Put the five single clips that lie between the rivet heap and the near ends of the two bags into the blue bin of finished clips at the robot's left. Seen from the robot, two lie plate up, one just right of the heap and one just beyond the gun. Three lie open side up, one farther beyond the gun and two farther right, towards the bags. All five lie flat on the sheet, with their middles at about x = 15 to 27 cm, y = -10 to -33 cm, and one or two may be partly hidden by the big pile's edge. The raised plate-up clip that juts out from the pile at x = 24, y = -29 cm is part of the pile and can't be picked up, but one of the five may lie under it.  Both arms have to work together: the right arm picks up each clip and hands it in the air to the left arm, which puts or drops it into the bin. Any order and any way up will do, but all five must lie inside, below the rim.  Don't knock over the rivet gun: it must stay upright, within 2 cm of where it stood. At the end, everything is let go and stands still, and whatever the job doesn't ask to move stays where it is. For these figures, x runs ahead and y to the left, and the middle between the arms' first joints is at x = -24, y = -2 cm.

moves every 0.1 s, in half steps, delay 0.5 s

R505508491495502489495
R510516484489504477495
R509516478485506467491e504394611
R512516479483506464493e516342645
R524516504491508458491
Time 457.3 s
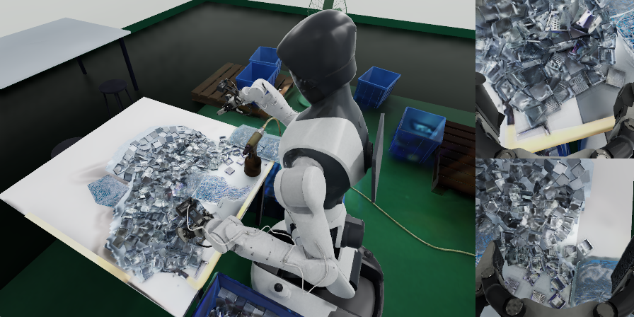C545 R473695536422556527532499595121e582707513 L452723380436557552563500577121e564709334

R518512496489508459494
R514510491487508459491e466360540
R514508496487508459494
R512508497486508462491
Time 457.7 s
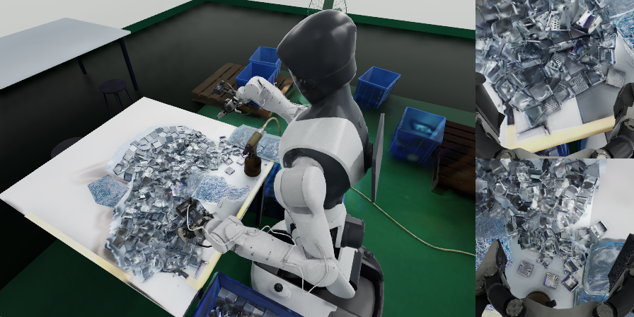C545 R475699529433572520534505594114e580696523 L452723380436557552563500577121e564709334

R511510490484508461494
R513512490486508460491e445400477
R512510492487508459494
R512512492487508459491
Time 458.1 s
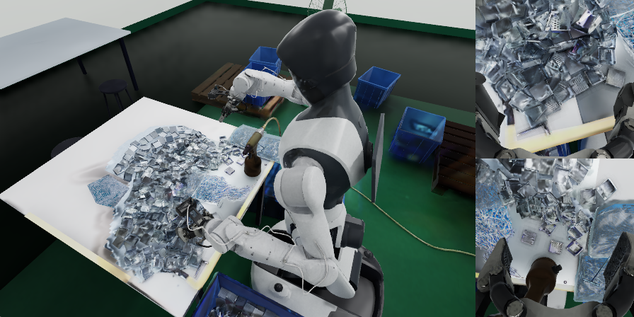C545 R479704526459590513540505592104e577668537 L452723380436557552563500577121e564709334

R513514490486508460494
R515516490486510462490
R516516492488510461492
R515530486500508480492e444446418
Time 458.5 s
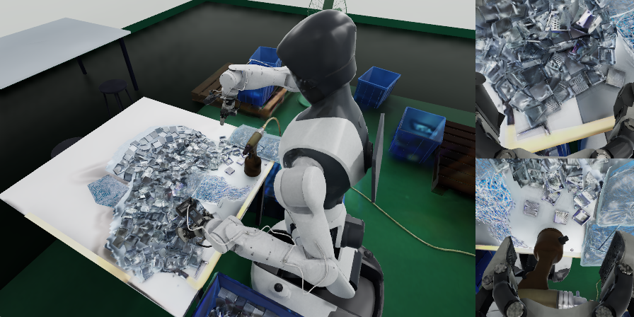C545 R482708521487599501545505589094e566648534 L452723380436557552563500577121e564709334

R513540481512508497500e485460463
R513562463513506505493
R508580438509506509495
R505598431508508512492
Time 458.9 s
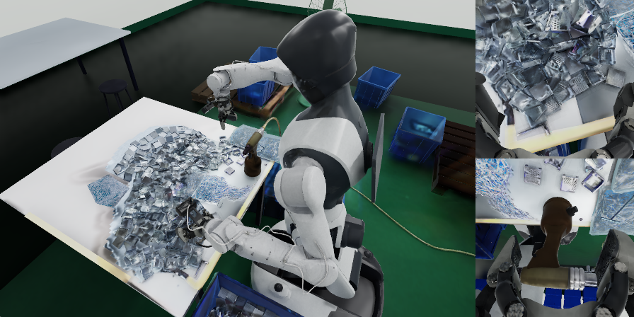C545 R486711515515598485550506586084e553634523 L452723380436557552563500577121e564709334

R501610431509510514494
R500614440509510514491
R501612446508508512494
R504596463506506508493
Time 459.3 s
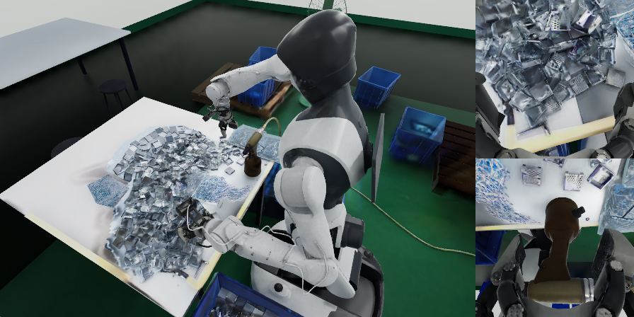C545 R487722509515598490555500583076e548628515 L452723380436557552563500577121e564709334

R509584472503504505500
R507558483502504504500
R508542489501504502500
R503520496
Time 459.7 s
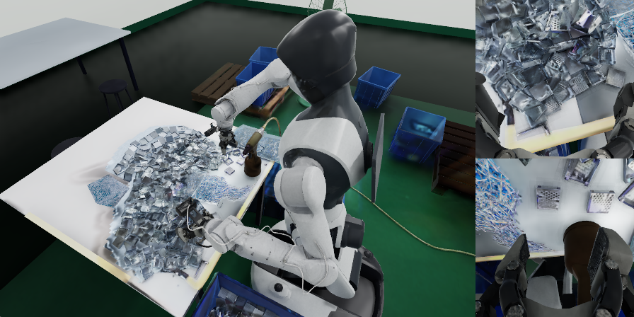C545 R485743498503600497561500579067e547637517 L452723380436557552563500577121e564709334

R504508498e496496495
Re496492495
R500498504
hold
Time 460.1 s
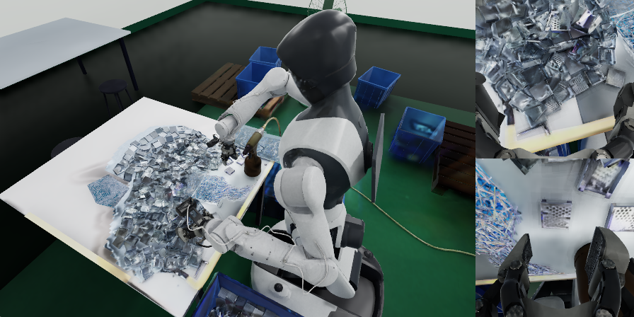C545 R486757493498600500564501577062e545646517 L452723380436557552563500577121e564709334

hold
hold
hold
R502510495
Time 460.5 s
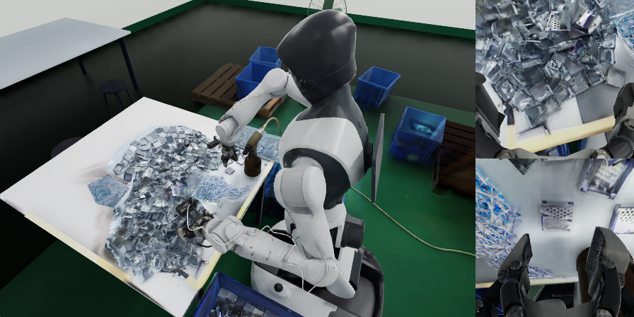C545 R486759493498600500565501576062e545647517 L452723380436557552563500577121e564709334

R503522488
R504536485
R504544485500502500500
R502544490e483518479
R503540492e483512477
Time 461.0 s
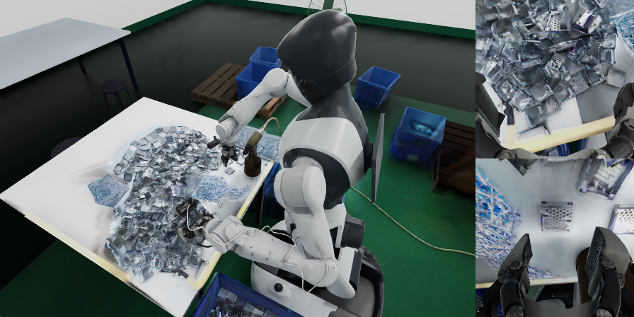C545 R486759493498600500565501576062e544648517 L452723380436557552563500577121e564709334

R501528502
R500520500
R501514497 L505500511501504502500
R499510498 L511502523501510502500
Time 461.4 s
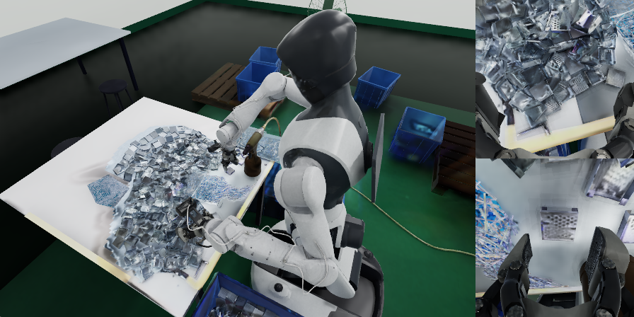C545 R486766491498600500565501576062e543652515 L452723380436557552563500577121e564709334

R500508500500502500460e492494488 L519506540504518503491
R499506498500500500460e491492486 L521506550504522505491
R499502503502498499460 L528510564507530506485
R504500503500498500460 L533510573508536507490
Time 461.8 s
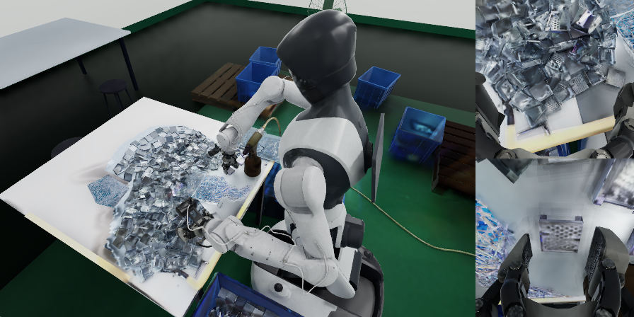C545 R487771490498600500565501576062e541653512 L452723381436557552564501577121e564709334

R503486501500500500460 L532512578508540507486
R497470499500500500460e498468496 L531510578506542508491e458490458
R483444493488490508490e510452511 L528512578507544510486e445486449
R479428488478478515490 L532516576506546508490
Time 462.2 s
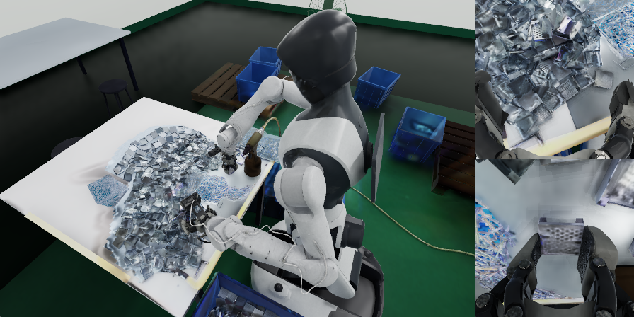C545 R486772490498600500566501575041e540653511 L456724389442553562573501568111e564709334

R471420481471470523490 L530518577506544508485
R468422466464466526490 L525514581509542509490e426500489
R471430454461464525490 L526514587509542509490e416498491
R474438450463464524490 L528522586506544508495
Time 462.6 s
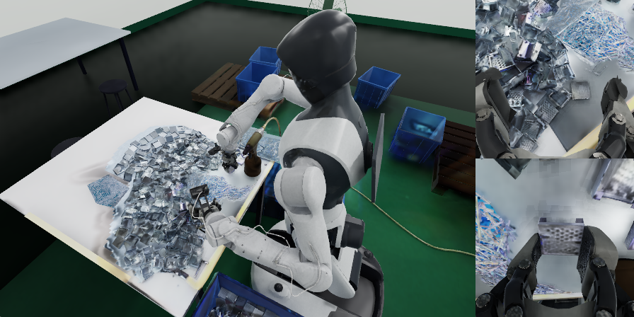C545 R486768489498600498565503576041e541649512 L462725405459546579589503545095e559709330

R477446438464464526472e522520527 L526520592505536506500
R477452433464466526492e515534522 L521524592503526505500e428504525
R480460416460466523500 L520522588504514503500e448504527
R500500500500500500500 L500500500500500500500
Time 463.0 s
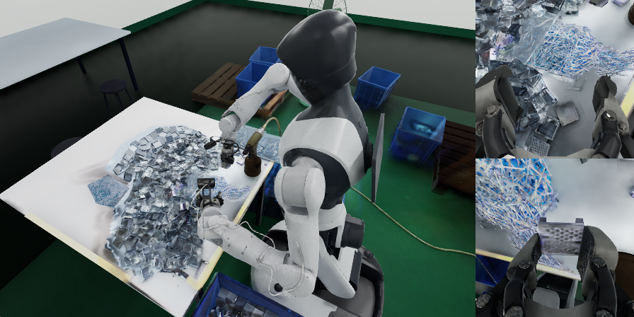C545 R481753483485595474543530585035e547641518 L468728421483539590598508515079e546708327

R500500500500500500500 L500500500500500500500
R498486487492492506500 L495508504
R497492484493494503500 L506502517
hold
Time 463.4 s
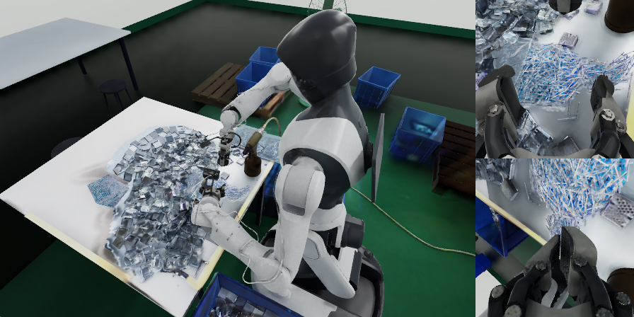C545 R476741469480581445513558580000e550643523 L472732438501536593599512494075e532709329

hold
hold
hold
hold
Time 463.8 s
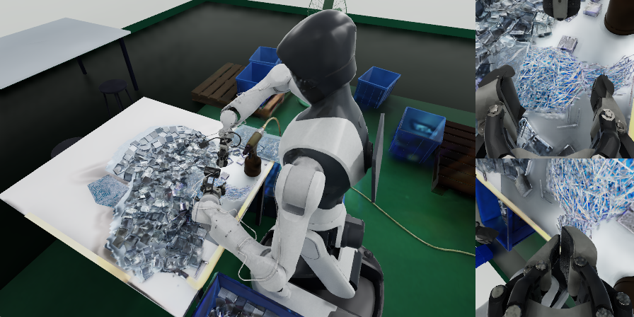C545 R476740467480578441509561579000e550645523 L473733440502535593599512494075e529709330

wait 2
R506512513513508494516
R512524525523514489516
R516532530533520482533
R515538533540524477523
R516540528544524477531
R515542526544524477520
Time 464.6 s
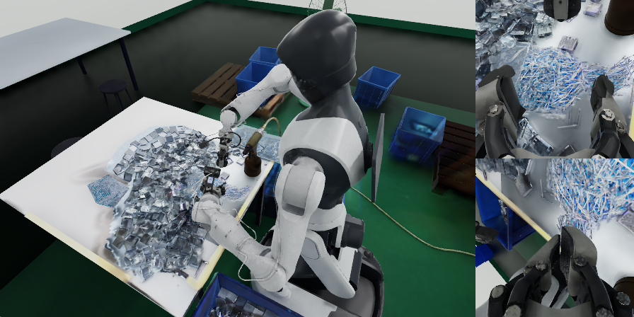C545 R476741468480579442510560579001e550645522 L472733440502535593599513494075e529709330

R512546521543524478512e461524454
R509552518541524478500e458538445
R506546504523514487500
R503536501509504496500
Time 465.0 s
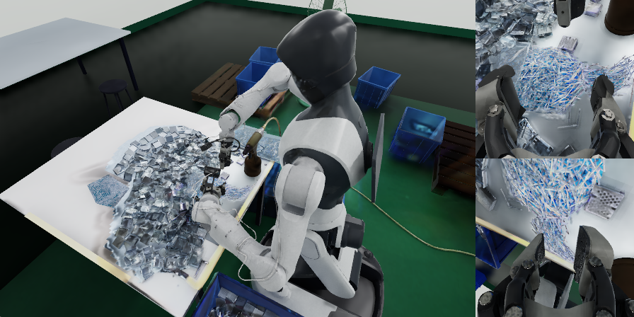C545 R479748474485593467531536588037e547642518 L473733440502535593599513494075e529709330

R503520507
R504508503
hold
hold
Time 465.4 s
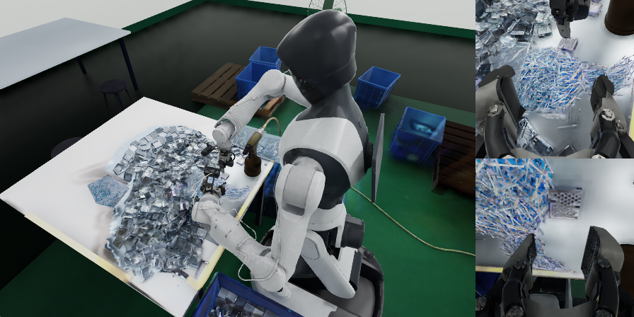C545 R481758479497600497548505587052e539645509 L472733440502535593599513494075e529709330

R502516504
R502532504502498499500
R504544503 Le477480475
R503546501 Le469472468
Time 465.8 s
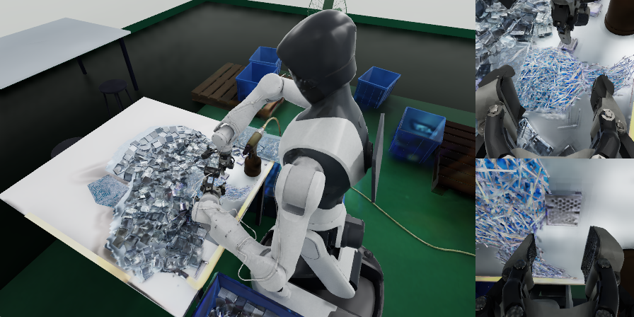C545 R481761479498600499550502587052e537648506 L472733440502535593599513494075e529708330

R501538502 L503504496
R501528502
R500516500 Le469472473
R501510502 Le461464465
R498506501500498500460
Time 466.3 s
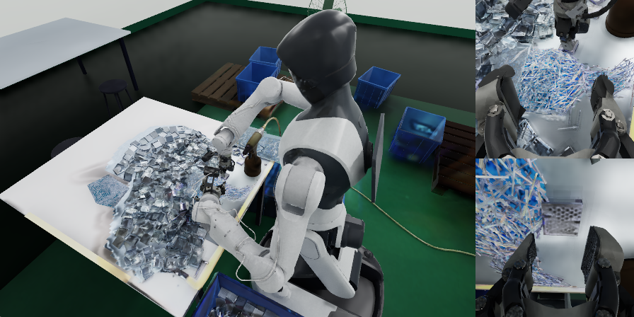C545 R481767479498600500549501587052e537652505 L472733440501535594599512494075e527707328

R498506501500498500460
R501504502500500500460 Le479478483
R503504501500500500460 Le479478483
R502490499500498500460
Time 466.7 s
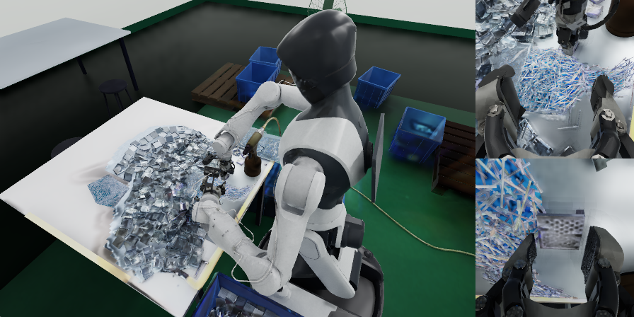C545 R482772480498600500549501587052e536656504 L472733440501535594599513494075e524704325

R500474500
R489444496482490509490
R479422492467482518490 Le478478486
R478412491460476523490 Le475476485
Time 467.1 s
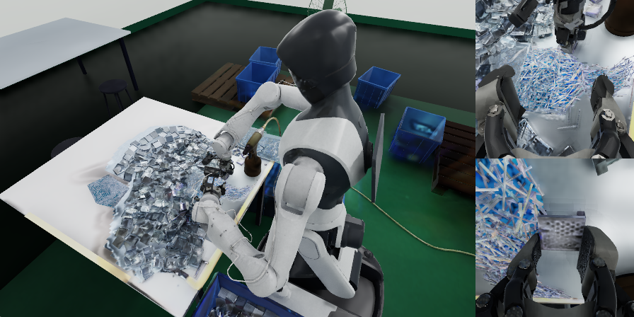C545 R481772480498600500549501587042e536655504 L473733440502535594599513494075e521701322

R479414479457472525490
R484422466454472524490
R488428457454474524490
R494438436454474524490 L501506515
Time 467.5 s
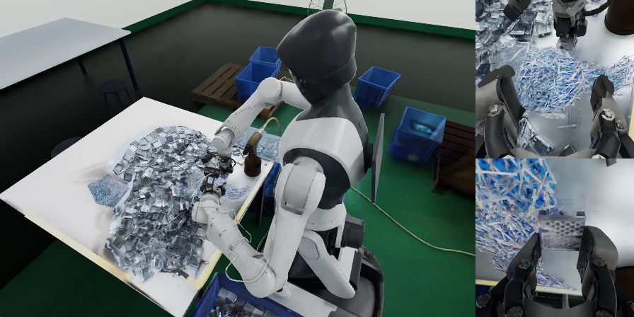C545 R480765478495599491543511590042e538651508 L473733440501535594599512494075e520700321

R497446424454472524490 L503510530e478500515
R501462418469482515490e506534508 L506516546e478510528
R496476422487494506490e496524497 L508518554
R497480433495496503490 L507514548
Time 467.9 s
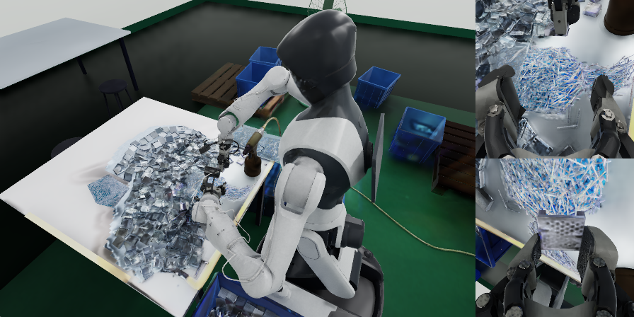C545 R477748471483589457520545587041e546646519 L473733440502535593599513493075e517698320

R498488450 L503510534500502500500
R499494479 L499508516
R500496491 L500504504
hold
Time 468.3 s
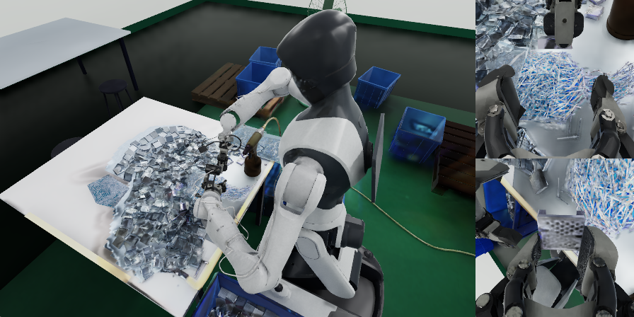C545 R476739457481573434500567574041e549649522 L473735447501535593599513494075e515699323

hold
L498506496500500500484
L497512493500500500484
L497510495500500500460
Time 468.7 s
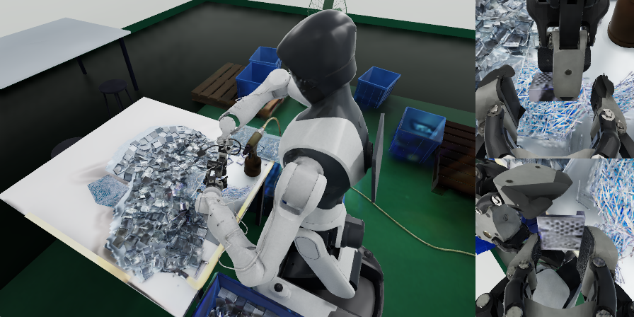C545 R476737448481572433498568573041e548650520 L474737453502535594599513493075e514702329

L501506497497500499460
L502504499499500498460
L500504500500500500460
R498500501498500501522 L500504500500500500460
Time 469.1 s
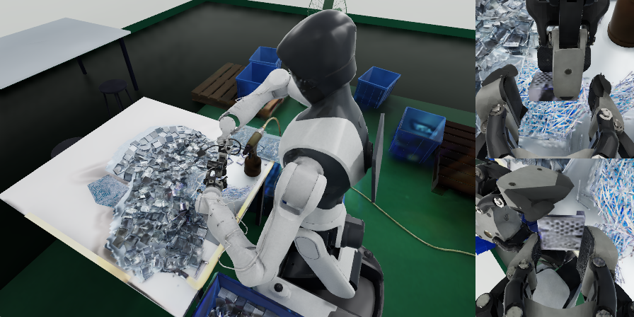C545 R476736448481572433498568573041e548650520 L474737453502535594599513493065e514702329

R499498503498500501522 L502504499500500500460e491492495
R502490510500500500520 L502504499e490490494
R506482517500500500505
R505478533 L493498486
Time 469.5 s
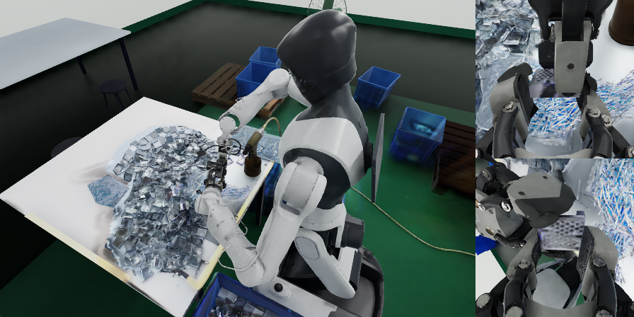C545 R476736448481572433499568573041e548650521 L474738452502535594599513493044e514702329

R505478544 L490498469
R510484564503506496500 L482502440
R519492577507512492500 L480504421499498498490
R531502594514524487492 L477510391499480494490
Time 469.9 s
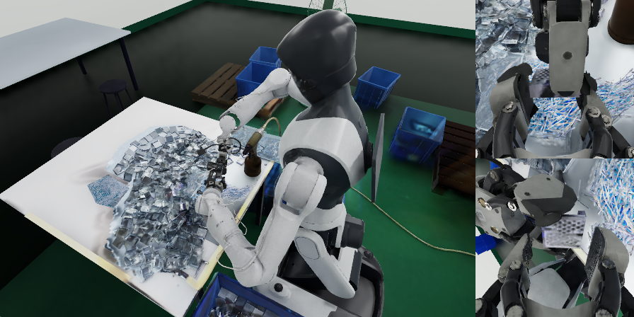C545 R476735449481571433498568573062e549650522 L474738452503535593599513492044e513701328

R538508599518532482492e560488542 L478512373501464488490
R541512600521536479485e561494540 L489526361500456482490
R541514591519536480490 L496530360500454482490
R540518585519536480486 L504536359500452480490
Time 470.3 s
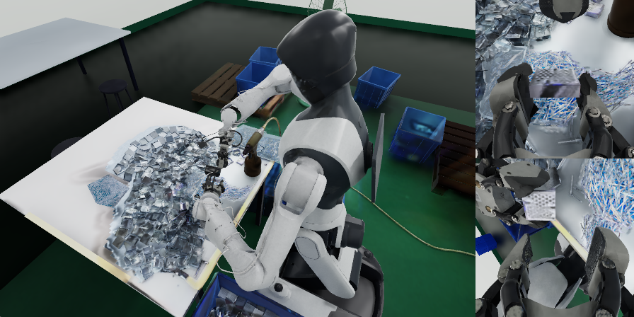C545 R477731459480572434501568574062e554647526 L472738444503535594599512492044e514697322

R543522586521536479491 L509540361501448479490
R544526583521536479486 L514546363500446478490e579448462
R545528581521538479491e534508515 L519550363500446478490e592464474
R547532580521538479486e529516515 L519550363502442477490
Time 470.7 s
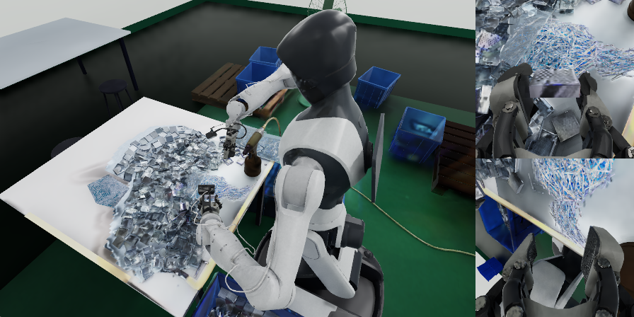C545 R484734480477583450527555579049e564644533 L467740420481533592598504519044e523685307

R547534575519536480491 L522552365502442477490
R549542574519536480494 L528556372503442479490
R554550576520536477500 L527560374501442479490
R554554567517532479500 L531566374501442479490
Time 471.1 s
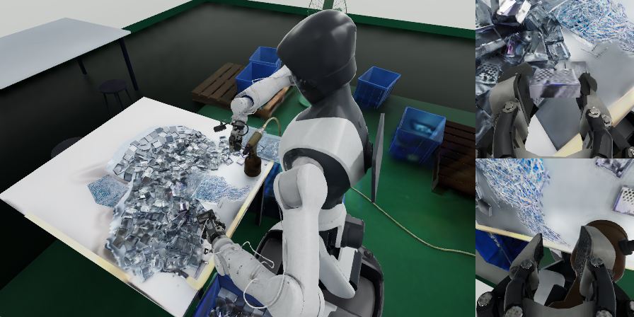C545 R492738498480593470556537575034e571642536 L467747392453536580584490553044e536672297

R549554556515528484500 L532566376503442479490e582516528
R543552539510520489500e493508499 L536574381503444479490e575526533
R535548523506514490500e487500495 L536576385502444481490
R523536516505506496500 L538584393502446481490
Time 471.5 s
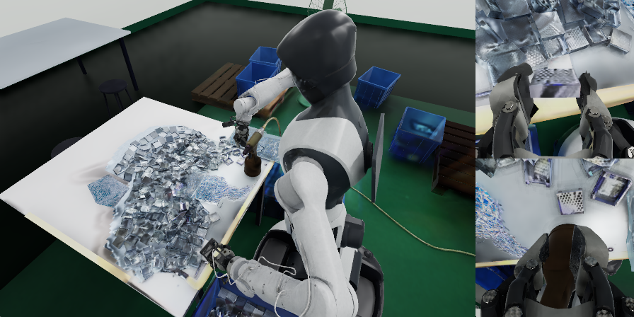C545 R501746514488599489578516560023e576644538 L471758366430544557553477582044e554669296

R517528507 L540588403502448481490
R512518501e486486493 L539588419501456484490
R506508499e480476490 L536584436503464488490
R502500504 L528570456502474490490
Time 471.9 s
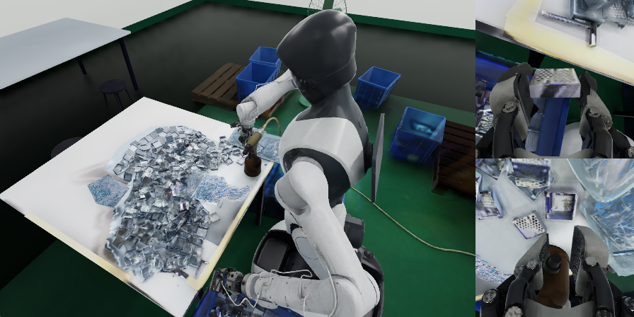C545 R510756524497600499589503546023e576647539 L478771342421554527512470595044e569673301

L521556470501480493490
L509538487498490496531e502530523
Re480478490 L502528499499496498531e500524518
Re480478490 L495512503500498500528
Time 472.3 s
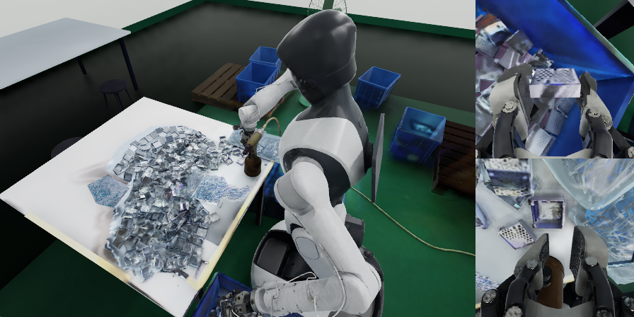C545 R513760525498600500590502544023e574647538 L486788323423564501476469592044e576680308

R501498506 L494502501500500500509
hold
hold
hold
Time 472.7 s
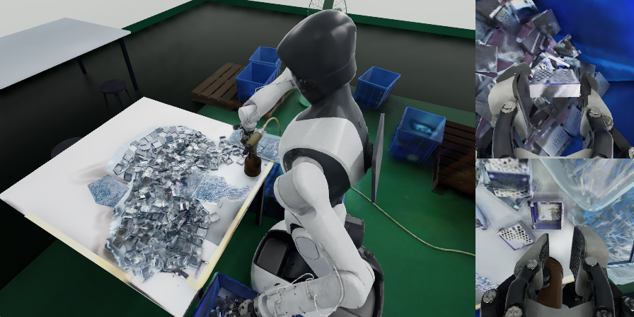C545 R513760525498600500590502544023e573645537 L490798317426567493464470589056e577686313

hold
hold
hold
hold
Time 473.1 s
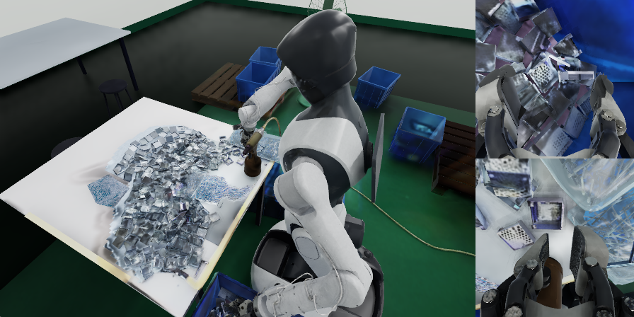C545 R513760526498600501589501545023e571643536 L490799317427567493464470588074e577688314

hold
hold
R500514500 L494488507499504503500
R499530498 L489476514500508504500
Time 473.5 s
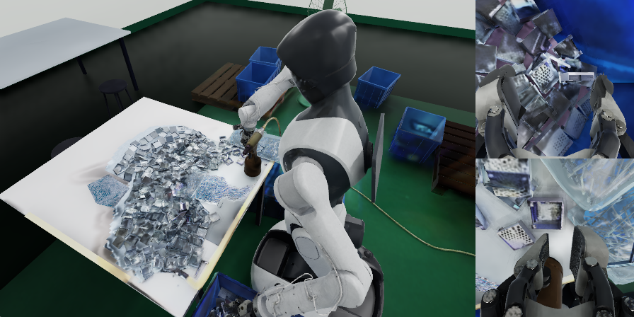C545 R513760526498600500589502545023e570642536 L490799317427567492464470588074e576687314

R502544495 L485458525498516505500
R502548495e472522489 L481446531497522508500
R503538496e474514488 L474434543498528510500
R505528502 L471426556498532510500
R503518501 L469422570497538512500
R502512499 L469424579496542515500
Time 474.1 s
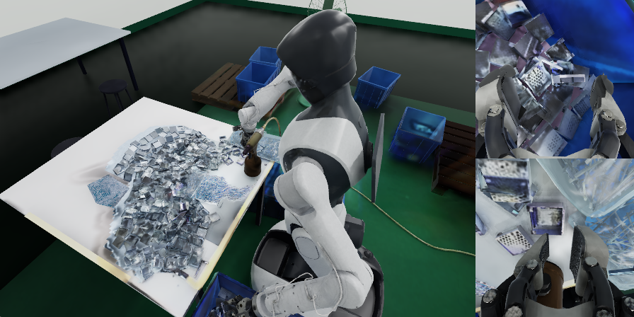C545 R512764526498600501589502545023e569644535 L488796320425566496468470590074e576686312

R502506499499502498477 L471428583497544517500e481474478
R502504499500502500477 L471430587497546517500e477478480
R502504499500500500488 L473436588496546515500
Re488492493 L473438592497546517500
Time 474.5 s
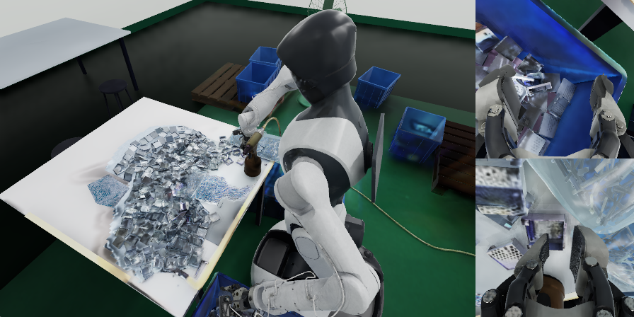C545 R512770525498600500589502545023e565647534 L482782330421560511490469595074e575679307

R501488497e490482494 L477444597497546517500
R501472497 L477444600497548517500
R484448485495492504499 L479448605497550517500
R470434474491484509499 L481450604497550517500
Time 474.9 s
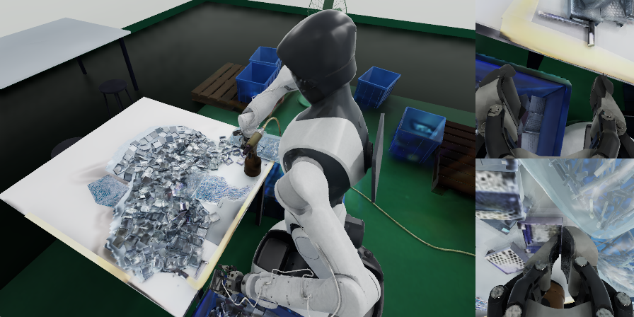C545 R512772526498600501590502544001e565648534 L476768348422551535523472593074e569674302

R450430451484470517499 L484454607497548517500e439518498
R439434432478458524499 L485456609498548519500e436526506
R438446421475454527499 L489458612500546518500
R442456419473454526499e504506503 L489462612498546519500
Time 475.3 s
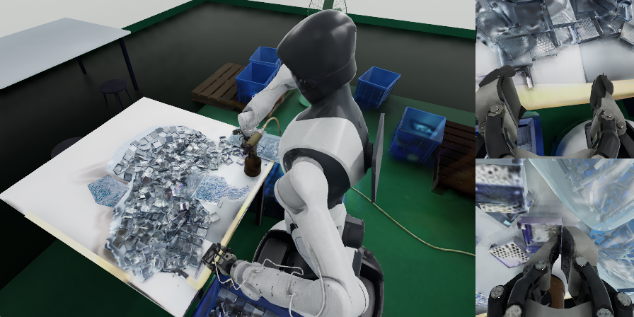C545 R512768525498600500589502545002e564644533 L471757367432544559556479580074e559672298

R447466417474454525499e497520504 L493466612497546517500
R447472417473454526499 L493468612497546517500
R452476412473454526499 L496470613498544519500
R452478412474454525499 L497472614500540518500
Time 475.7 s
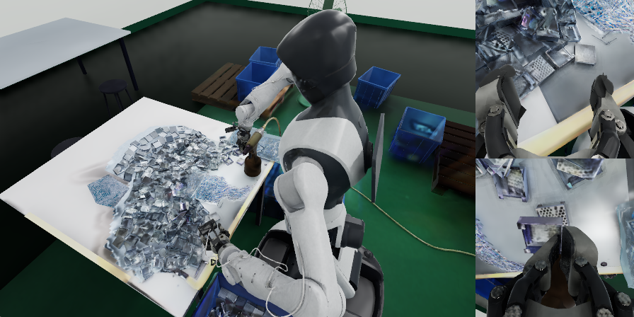C545 R502755513486598485575520563002e566638533 L469748389451538579582488556074e546675297

R452480403474454525499 L505476617499538516500
R449482398474454525499e458556478 L507478618498538514500
R452484390480464518499e458554471 L510482610501530511500
R451484384485476514499 L509484602500520509500
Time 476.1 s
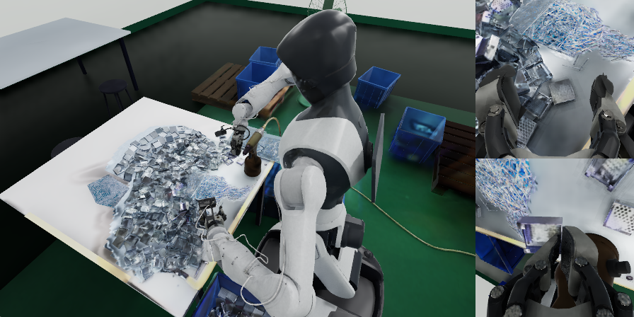C545 R491747496477589460543546577002e564640532 L469742411476536590596500526074e531683303

R464484391493486508499 L513494584500510504500
R475486410 L514494571
R485490436 L512502548
R493492452e491512491 L509500533
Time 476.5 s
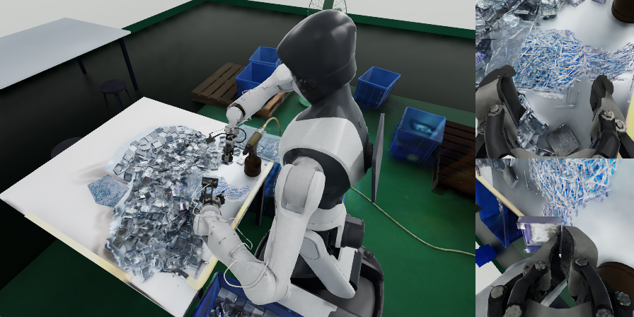C545 R481742476479576438508565576002e556647528 L471738434497536593600509499074e519694315

R499498479e500514500 L502502514
R501498488 L503502505
hold
hold
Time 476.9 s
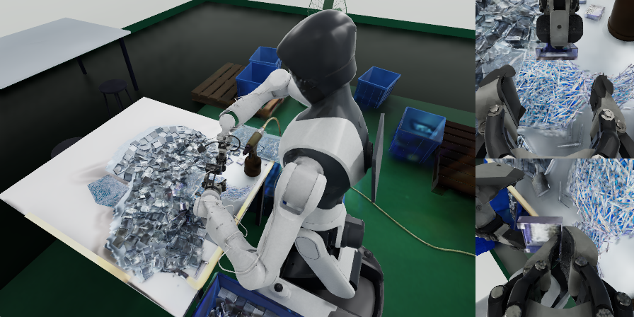C545 R474739457481572433498568573002e549651521 L473737450502535594599512493074e514701326

hold
L496502502498500501460
L495502504500500500460
L495500504500500500460
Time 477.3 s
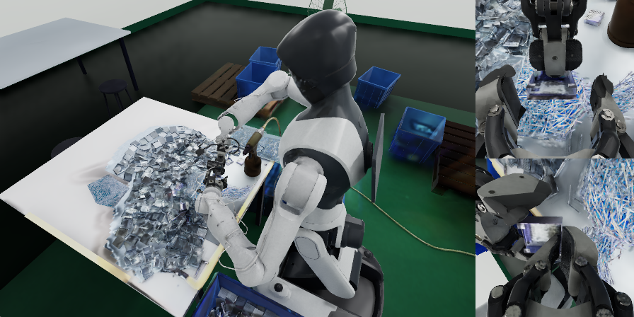C545 R473739452481571433498568573002e548652520 L474737453503535594599512493074e514702329

L500502504500500500460
R500498500500500500519 L499500503500500500460
R500498500499500498519 L501500502500500500460
R504488509500500500515 Le491492495
R504480518 Le488490494
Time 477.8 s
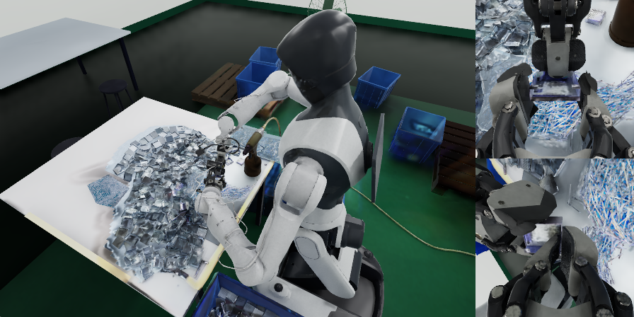C545 R474739452481572433498568573002e548653520 L474737453502535593599513493045e514703329

R501478530 L495500485
R501480535 L490498469
R503484549503504496500 L482502438
R509488560506506493500 L480504416
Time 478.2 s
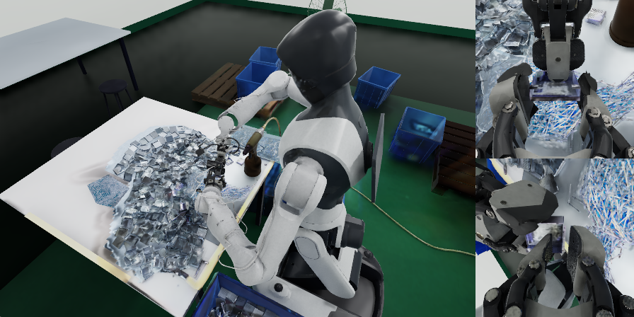C545 R474738453481571433498568573018e548652521 L474737453502536593599512493044e514702329

R515496573512510488509 L476512389499480494490
R520502579518514482509 L477516372500462487490
R526510583522516476516e521490517 L489528359500456482490
R530514581524518475511e518494514 L495532359500454482490
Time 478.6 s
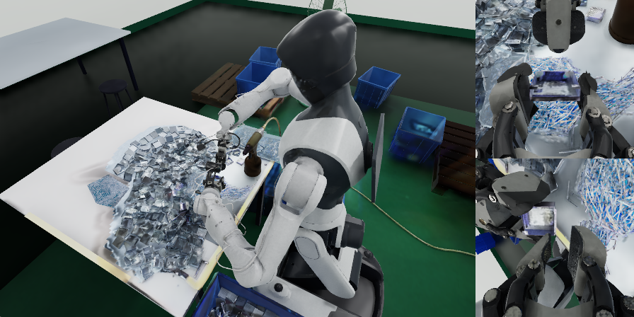C545 R475734458481572433499568573019e550650523 L473737449503535594599513492044e513699326

R529520575522520476515 L503538357500450480490
R532522571524518475510 L508542359500448478490
R533528570523518474515 L515550360500448478490e584450462
R533530569524518475510 L518552361500446478490e597468476
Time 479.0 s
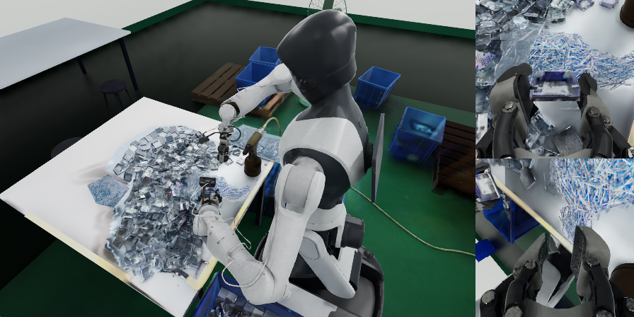C545 R478734472485580442511560579028e554646526 L467738428488534593599507510044e520689311

R536538567526518475512 L518554361502440477490
R537540564525516473508 L522554364502440477490
R539546559522516476505e490524494 L526558368502442477490
R539550554522516476500e492530497 L527562370502442477490
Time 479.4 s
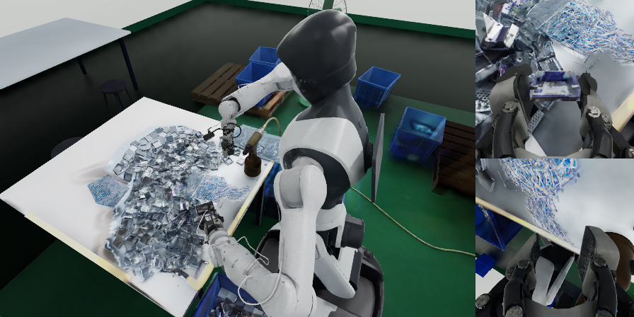C545 R484739487493590457532542585046e556645527 L466744400460535585589494545044e533675298

R537550536517514479500 L530568373501442479490
R530546526515510484500 L534570375501442479490e581516530
R526542518508508489500 L536576381503442479490e573524536
R522536514506504493500 L537580383503444479490
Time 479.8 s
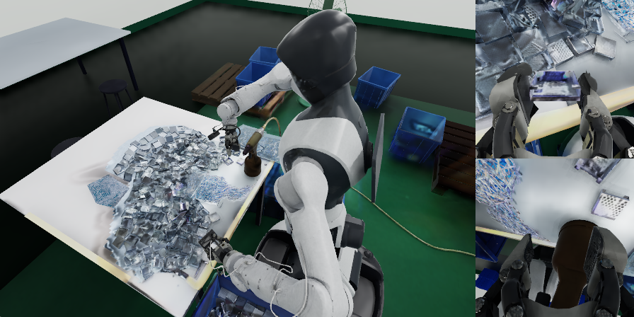C545 R491747501506596474548520585059e553645525 L470754373435541564562480576044e552671296

R516528506 L539586391502448481490
R512520501 L541590399500448482490
R507510501 L540590417501456484490
R505504502 L537586434502462486490
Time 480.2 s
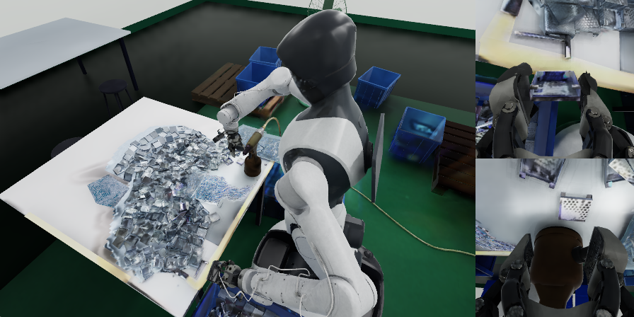C545 R498756508516597484557504582059e551650524 L476767348422551535523472593044e567672300

L529570453502472490490e511544537
L523558469501480493490e507538532
L507538483501490497531
L499526494499496498531
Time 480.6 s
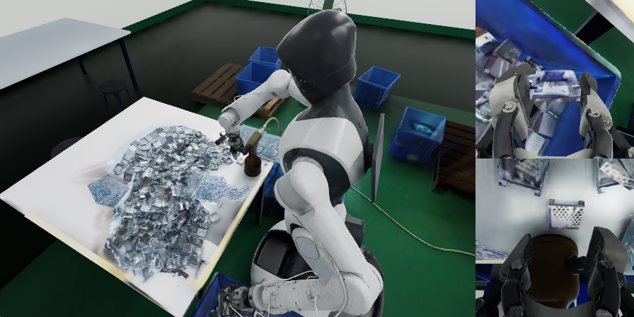C545 R500761509518597486558501581059e551652524 L484784326421562506483470594044e576679307

L496514502500498500527
L500506504500500500509
L499502503
hold
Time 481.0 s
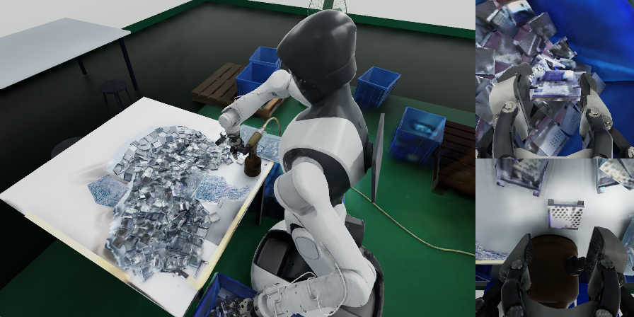C545 R500761509518597486558501581059e551653524 L490797318426567493465470589045e578686314

hold
hold
hold
hold
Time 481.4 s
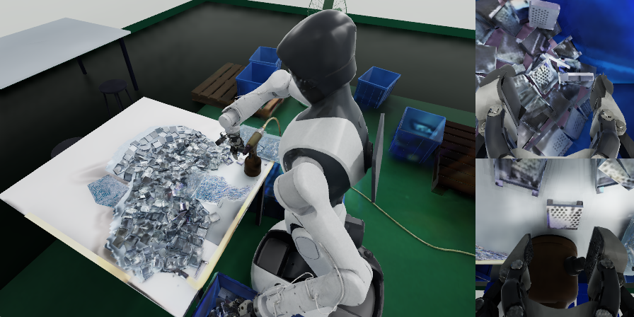C545 R501761509518597486558501581059e551653524 L490799317426567492464470588074e578688315

hold
hold
R503514501500504500500 L494486507501504502500
R506530499500506500500 L489472514499510503500
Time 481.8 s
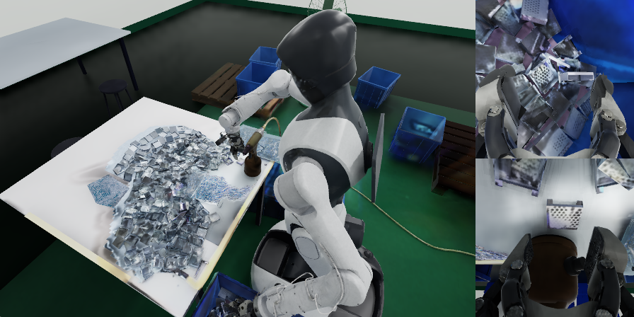C545 R501761509518597486558501581059e551653524 L490799317426567493464470588074e577688315

R509540496500508500500 L482452528498518505500
R508544494498508501500 L477440535497522508500
R506534495 L470426554499532512500
R505526496 L466418567497538512500
R498514496 L464418579496542515500
R498508496 L466420587497546517500e484468475
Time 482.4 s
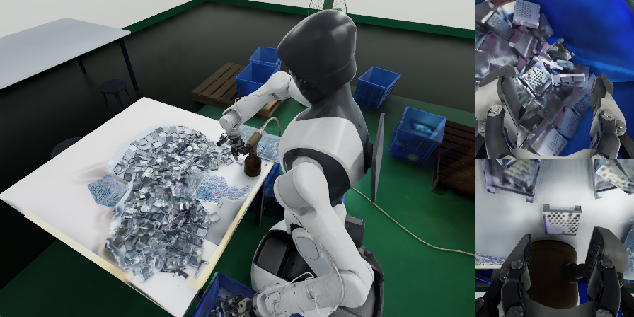C545 R502765509518597486560501580059e551655524 L488795320425566496469470590074e577686313

R496504495501500502460 L469424594499548516500e477474475
R496504497501500502460 L468426595497548517500
R500500500500500500460 L470432600497550517500
R497500504501500502460 L474436603498550519500
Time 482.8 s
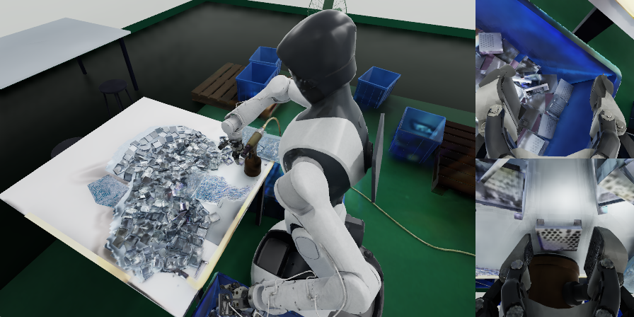C545 R503772509518597485563501578059e552659524 L481781332420559513493470595074e575679307

R493488503501500502460 L475440607498550519500
R487476506500500500460 L476440613498552519500
R471452500495494504490 L480446616496552520500
R459438493489488510490 L482448617496552520500e432520497
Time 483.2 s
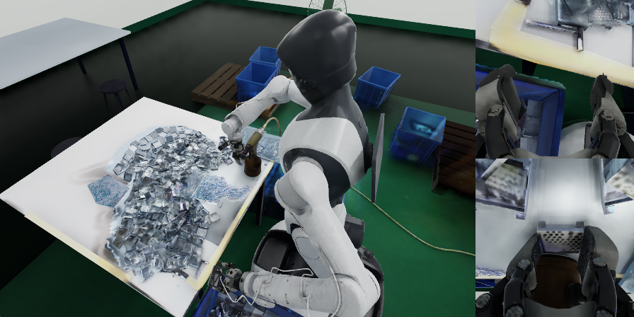C545 R503772508517597484563501578043e552659524 L475766351423550539529473592074e569674302

R446426466477480517490 L486452620498552519500e431526504
R439422447470472521490e508486507 L486452620499550521500
R440428429465468523490e504500505 L489458621498550519500
R442438415461468525490 L493462621498550519500
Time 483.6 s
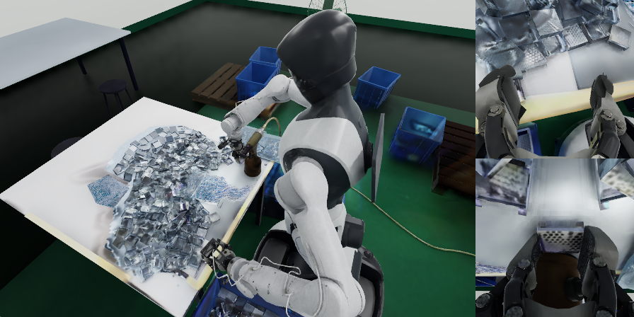C545 R502769508518597484562502578043e552658524 L470755372436542564563481575074e557673298

R450450409461468525490 L496464622498548519500
R450454404461468525490 L498466623500546518500
R454460398461468525490 L502470625500542518500
R454462389461466525490 L505474626499540516500
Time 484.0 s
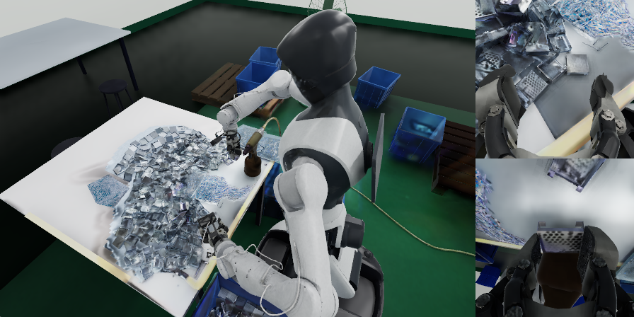C545 R493755500511595470547522586043e552654524 L468746396458537583587492548074e542678299

R459468386471474518490 L512478623500534513500
R464472387480484514490 L513480616502528513500
R473476402490492507490e477516466 L517488596501516506500
R481480418e483512473 L514492580
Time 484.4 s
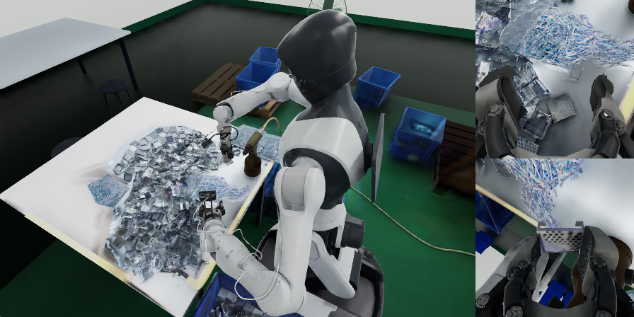C545 R483744482505584446520552583042e549657522 L469741419484535592599504516074e527687307

R489484439 L513496556
R494490454 L513498541
R496496478 L504500518
R498496490 L503500507
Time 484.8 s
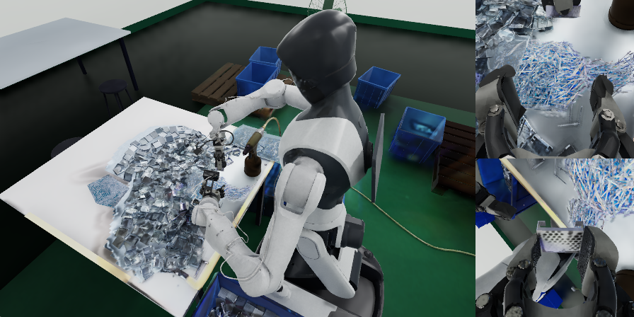C545 R476738460505574433500567574042e543661514 L472738442502536593599512494074e516698321

R496496497
R496496497
R496496497
R498498496
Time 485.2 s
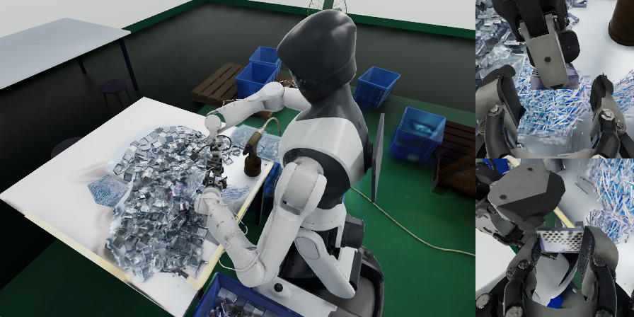C545 R474736450506573432499568573042e541662511 L474737452503535594599512493074e514702329

R499498498
hold
hold
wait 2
L499500503500500500460
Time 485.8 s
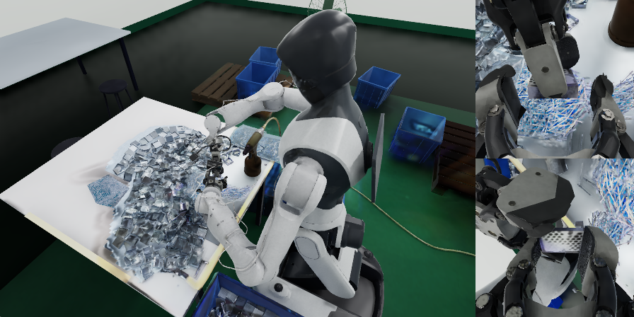C545 R474736449506573432499568573042e541662510 L474737453503535593599512493074e514703329

L498500505500500500460
L498500505500500500460
L502502504500500500460
R498498501500500500521 L501502502500500500460
R498498501498500501521 L501500502500500500460e489492496
R498488510498500501519 Le488490494
R500482518
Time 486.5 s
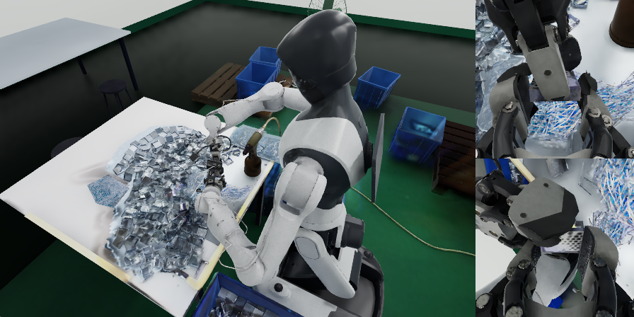C545 R474735449506573432499568573042e541662510 L474737453502535593599513493044e514703330

R495478531 L495498485
R491478537 L492498469
R490484558505508497500 L482502438
R491490571512514497500 L479504419
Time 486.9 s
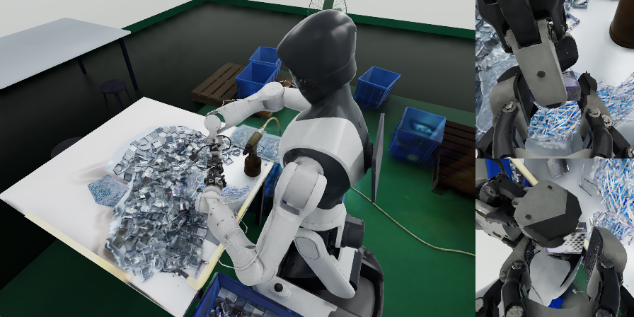C545 R474735449505573432499569573060e541662511 L474737454502536593599513493044e514702329

R497502583521524492500 L474512390499480494490
R503510585526532490500 L477516372500464487490
R510516582526532490500 L490528358500456482490
R512518576525532488500 L494530357500452482490
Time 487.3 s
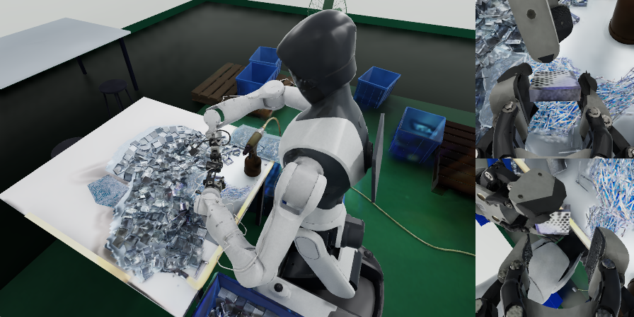C545 R473731455505573432500568573062e542660512 L473737450503535594599513492044e514700326

R514524571525532488500 L504538359500450480490
R513526569526532490500 L508542359500450478490
R516528566526532490500 L514548361500448478490
R517530565526532490500 L515550360500444478490e593464476
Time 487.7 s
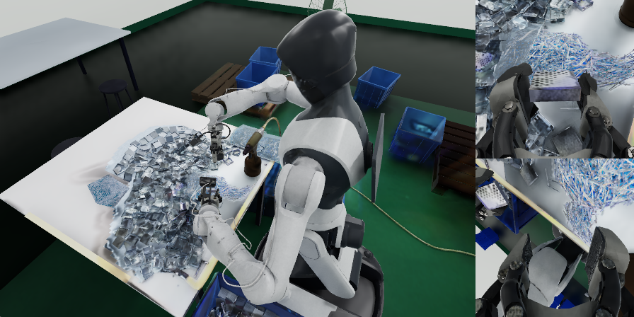C545 R471732471497582443518557580062e546655518 L467738428488534593599507510044e520690311

R520534561525532488500 L522554364502442477490e606480490
R521538559525534488500 L522556364502440477490
R522544556525534488500 L523560367502442477490
R528550553523532489500 L527562370503442479490
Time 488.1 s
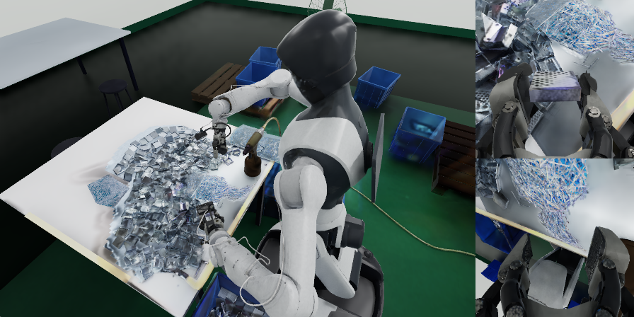C545 R473737485492591460542539582062e550652523 L466744400460535585589494545044e534676298

R531556547522530490500 L529568374501442479490
R530558541520528491500 L532570376500442478490e578516529
R526552523514520491500 L535574382503442479490e570524535
R523546511508512494500 L538578384504442480490
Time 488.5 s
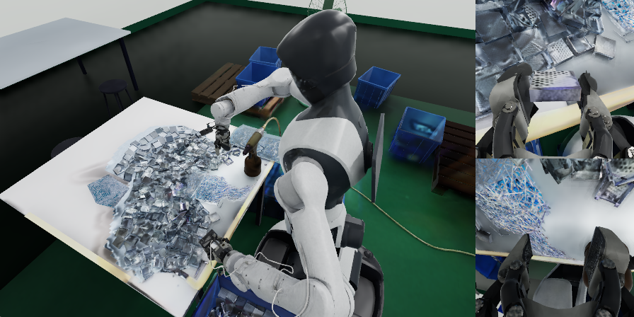C545 R476743498492598481564520574062e552652525 L470754373435541564562480576044e553671296

R518534505503506496500 L540586393502448481490
R515526504 L542590402502450481490
R507516501e491486495 L538590418501456484490
R504508500e488476493 L537588434502462486490
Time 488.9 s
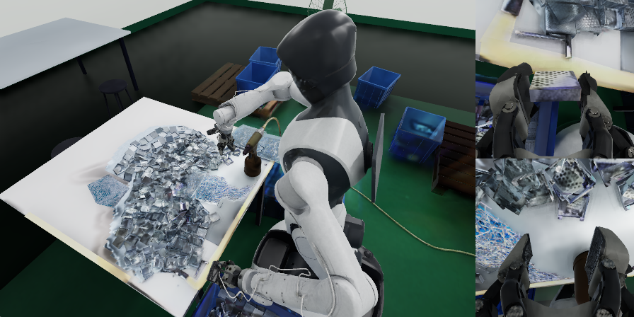C545 R481754508496600498579504561062e553657525 L476767348422552535523472593044e568672301

R501500506 L528572456502472490490
R501498506 L520558473501480493490e504538531
L508540489500490496531e500530522
Re489478490 L499526498502496499531
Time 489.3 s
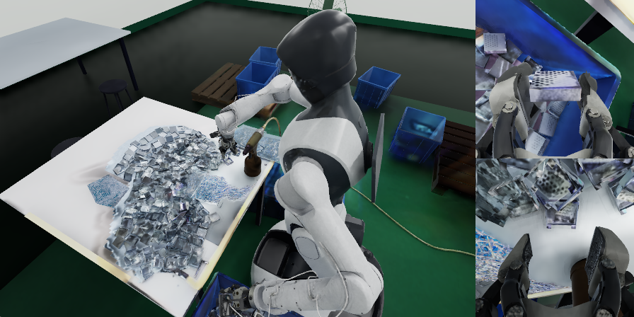C545 R484760509498600499582502557062e553659525 L484784326421562506483470594044e577679308

Re489478490 L494512501500500500528
R501500506 L496506500500500500509
L495502504
L495502504
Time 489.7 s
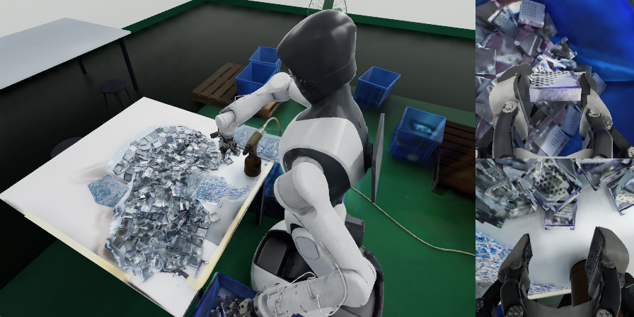C545 R484760510498600500582501557062e551656524 L490797317426567493465470589045e578686314

L495502504
L497502504
hold
hold
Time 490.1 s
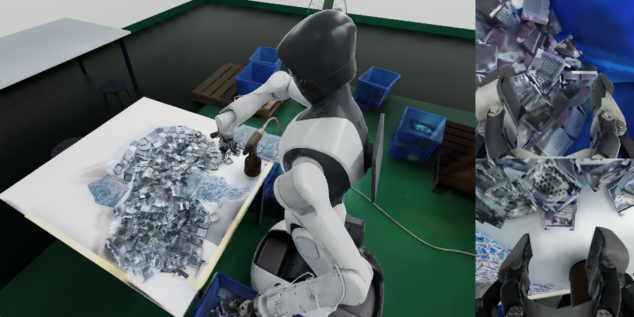C545 R484760510498600500581501558062e550654523 L490799317426567492464470588074e578688315

hold
R501514497 L494488507498504501500
R502530495500498500500 L488474512499508503500
R504544494 L483456526498516505500
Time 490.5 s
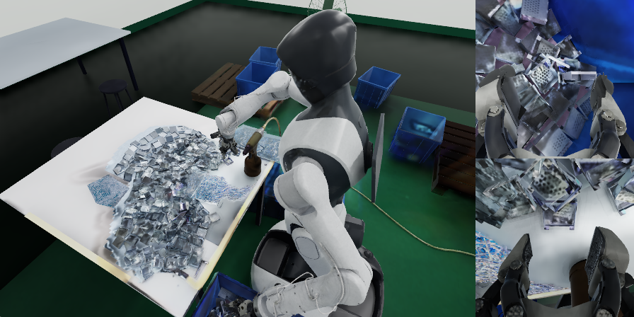C545 R485761510499600500582501558062e550654523 L490799317426567493464470588074e578688315

R503548496 L481446531499522507500
R503538501e482508482 L474432548498528510500
R504528500e483500484 L470426558497534512500
R501516506 L468422573498538514500
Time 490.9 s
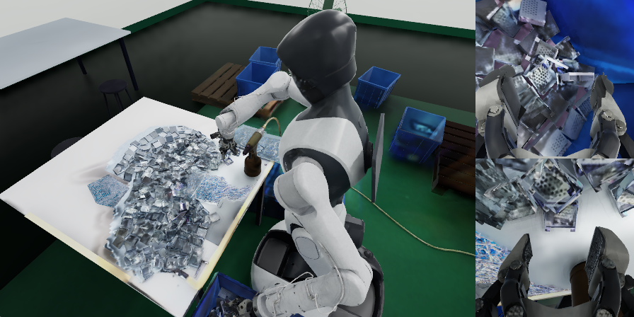C545 R484762509498600500582502558062e550655522 L489798318425566493465470589074e577688314

R500510504 L468422577498542514500
R503508501500500500460 L468426586496544515500
R503506501500500500460 L469430588496544515500e476480478
R502504499500500500460e490488489 L474434594499546516500e474486482
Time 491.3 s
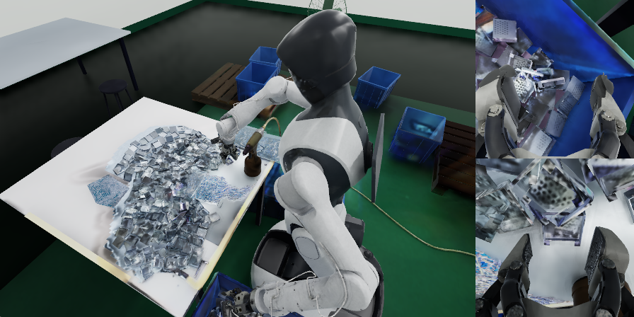C545 R485770508498600499581502558062e548659520 L484787327422562506483469594074e577682310

R503502501500500500460e488484488 L473436592497546517500
R519498489502498499460 L475440596497548517500
R535492477502498499460 L476442602498548519500
R525474477 L477446606498548519500
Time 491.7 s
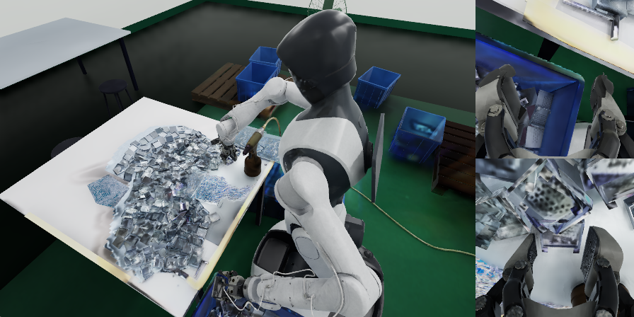C545 R484772509498600500581502558046e546658518 L477772343421554528514471595074e572675303

R502456490 L481450609497550517500
R481436487489486510490 L483452610497550517500
R474424473479472517490e519438517 L486454611498548519500e433524503
R472424460475464523490e524446517 L490458613498548519500e434532511
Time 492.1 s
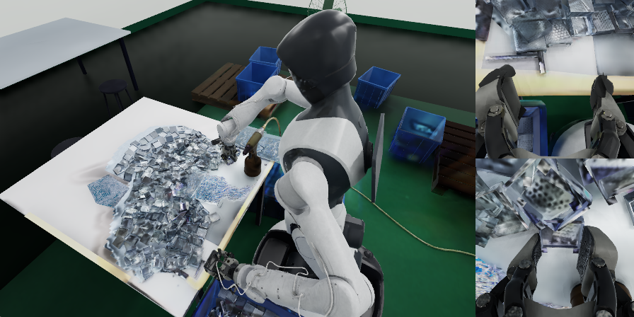C545 R486771507498600501581501559041e546655518 L473760362429546553548477585074e564673299

R472432451474460525490 L490458613500548518500
R477446438470460525490 L490462613500546518500
R477452433469460524490 L494466613497544517500
R482460429471460523490 L499468615497544517500
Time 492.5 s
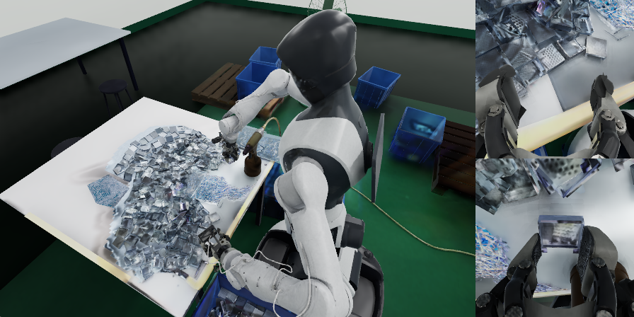C545 R486762502494600494576508564041e549649521 L469750383446540574576486563074e550675297

R481464427472460524490 L500470617500542518500
R485470421470460525490e503534507 L503474618499538516500
R486474418470460525490e497544504 L507476618500538513500
R487476407472466520490 L511480612502530513500
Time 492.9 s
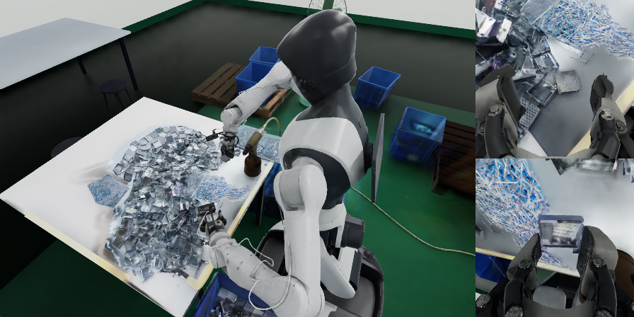C545 R481749490482594471551535579041e553642525 L468744406469536588594497534074e536682301

R486476400477470517490 L512486605501520511500
R488480406489482510490 L519492586500512504500
R491486420 L516492570
R495488438e489510490 L512498548
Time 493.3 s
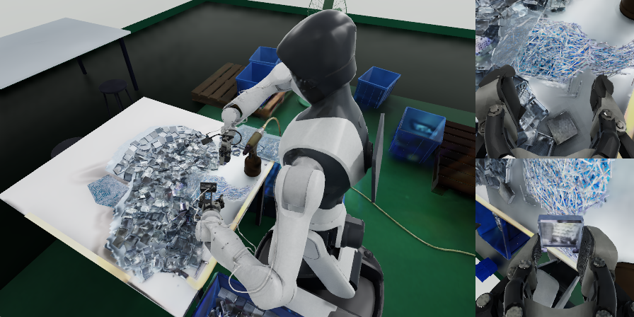C545 R477741474478581446517558580041e553645525 L470739428492536593600507505074e522692312

R496490455e495514494 L510500535
R499496479 L506502517
R501500493 L503500505e493496499
Le494494496
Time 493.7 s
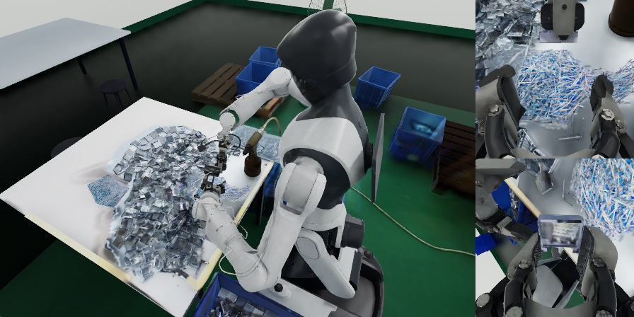C545 R475737456481572433499568573041e549650522 L472737447502536593599512493074e515700325

hold
hold
hold
L504500503500500500460
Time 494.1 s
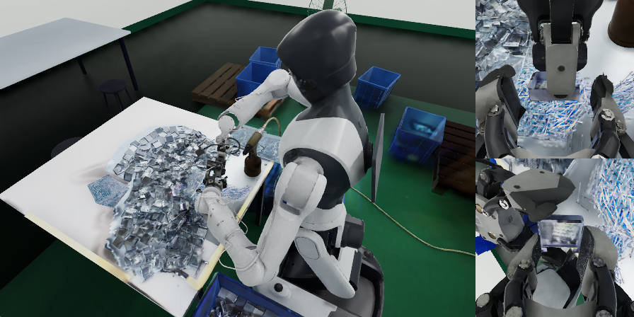C545 R474735449481572433498568573041e548651521 L474737453503535594599512493074e514703329

L504500505500500500460
L504502505500500500460
L504502503500500500460
R500498500500500500522 L504502503500500500460
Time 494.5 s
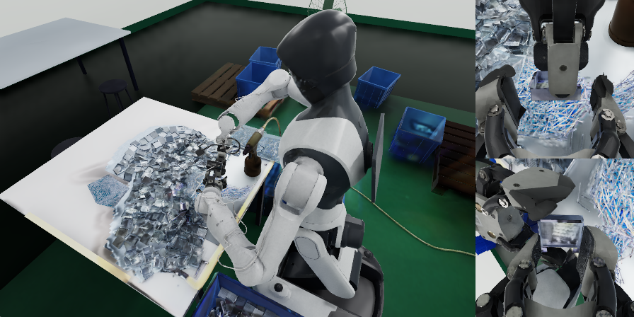C545 R474736449481572433498568573041e548651521 L474737453503536593599513493074e514702329

R500498500498500501522 L504502503500500500460
R502488508498500501520
R504480518500500500505 Le491492495
R502476532 L497502484e492486484
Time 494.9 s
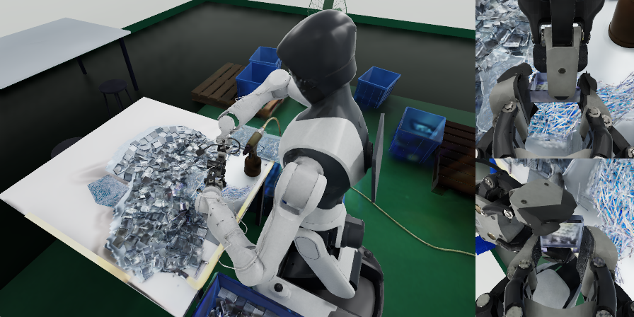C545 R474736449481572433498568573041e548651521 L474737453502535593599513493044e514702329

R499476540 L490498469
R500484560504502498500 L482500440
R504490573505504497500 L479502419
R510498591515506495500 L474512390499480494490
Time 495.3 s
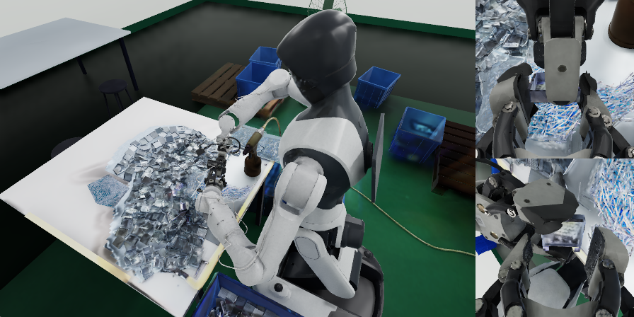C545 R475734450481571432498569573061e549651522 L474737454502535593599513493044e514702329

R514504600523508493500 L475516372500462487490
R516510603527508492500e528490522 L489528359500456482490
R520516603526508490500e526498518 L494530357500454482490
R520520597526510490500 L501538358500450480490
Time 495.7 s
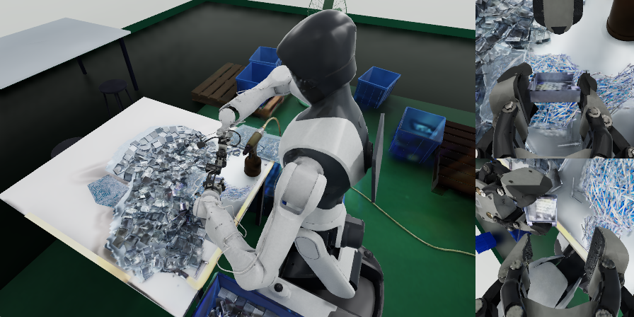C545 R476731458482572433499568574061e552648524 L473737446503535594599513492044e514698323

R522524598530510488500 L506542358501448479490e577434448
R525528599530510488500 L513548359500446478490e588452462
R526532601530510488500 L513548359500444478490
R528536597530510488500e508508507 L519552363502442477490
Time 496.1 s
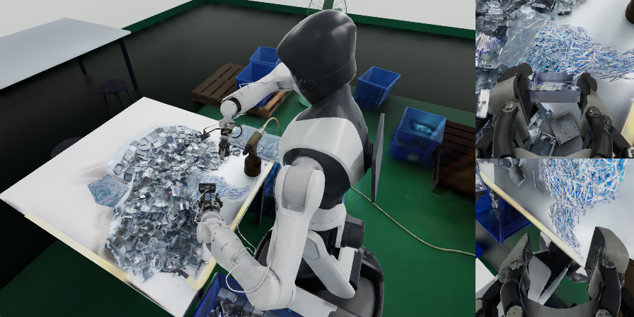C545 R479733478483583447507555583061e557644528 L467739421481533592598504518044e523686307

R529538595530510488500e508514507 L522556364502442477490
R531546585526510490500 L525560366502442477490
R532550582526510490500 L523562367501440479490
R535552570523508489500 L529566369501440479490e590510526
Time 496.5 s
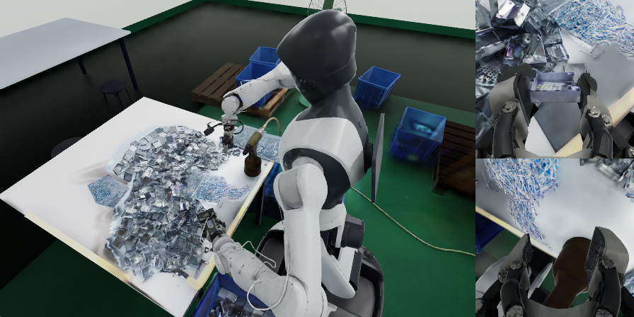C545 R483738498487593466517536592061e559643530 L467746393453536580584490553044e539674297

R532552558520506491500 L531568374503442479490e583516531
R527548538513504494500 L535574377503442479490
R525544526507502497500 L536578381501444479490
R519534513 L540586388502446481490
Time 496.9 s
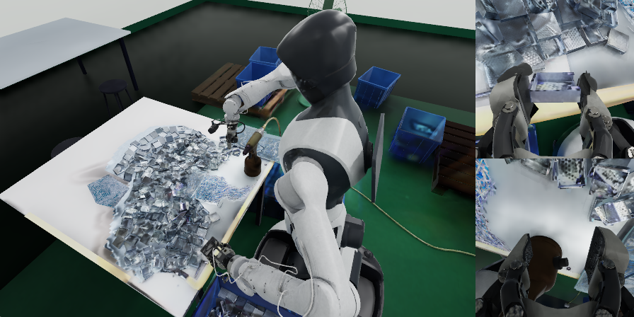C545 R489747516493599486526515596061e560644531 L471757367431544557553478582044e556670297

R515526508e507522506 L540590397502450481490
R506512504e506516504 L539590415501456484490
R502504499 L537584429502462486490e518550542
R500500500 L529570453502472490490
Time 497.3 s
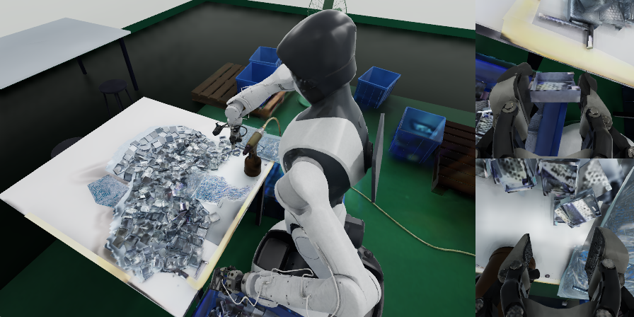C545 R494756526497600498530503595061e560647530 L478771342420554527512470595044e571674302

L520556464501478493490
L507538481501488497531
L502528495500496500531
L498512501500500500528
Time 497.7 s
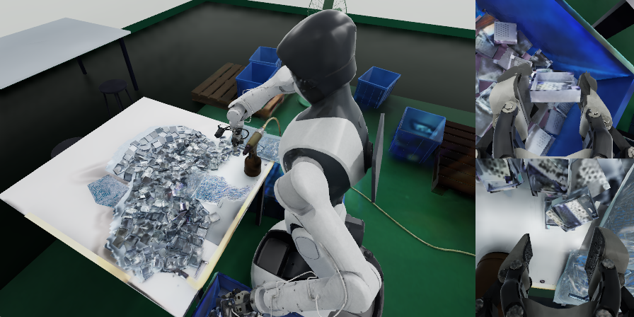C545 R496760527498600499530502595061e560650531 L486788323423564501477470592044e577681309

L501506502500500500509
hold
hold
hold
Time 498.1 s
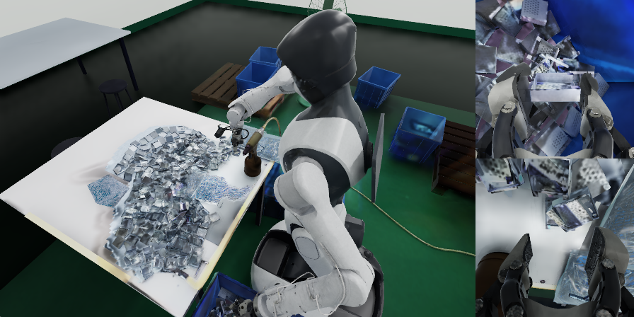C545 R496760527498600499530501595061e560650531 L490798317426567493464470588056e578687314

hold
hold
hold
R502516499500502500500 L494488505498504501500
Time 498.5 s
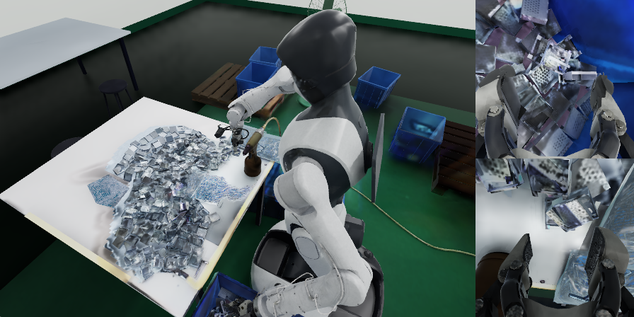C545 R496760527498600499530501595061e560650531 L490799317426567493464470588074e577688315

R504530498500504500500 L490476511499508503500
R505542497499506498500 L484460523500514504500
R503546496 L482452526498518505500
R499538498 L475438541498524510500
R498526496 L473430550498530510500
R496514497 L470426563499536512500
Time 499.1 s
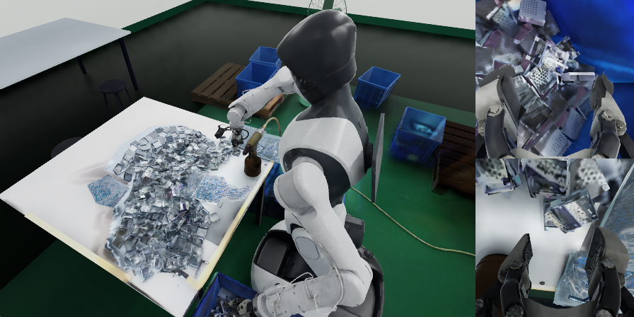C545 R497762528498600499531501595061e560651531 L489798318425566494466470589074e577687314

R498510496 L467426571498538514500
R496506497501500502460 L471428578498540514500e485474478
R496502495501500502460 L471430583498542514500e482478480
R497500495498500501460 L471436584496542515500
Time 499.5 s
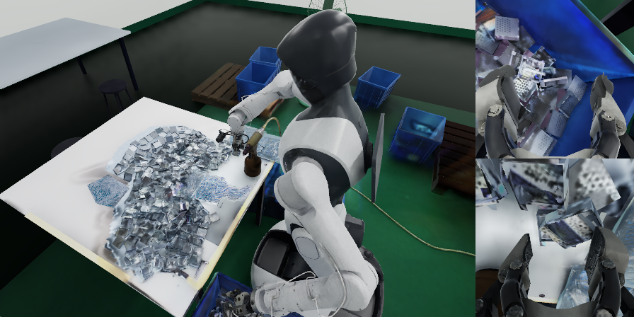C545 R498770528499600499533501594061e559656530 L485788326422562504481470593074e577682310

R498500496498500501460 L473438588497542517500
R515498489500500500460 L477442591499544516500
R530496484500500500460 L478444593499546516500
R546494476 L477446595497546517500
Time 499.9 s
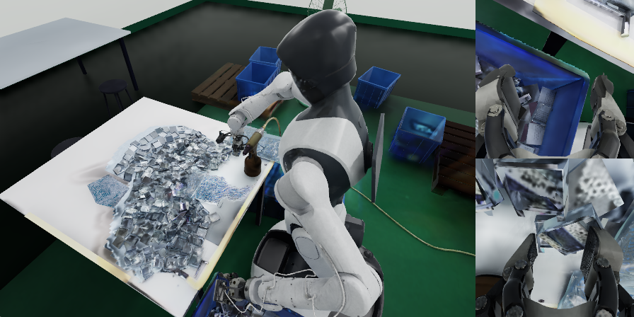C545 R497772528498600500533501594046e558658529 L478774341420555526510470595074e573676304

R552492473 L478448599497546517500
R530474479e537488522 L483452603499546516500
R504456489e525486515 L485454604499546516500e441518497
R474436477490498507490 L488458605497544517500e440524504
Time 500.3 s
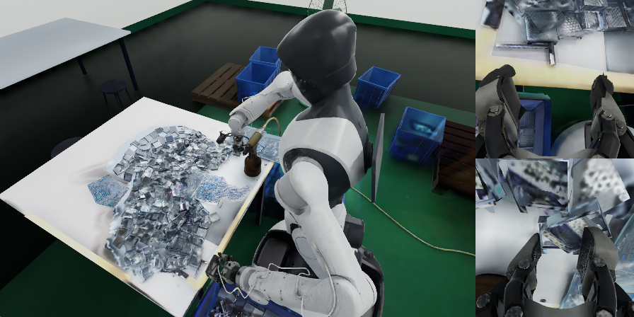C545 R499772526498600500534501594041e560657530 L474762358426547549542475587074e566673300

R462426463482494509490 L486458606498544519500
R446424437473488513490 L490460609499544516500
R436428415466486516490 L491464606499544516500
R436438398460486519490 L495468606499542516500
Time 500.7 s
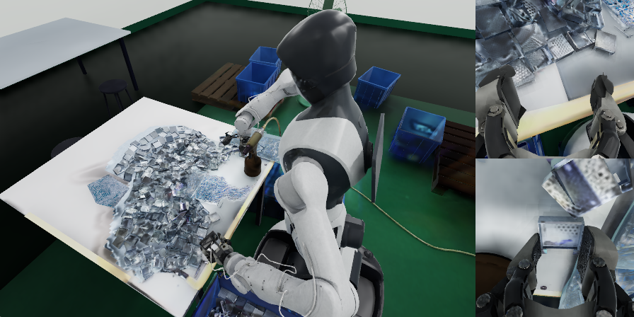C545 R507769522499600500533500594041e566654534 L470752378441541570570483569074e553674297

R435448391458484520490e496530497 L496470608499542516500
R441458386458484518490e490544494 L501470610499540516500
R445464380456484519490 L500472611499538516500
R449468378458484518490 L506476610500536513500
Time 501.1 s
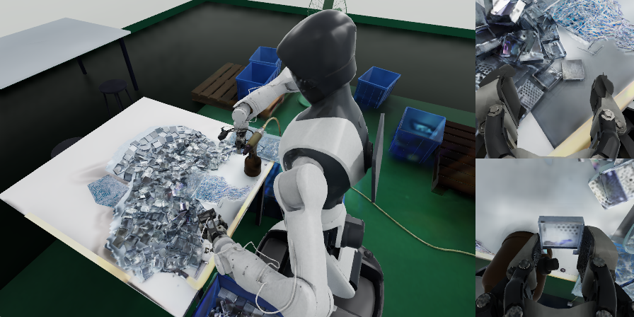C545 R500755512493599484527517595041e568651535 L468745399461537585590493544074e540679299

R451472379461486516490 L507478612500534513500e446558577
R457476381472490511490 L511484603501524511500
R462478383483494506490e462536467 L512486594501516506500
R471480397493496503490e468528471 L515494575501508502500
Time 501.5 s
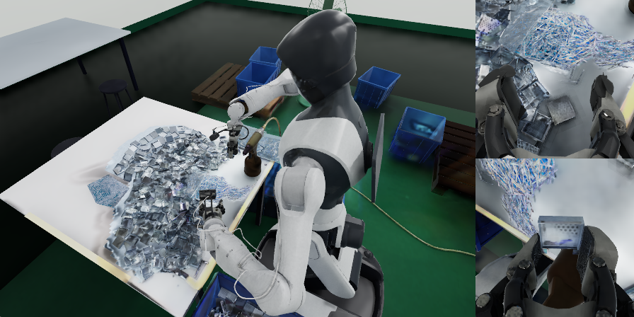C545 R487744490484588455512547587041e566655534 L469740420484536592599504515074e526688307

R479482410 L514494562
R490488436 L513498542
R494490454 L511498532e488504517
R496496478 L503500516e489498505
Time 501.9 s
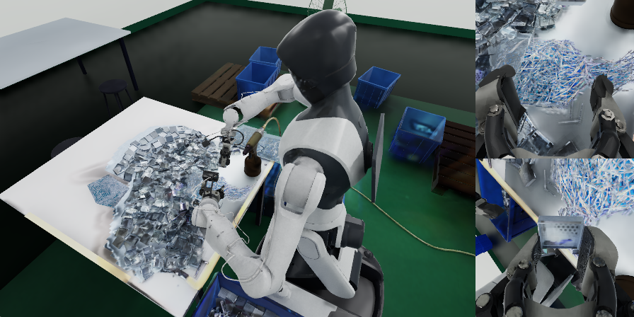C545 R478739466481573435500566575041e559662529 L471738441501536593599512495074e517698321

R498496490 L503500505
hold
hold
hold
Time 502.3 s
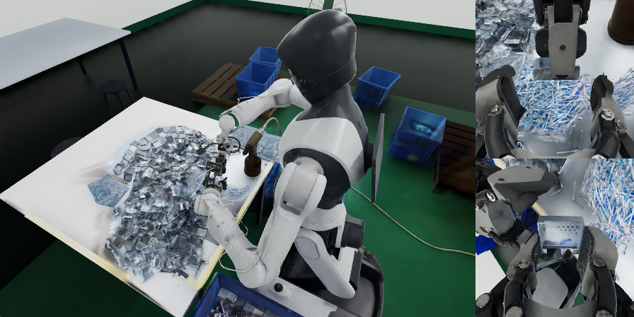C545 R475736451481572433499568573041e554665525 L474737452502535594599512493074e515702328

L503500501500500500460
L504500503500500500460
L504502503500500500460
L504502505500500500460
R500498500498500501522 L504502503500500500460
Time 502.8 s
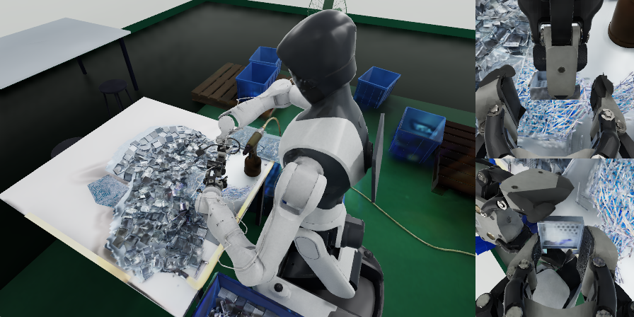C545 R475736449482572433499568573041e553665524 L474737453502535594599512493074e514702329

R500496500498500501522 L504502503500500500460
R503488507500500500520 L504502503
R507482519500500500505
R506472535 L497500484e493486486
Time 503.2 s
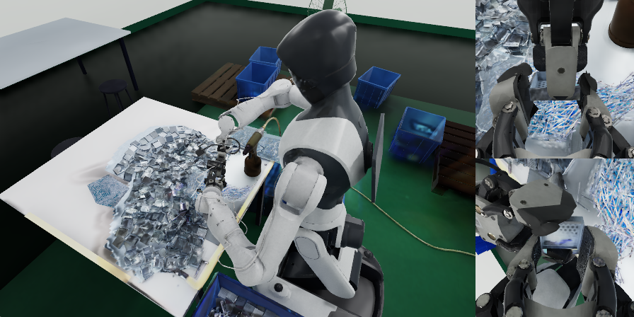C545 R474736449482572433499568573041e553665524 L474737453502535594599513493044e514702329

R504468545 L492500469e492478475
R501458559 L484502439
R502452570 L482504420
R501454568 L474510390499480494490
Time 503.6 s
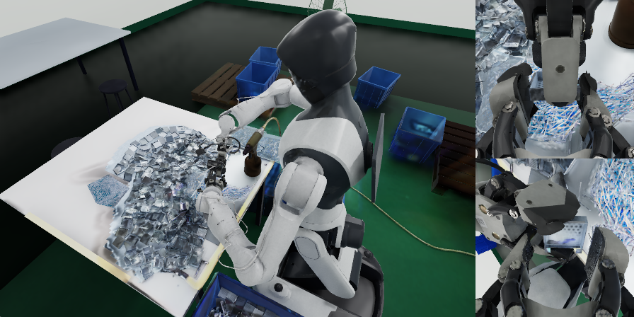C545 R475734449481571432498569573062e554664525 L474737454502535594599513493044e514702329

R500458560 L475514372500464487490
R500470542 L487526360500458482490
R499478531e513500509 L492530358500454482490
R501490517e509506505 L501536358500450480490e575428434
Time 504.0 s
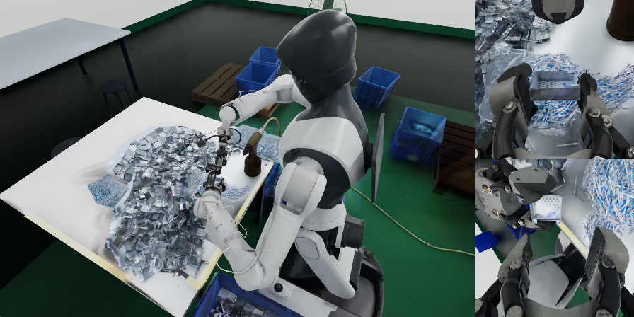C545 R476727459482571432498569573062e558661528 L473737446502535594599513493044e514697322

R500498509 L506540360500448480490e580438449
R502504504 L511546360501446479490
L515550360502446477490
L518554361502442477490
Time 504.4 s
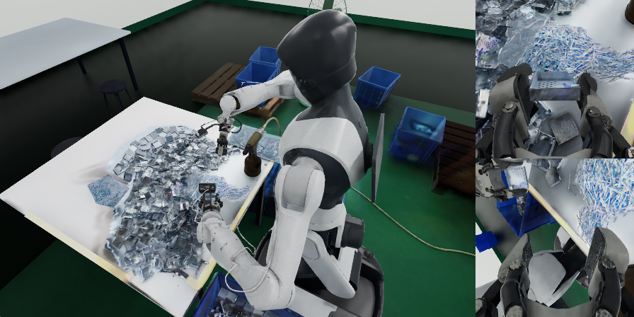C545 R476720469481571432498569573062e561657531 L467739421481533592598504518044e523685307

L519554363500442478490
L525558366502442477490
L523560367503440479490e599504517
L529566369501440479490e594514526
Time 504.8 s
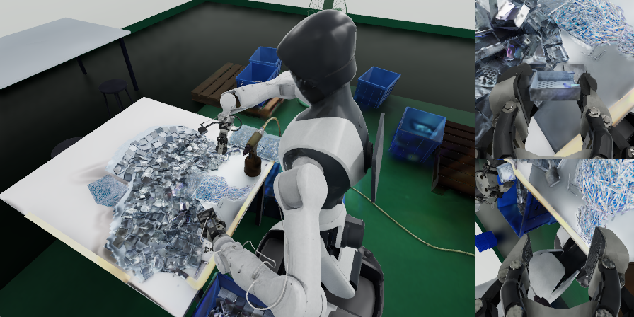C545 R476719470481571432498569573062e562658532 L468746394453536581584490553044e538673297

L529568371501442479490
L533572378503444479490
L535576382502444481490
L538584389502446481490
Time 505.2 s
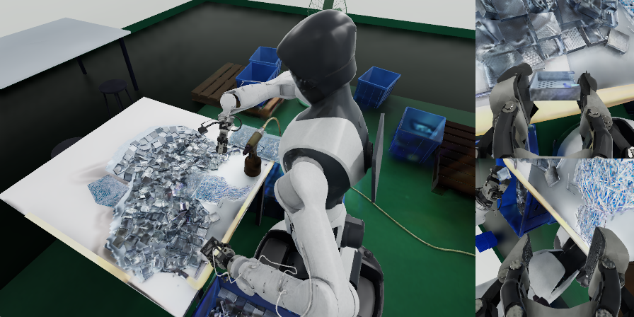C545 R476719470481571432498569573062e562658532 L471757367431544557553477582044e555670296

L541588396503450483490
L538586413502456486490e530550545
L536584427500462487490e522552547
L526568448502470490490
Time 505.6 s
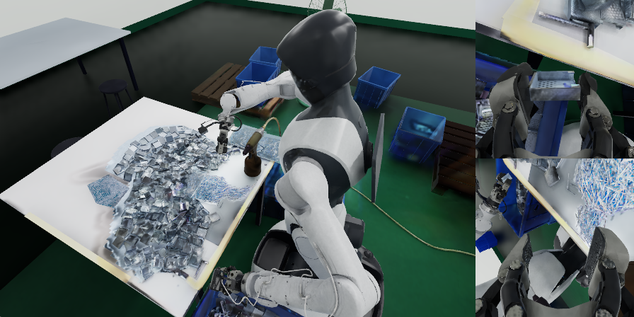C545 R476719470481571432498569573062e562658532 L478771342421555527512470595044e570673302

L518554463501478493490
L507536481501490497531
L502526495500496500531
L499512498500498500527
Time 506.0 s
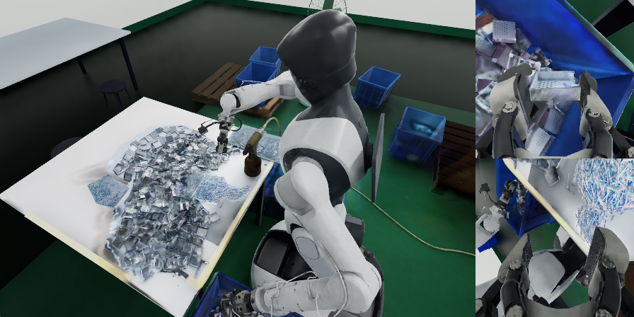C545 R476719470481571432498569573062e562658532 L486788324423564502477470592044e577681309

L499504503500500500509
L498500501
hold
hold
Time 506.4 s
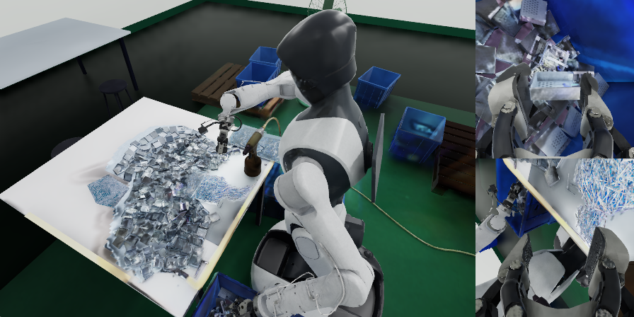C545 R476719470481571432498569573062e562658532 L490798317426567493464470589056e578687314

hold
hold
hold
hold
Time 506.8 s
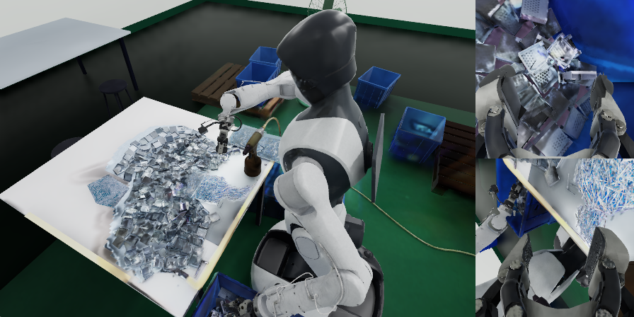C545 R476719470481571432498569573062e562658532 L490799317426567492464470588074e577688315

L497482504
L494464507
L494440510
L493426512
L491410518
L490400520
L489404519
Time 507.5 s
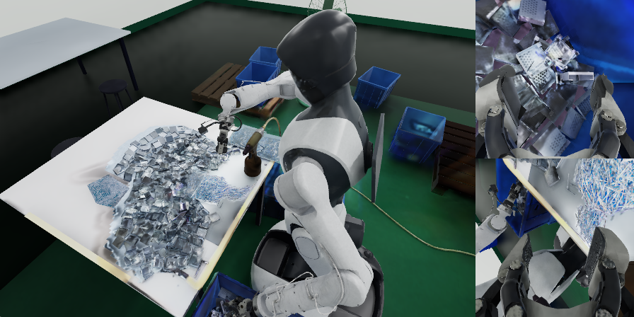C545 R476719470481571432498569573062e562658532 L489797318426567492464470589074e578687314

L491412518e530452499
L493432512e527466505
L494444507
L497470504
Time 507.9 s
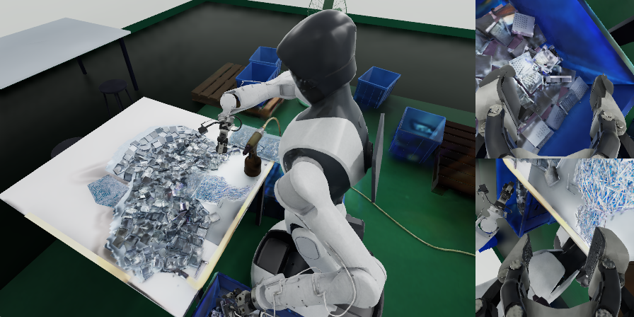C545 R476719470481571432498569573062e562658532 L487782322426567492464471588074e582678311

L500488500
hold
hold
hold
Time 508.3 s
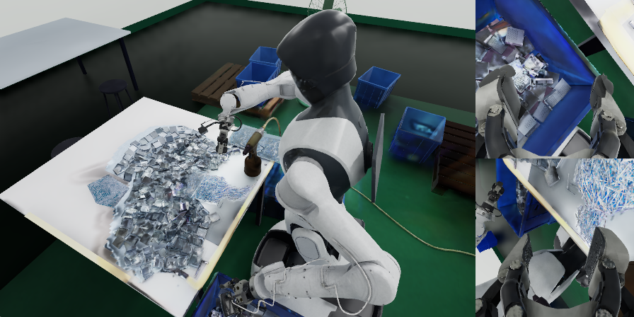C545 R476719470481571432498569573062e562658532 L485767325426567493464470589074e587670310

hold
hold
hold
hold
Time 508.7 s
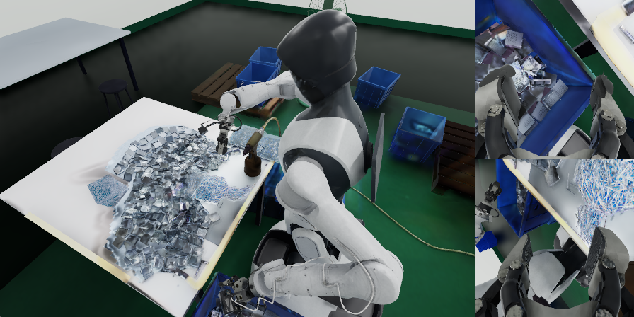C545 R476719470481571432498569573062e562658532 L485764325426567493464470589074e588668310

hold
hold
hold
hold
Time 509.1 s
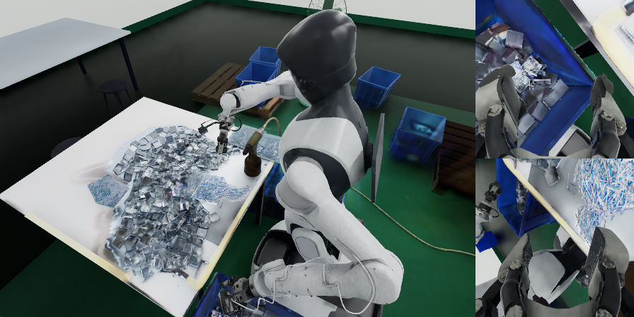C545 R476719470481571432498569573062e562658532 L485764325426567492464470589074e588668310

hold
hold
hold
hold
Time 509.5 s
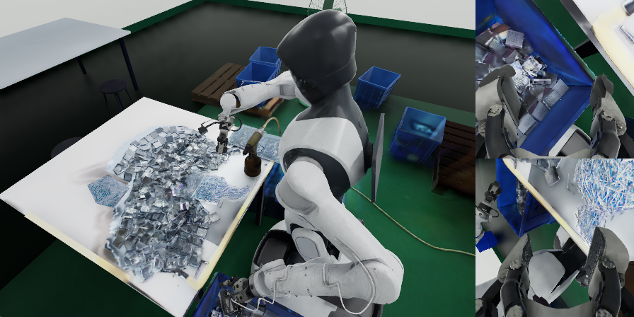C545 R476719470481571432498569573062e562658532 L485764325426567492464470588074e588668310

hold
hold
hold
hold
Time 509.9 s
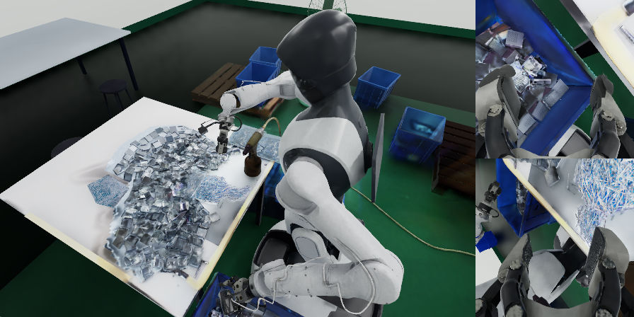C545 R476719470481571432498569573062e562658532 L485764325426567492464470588074e588668310

done
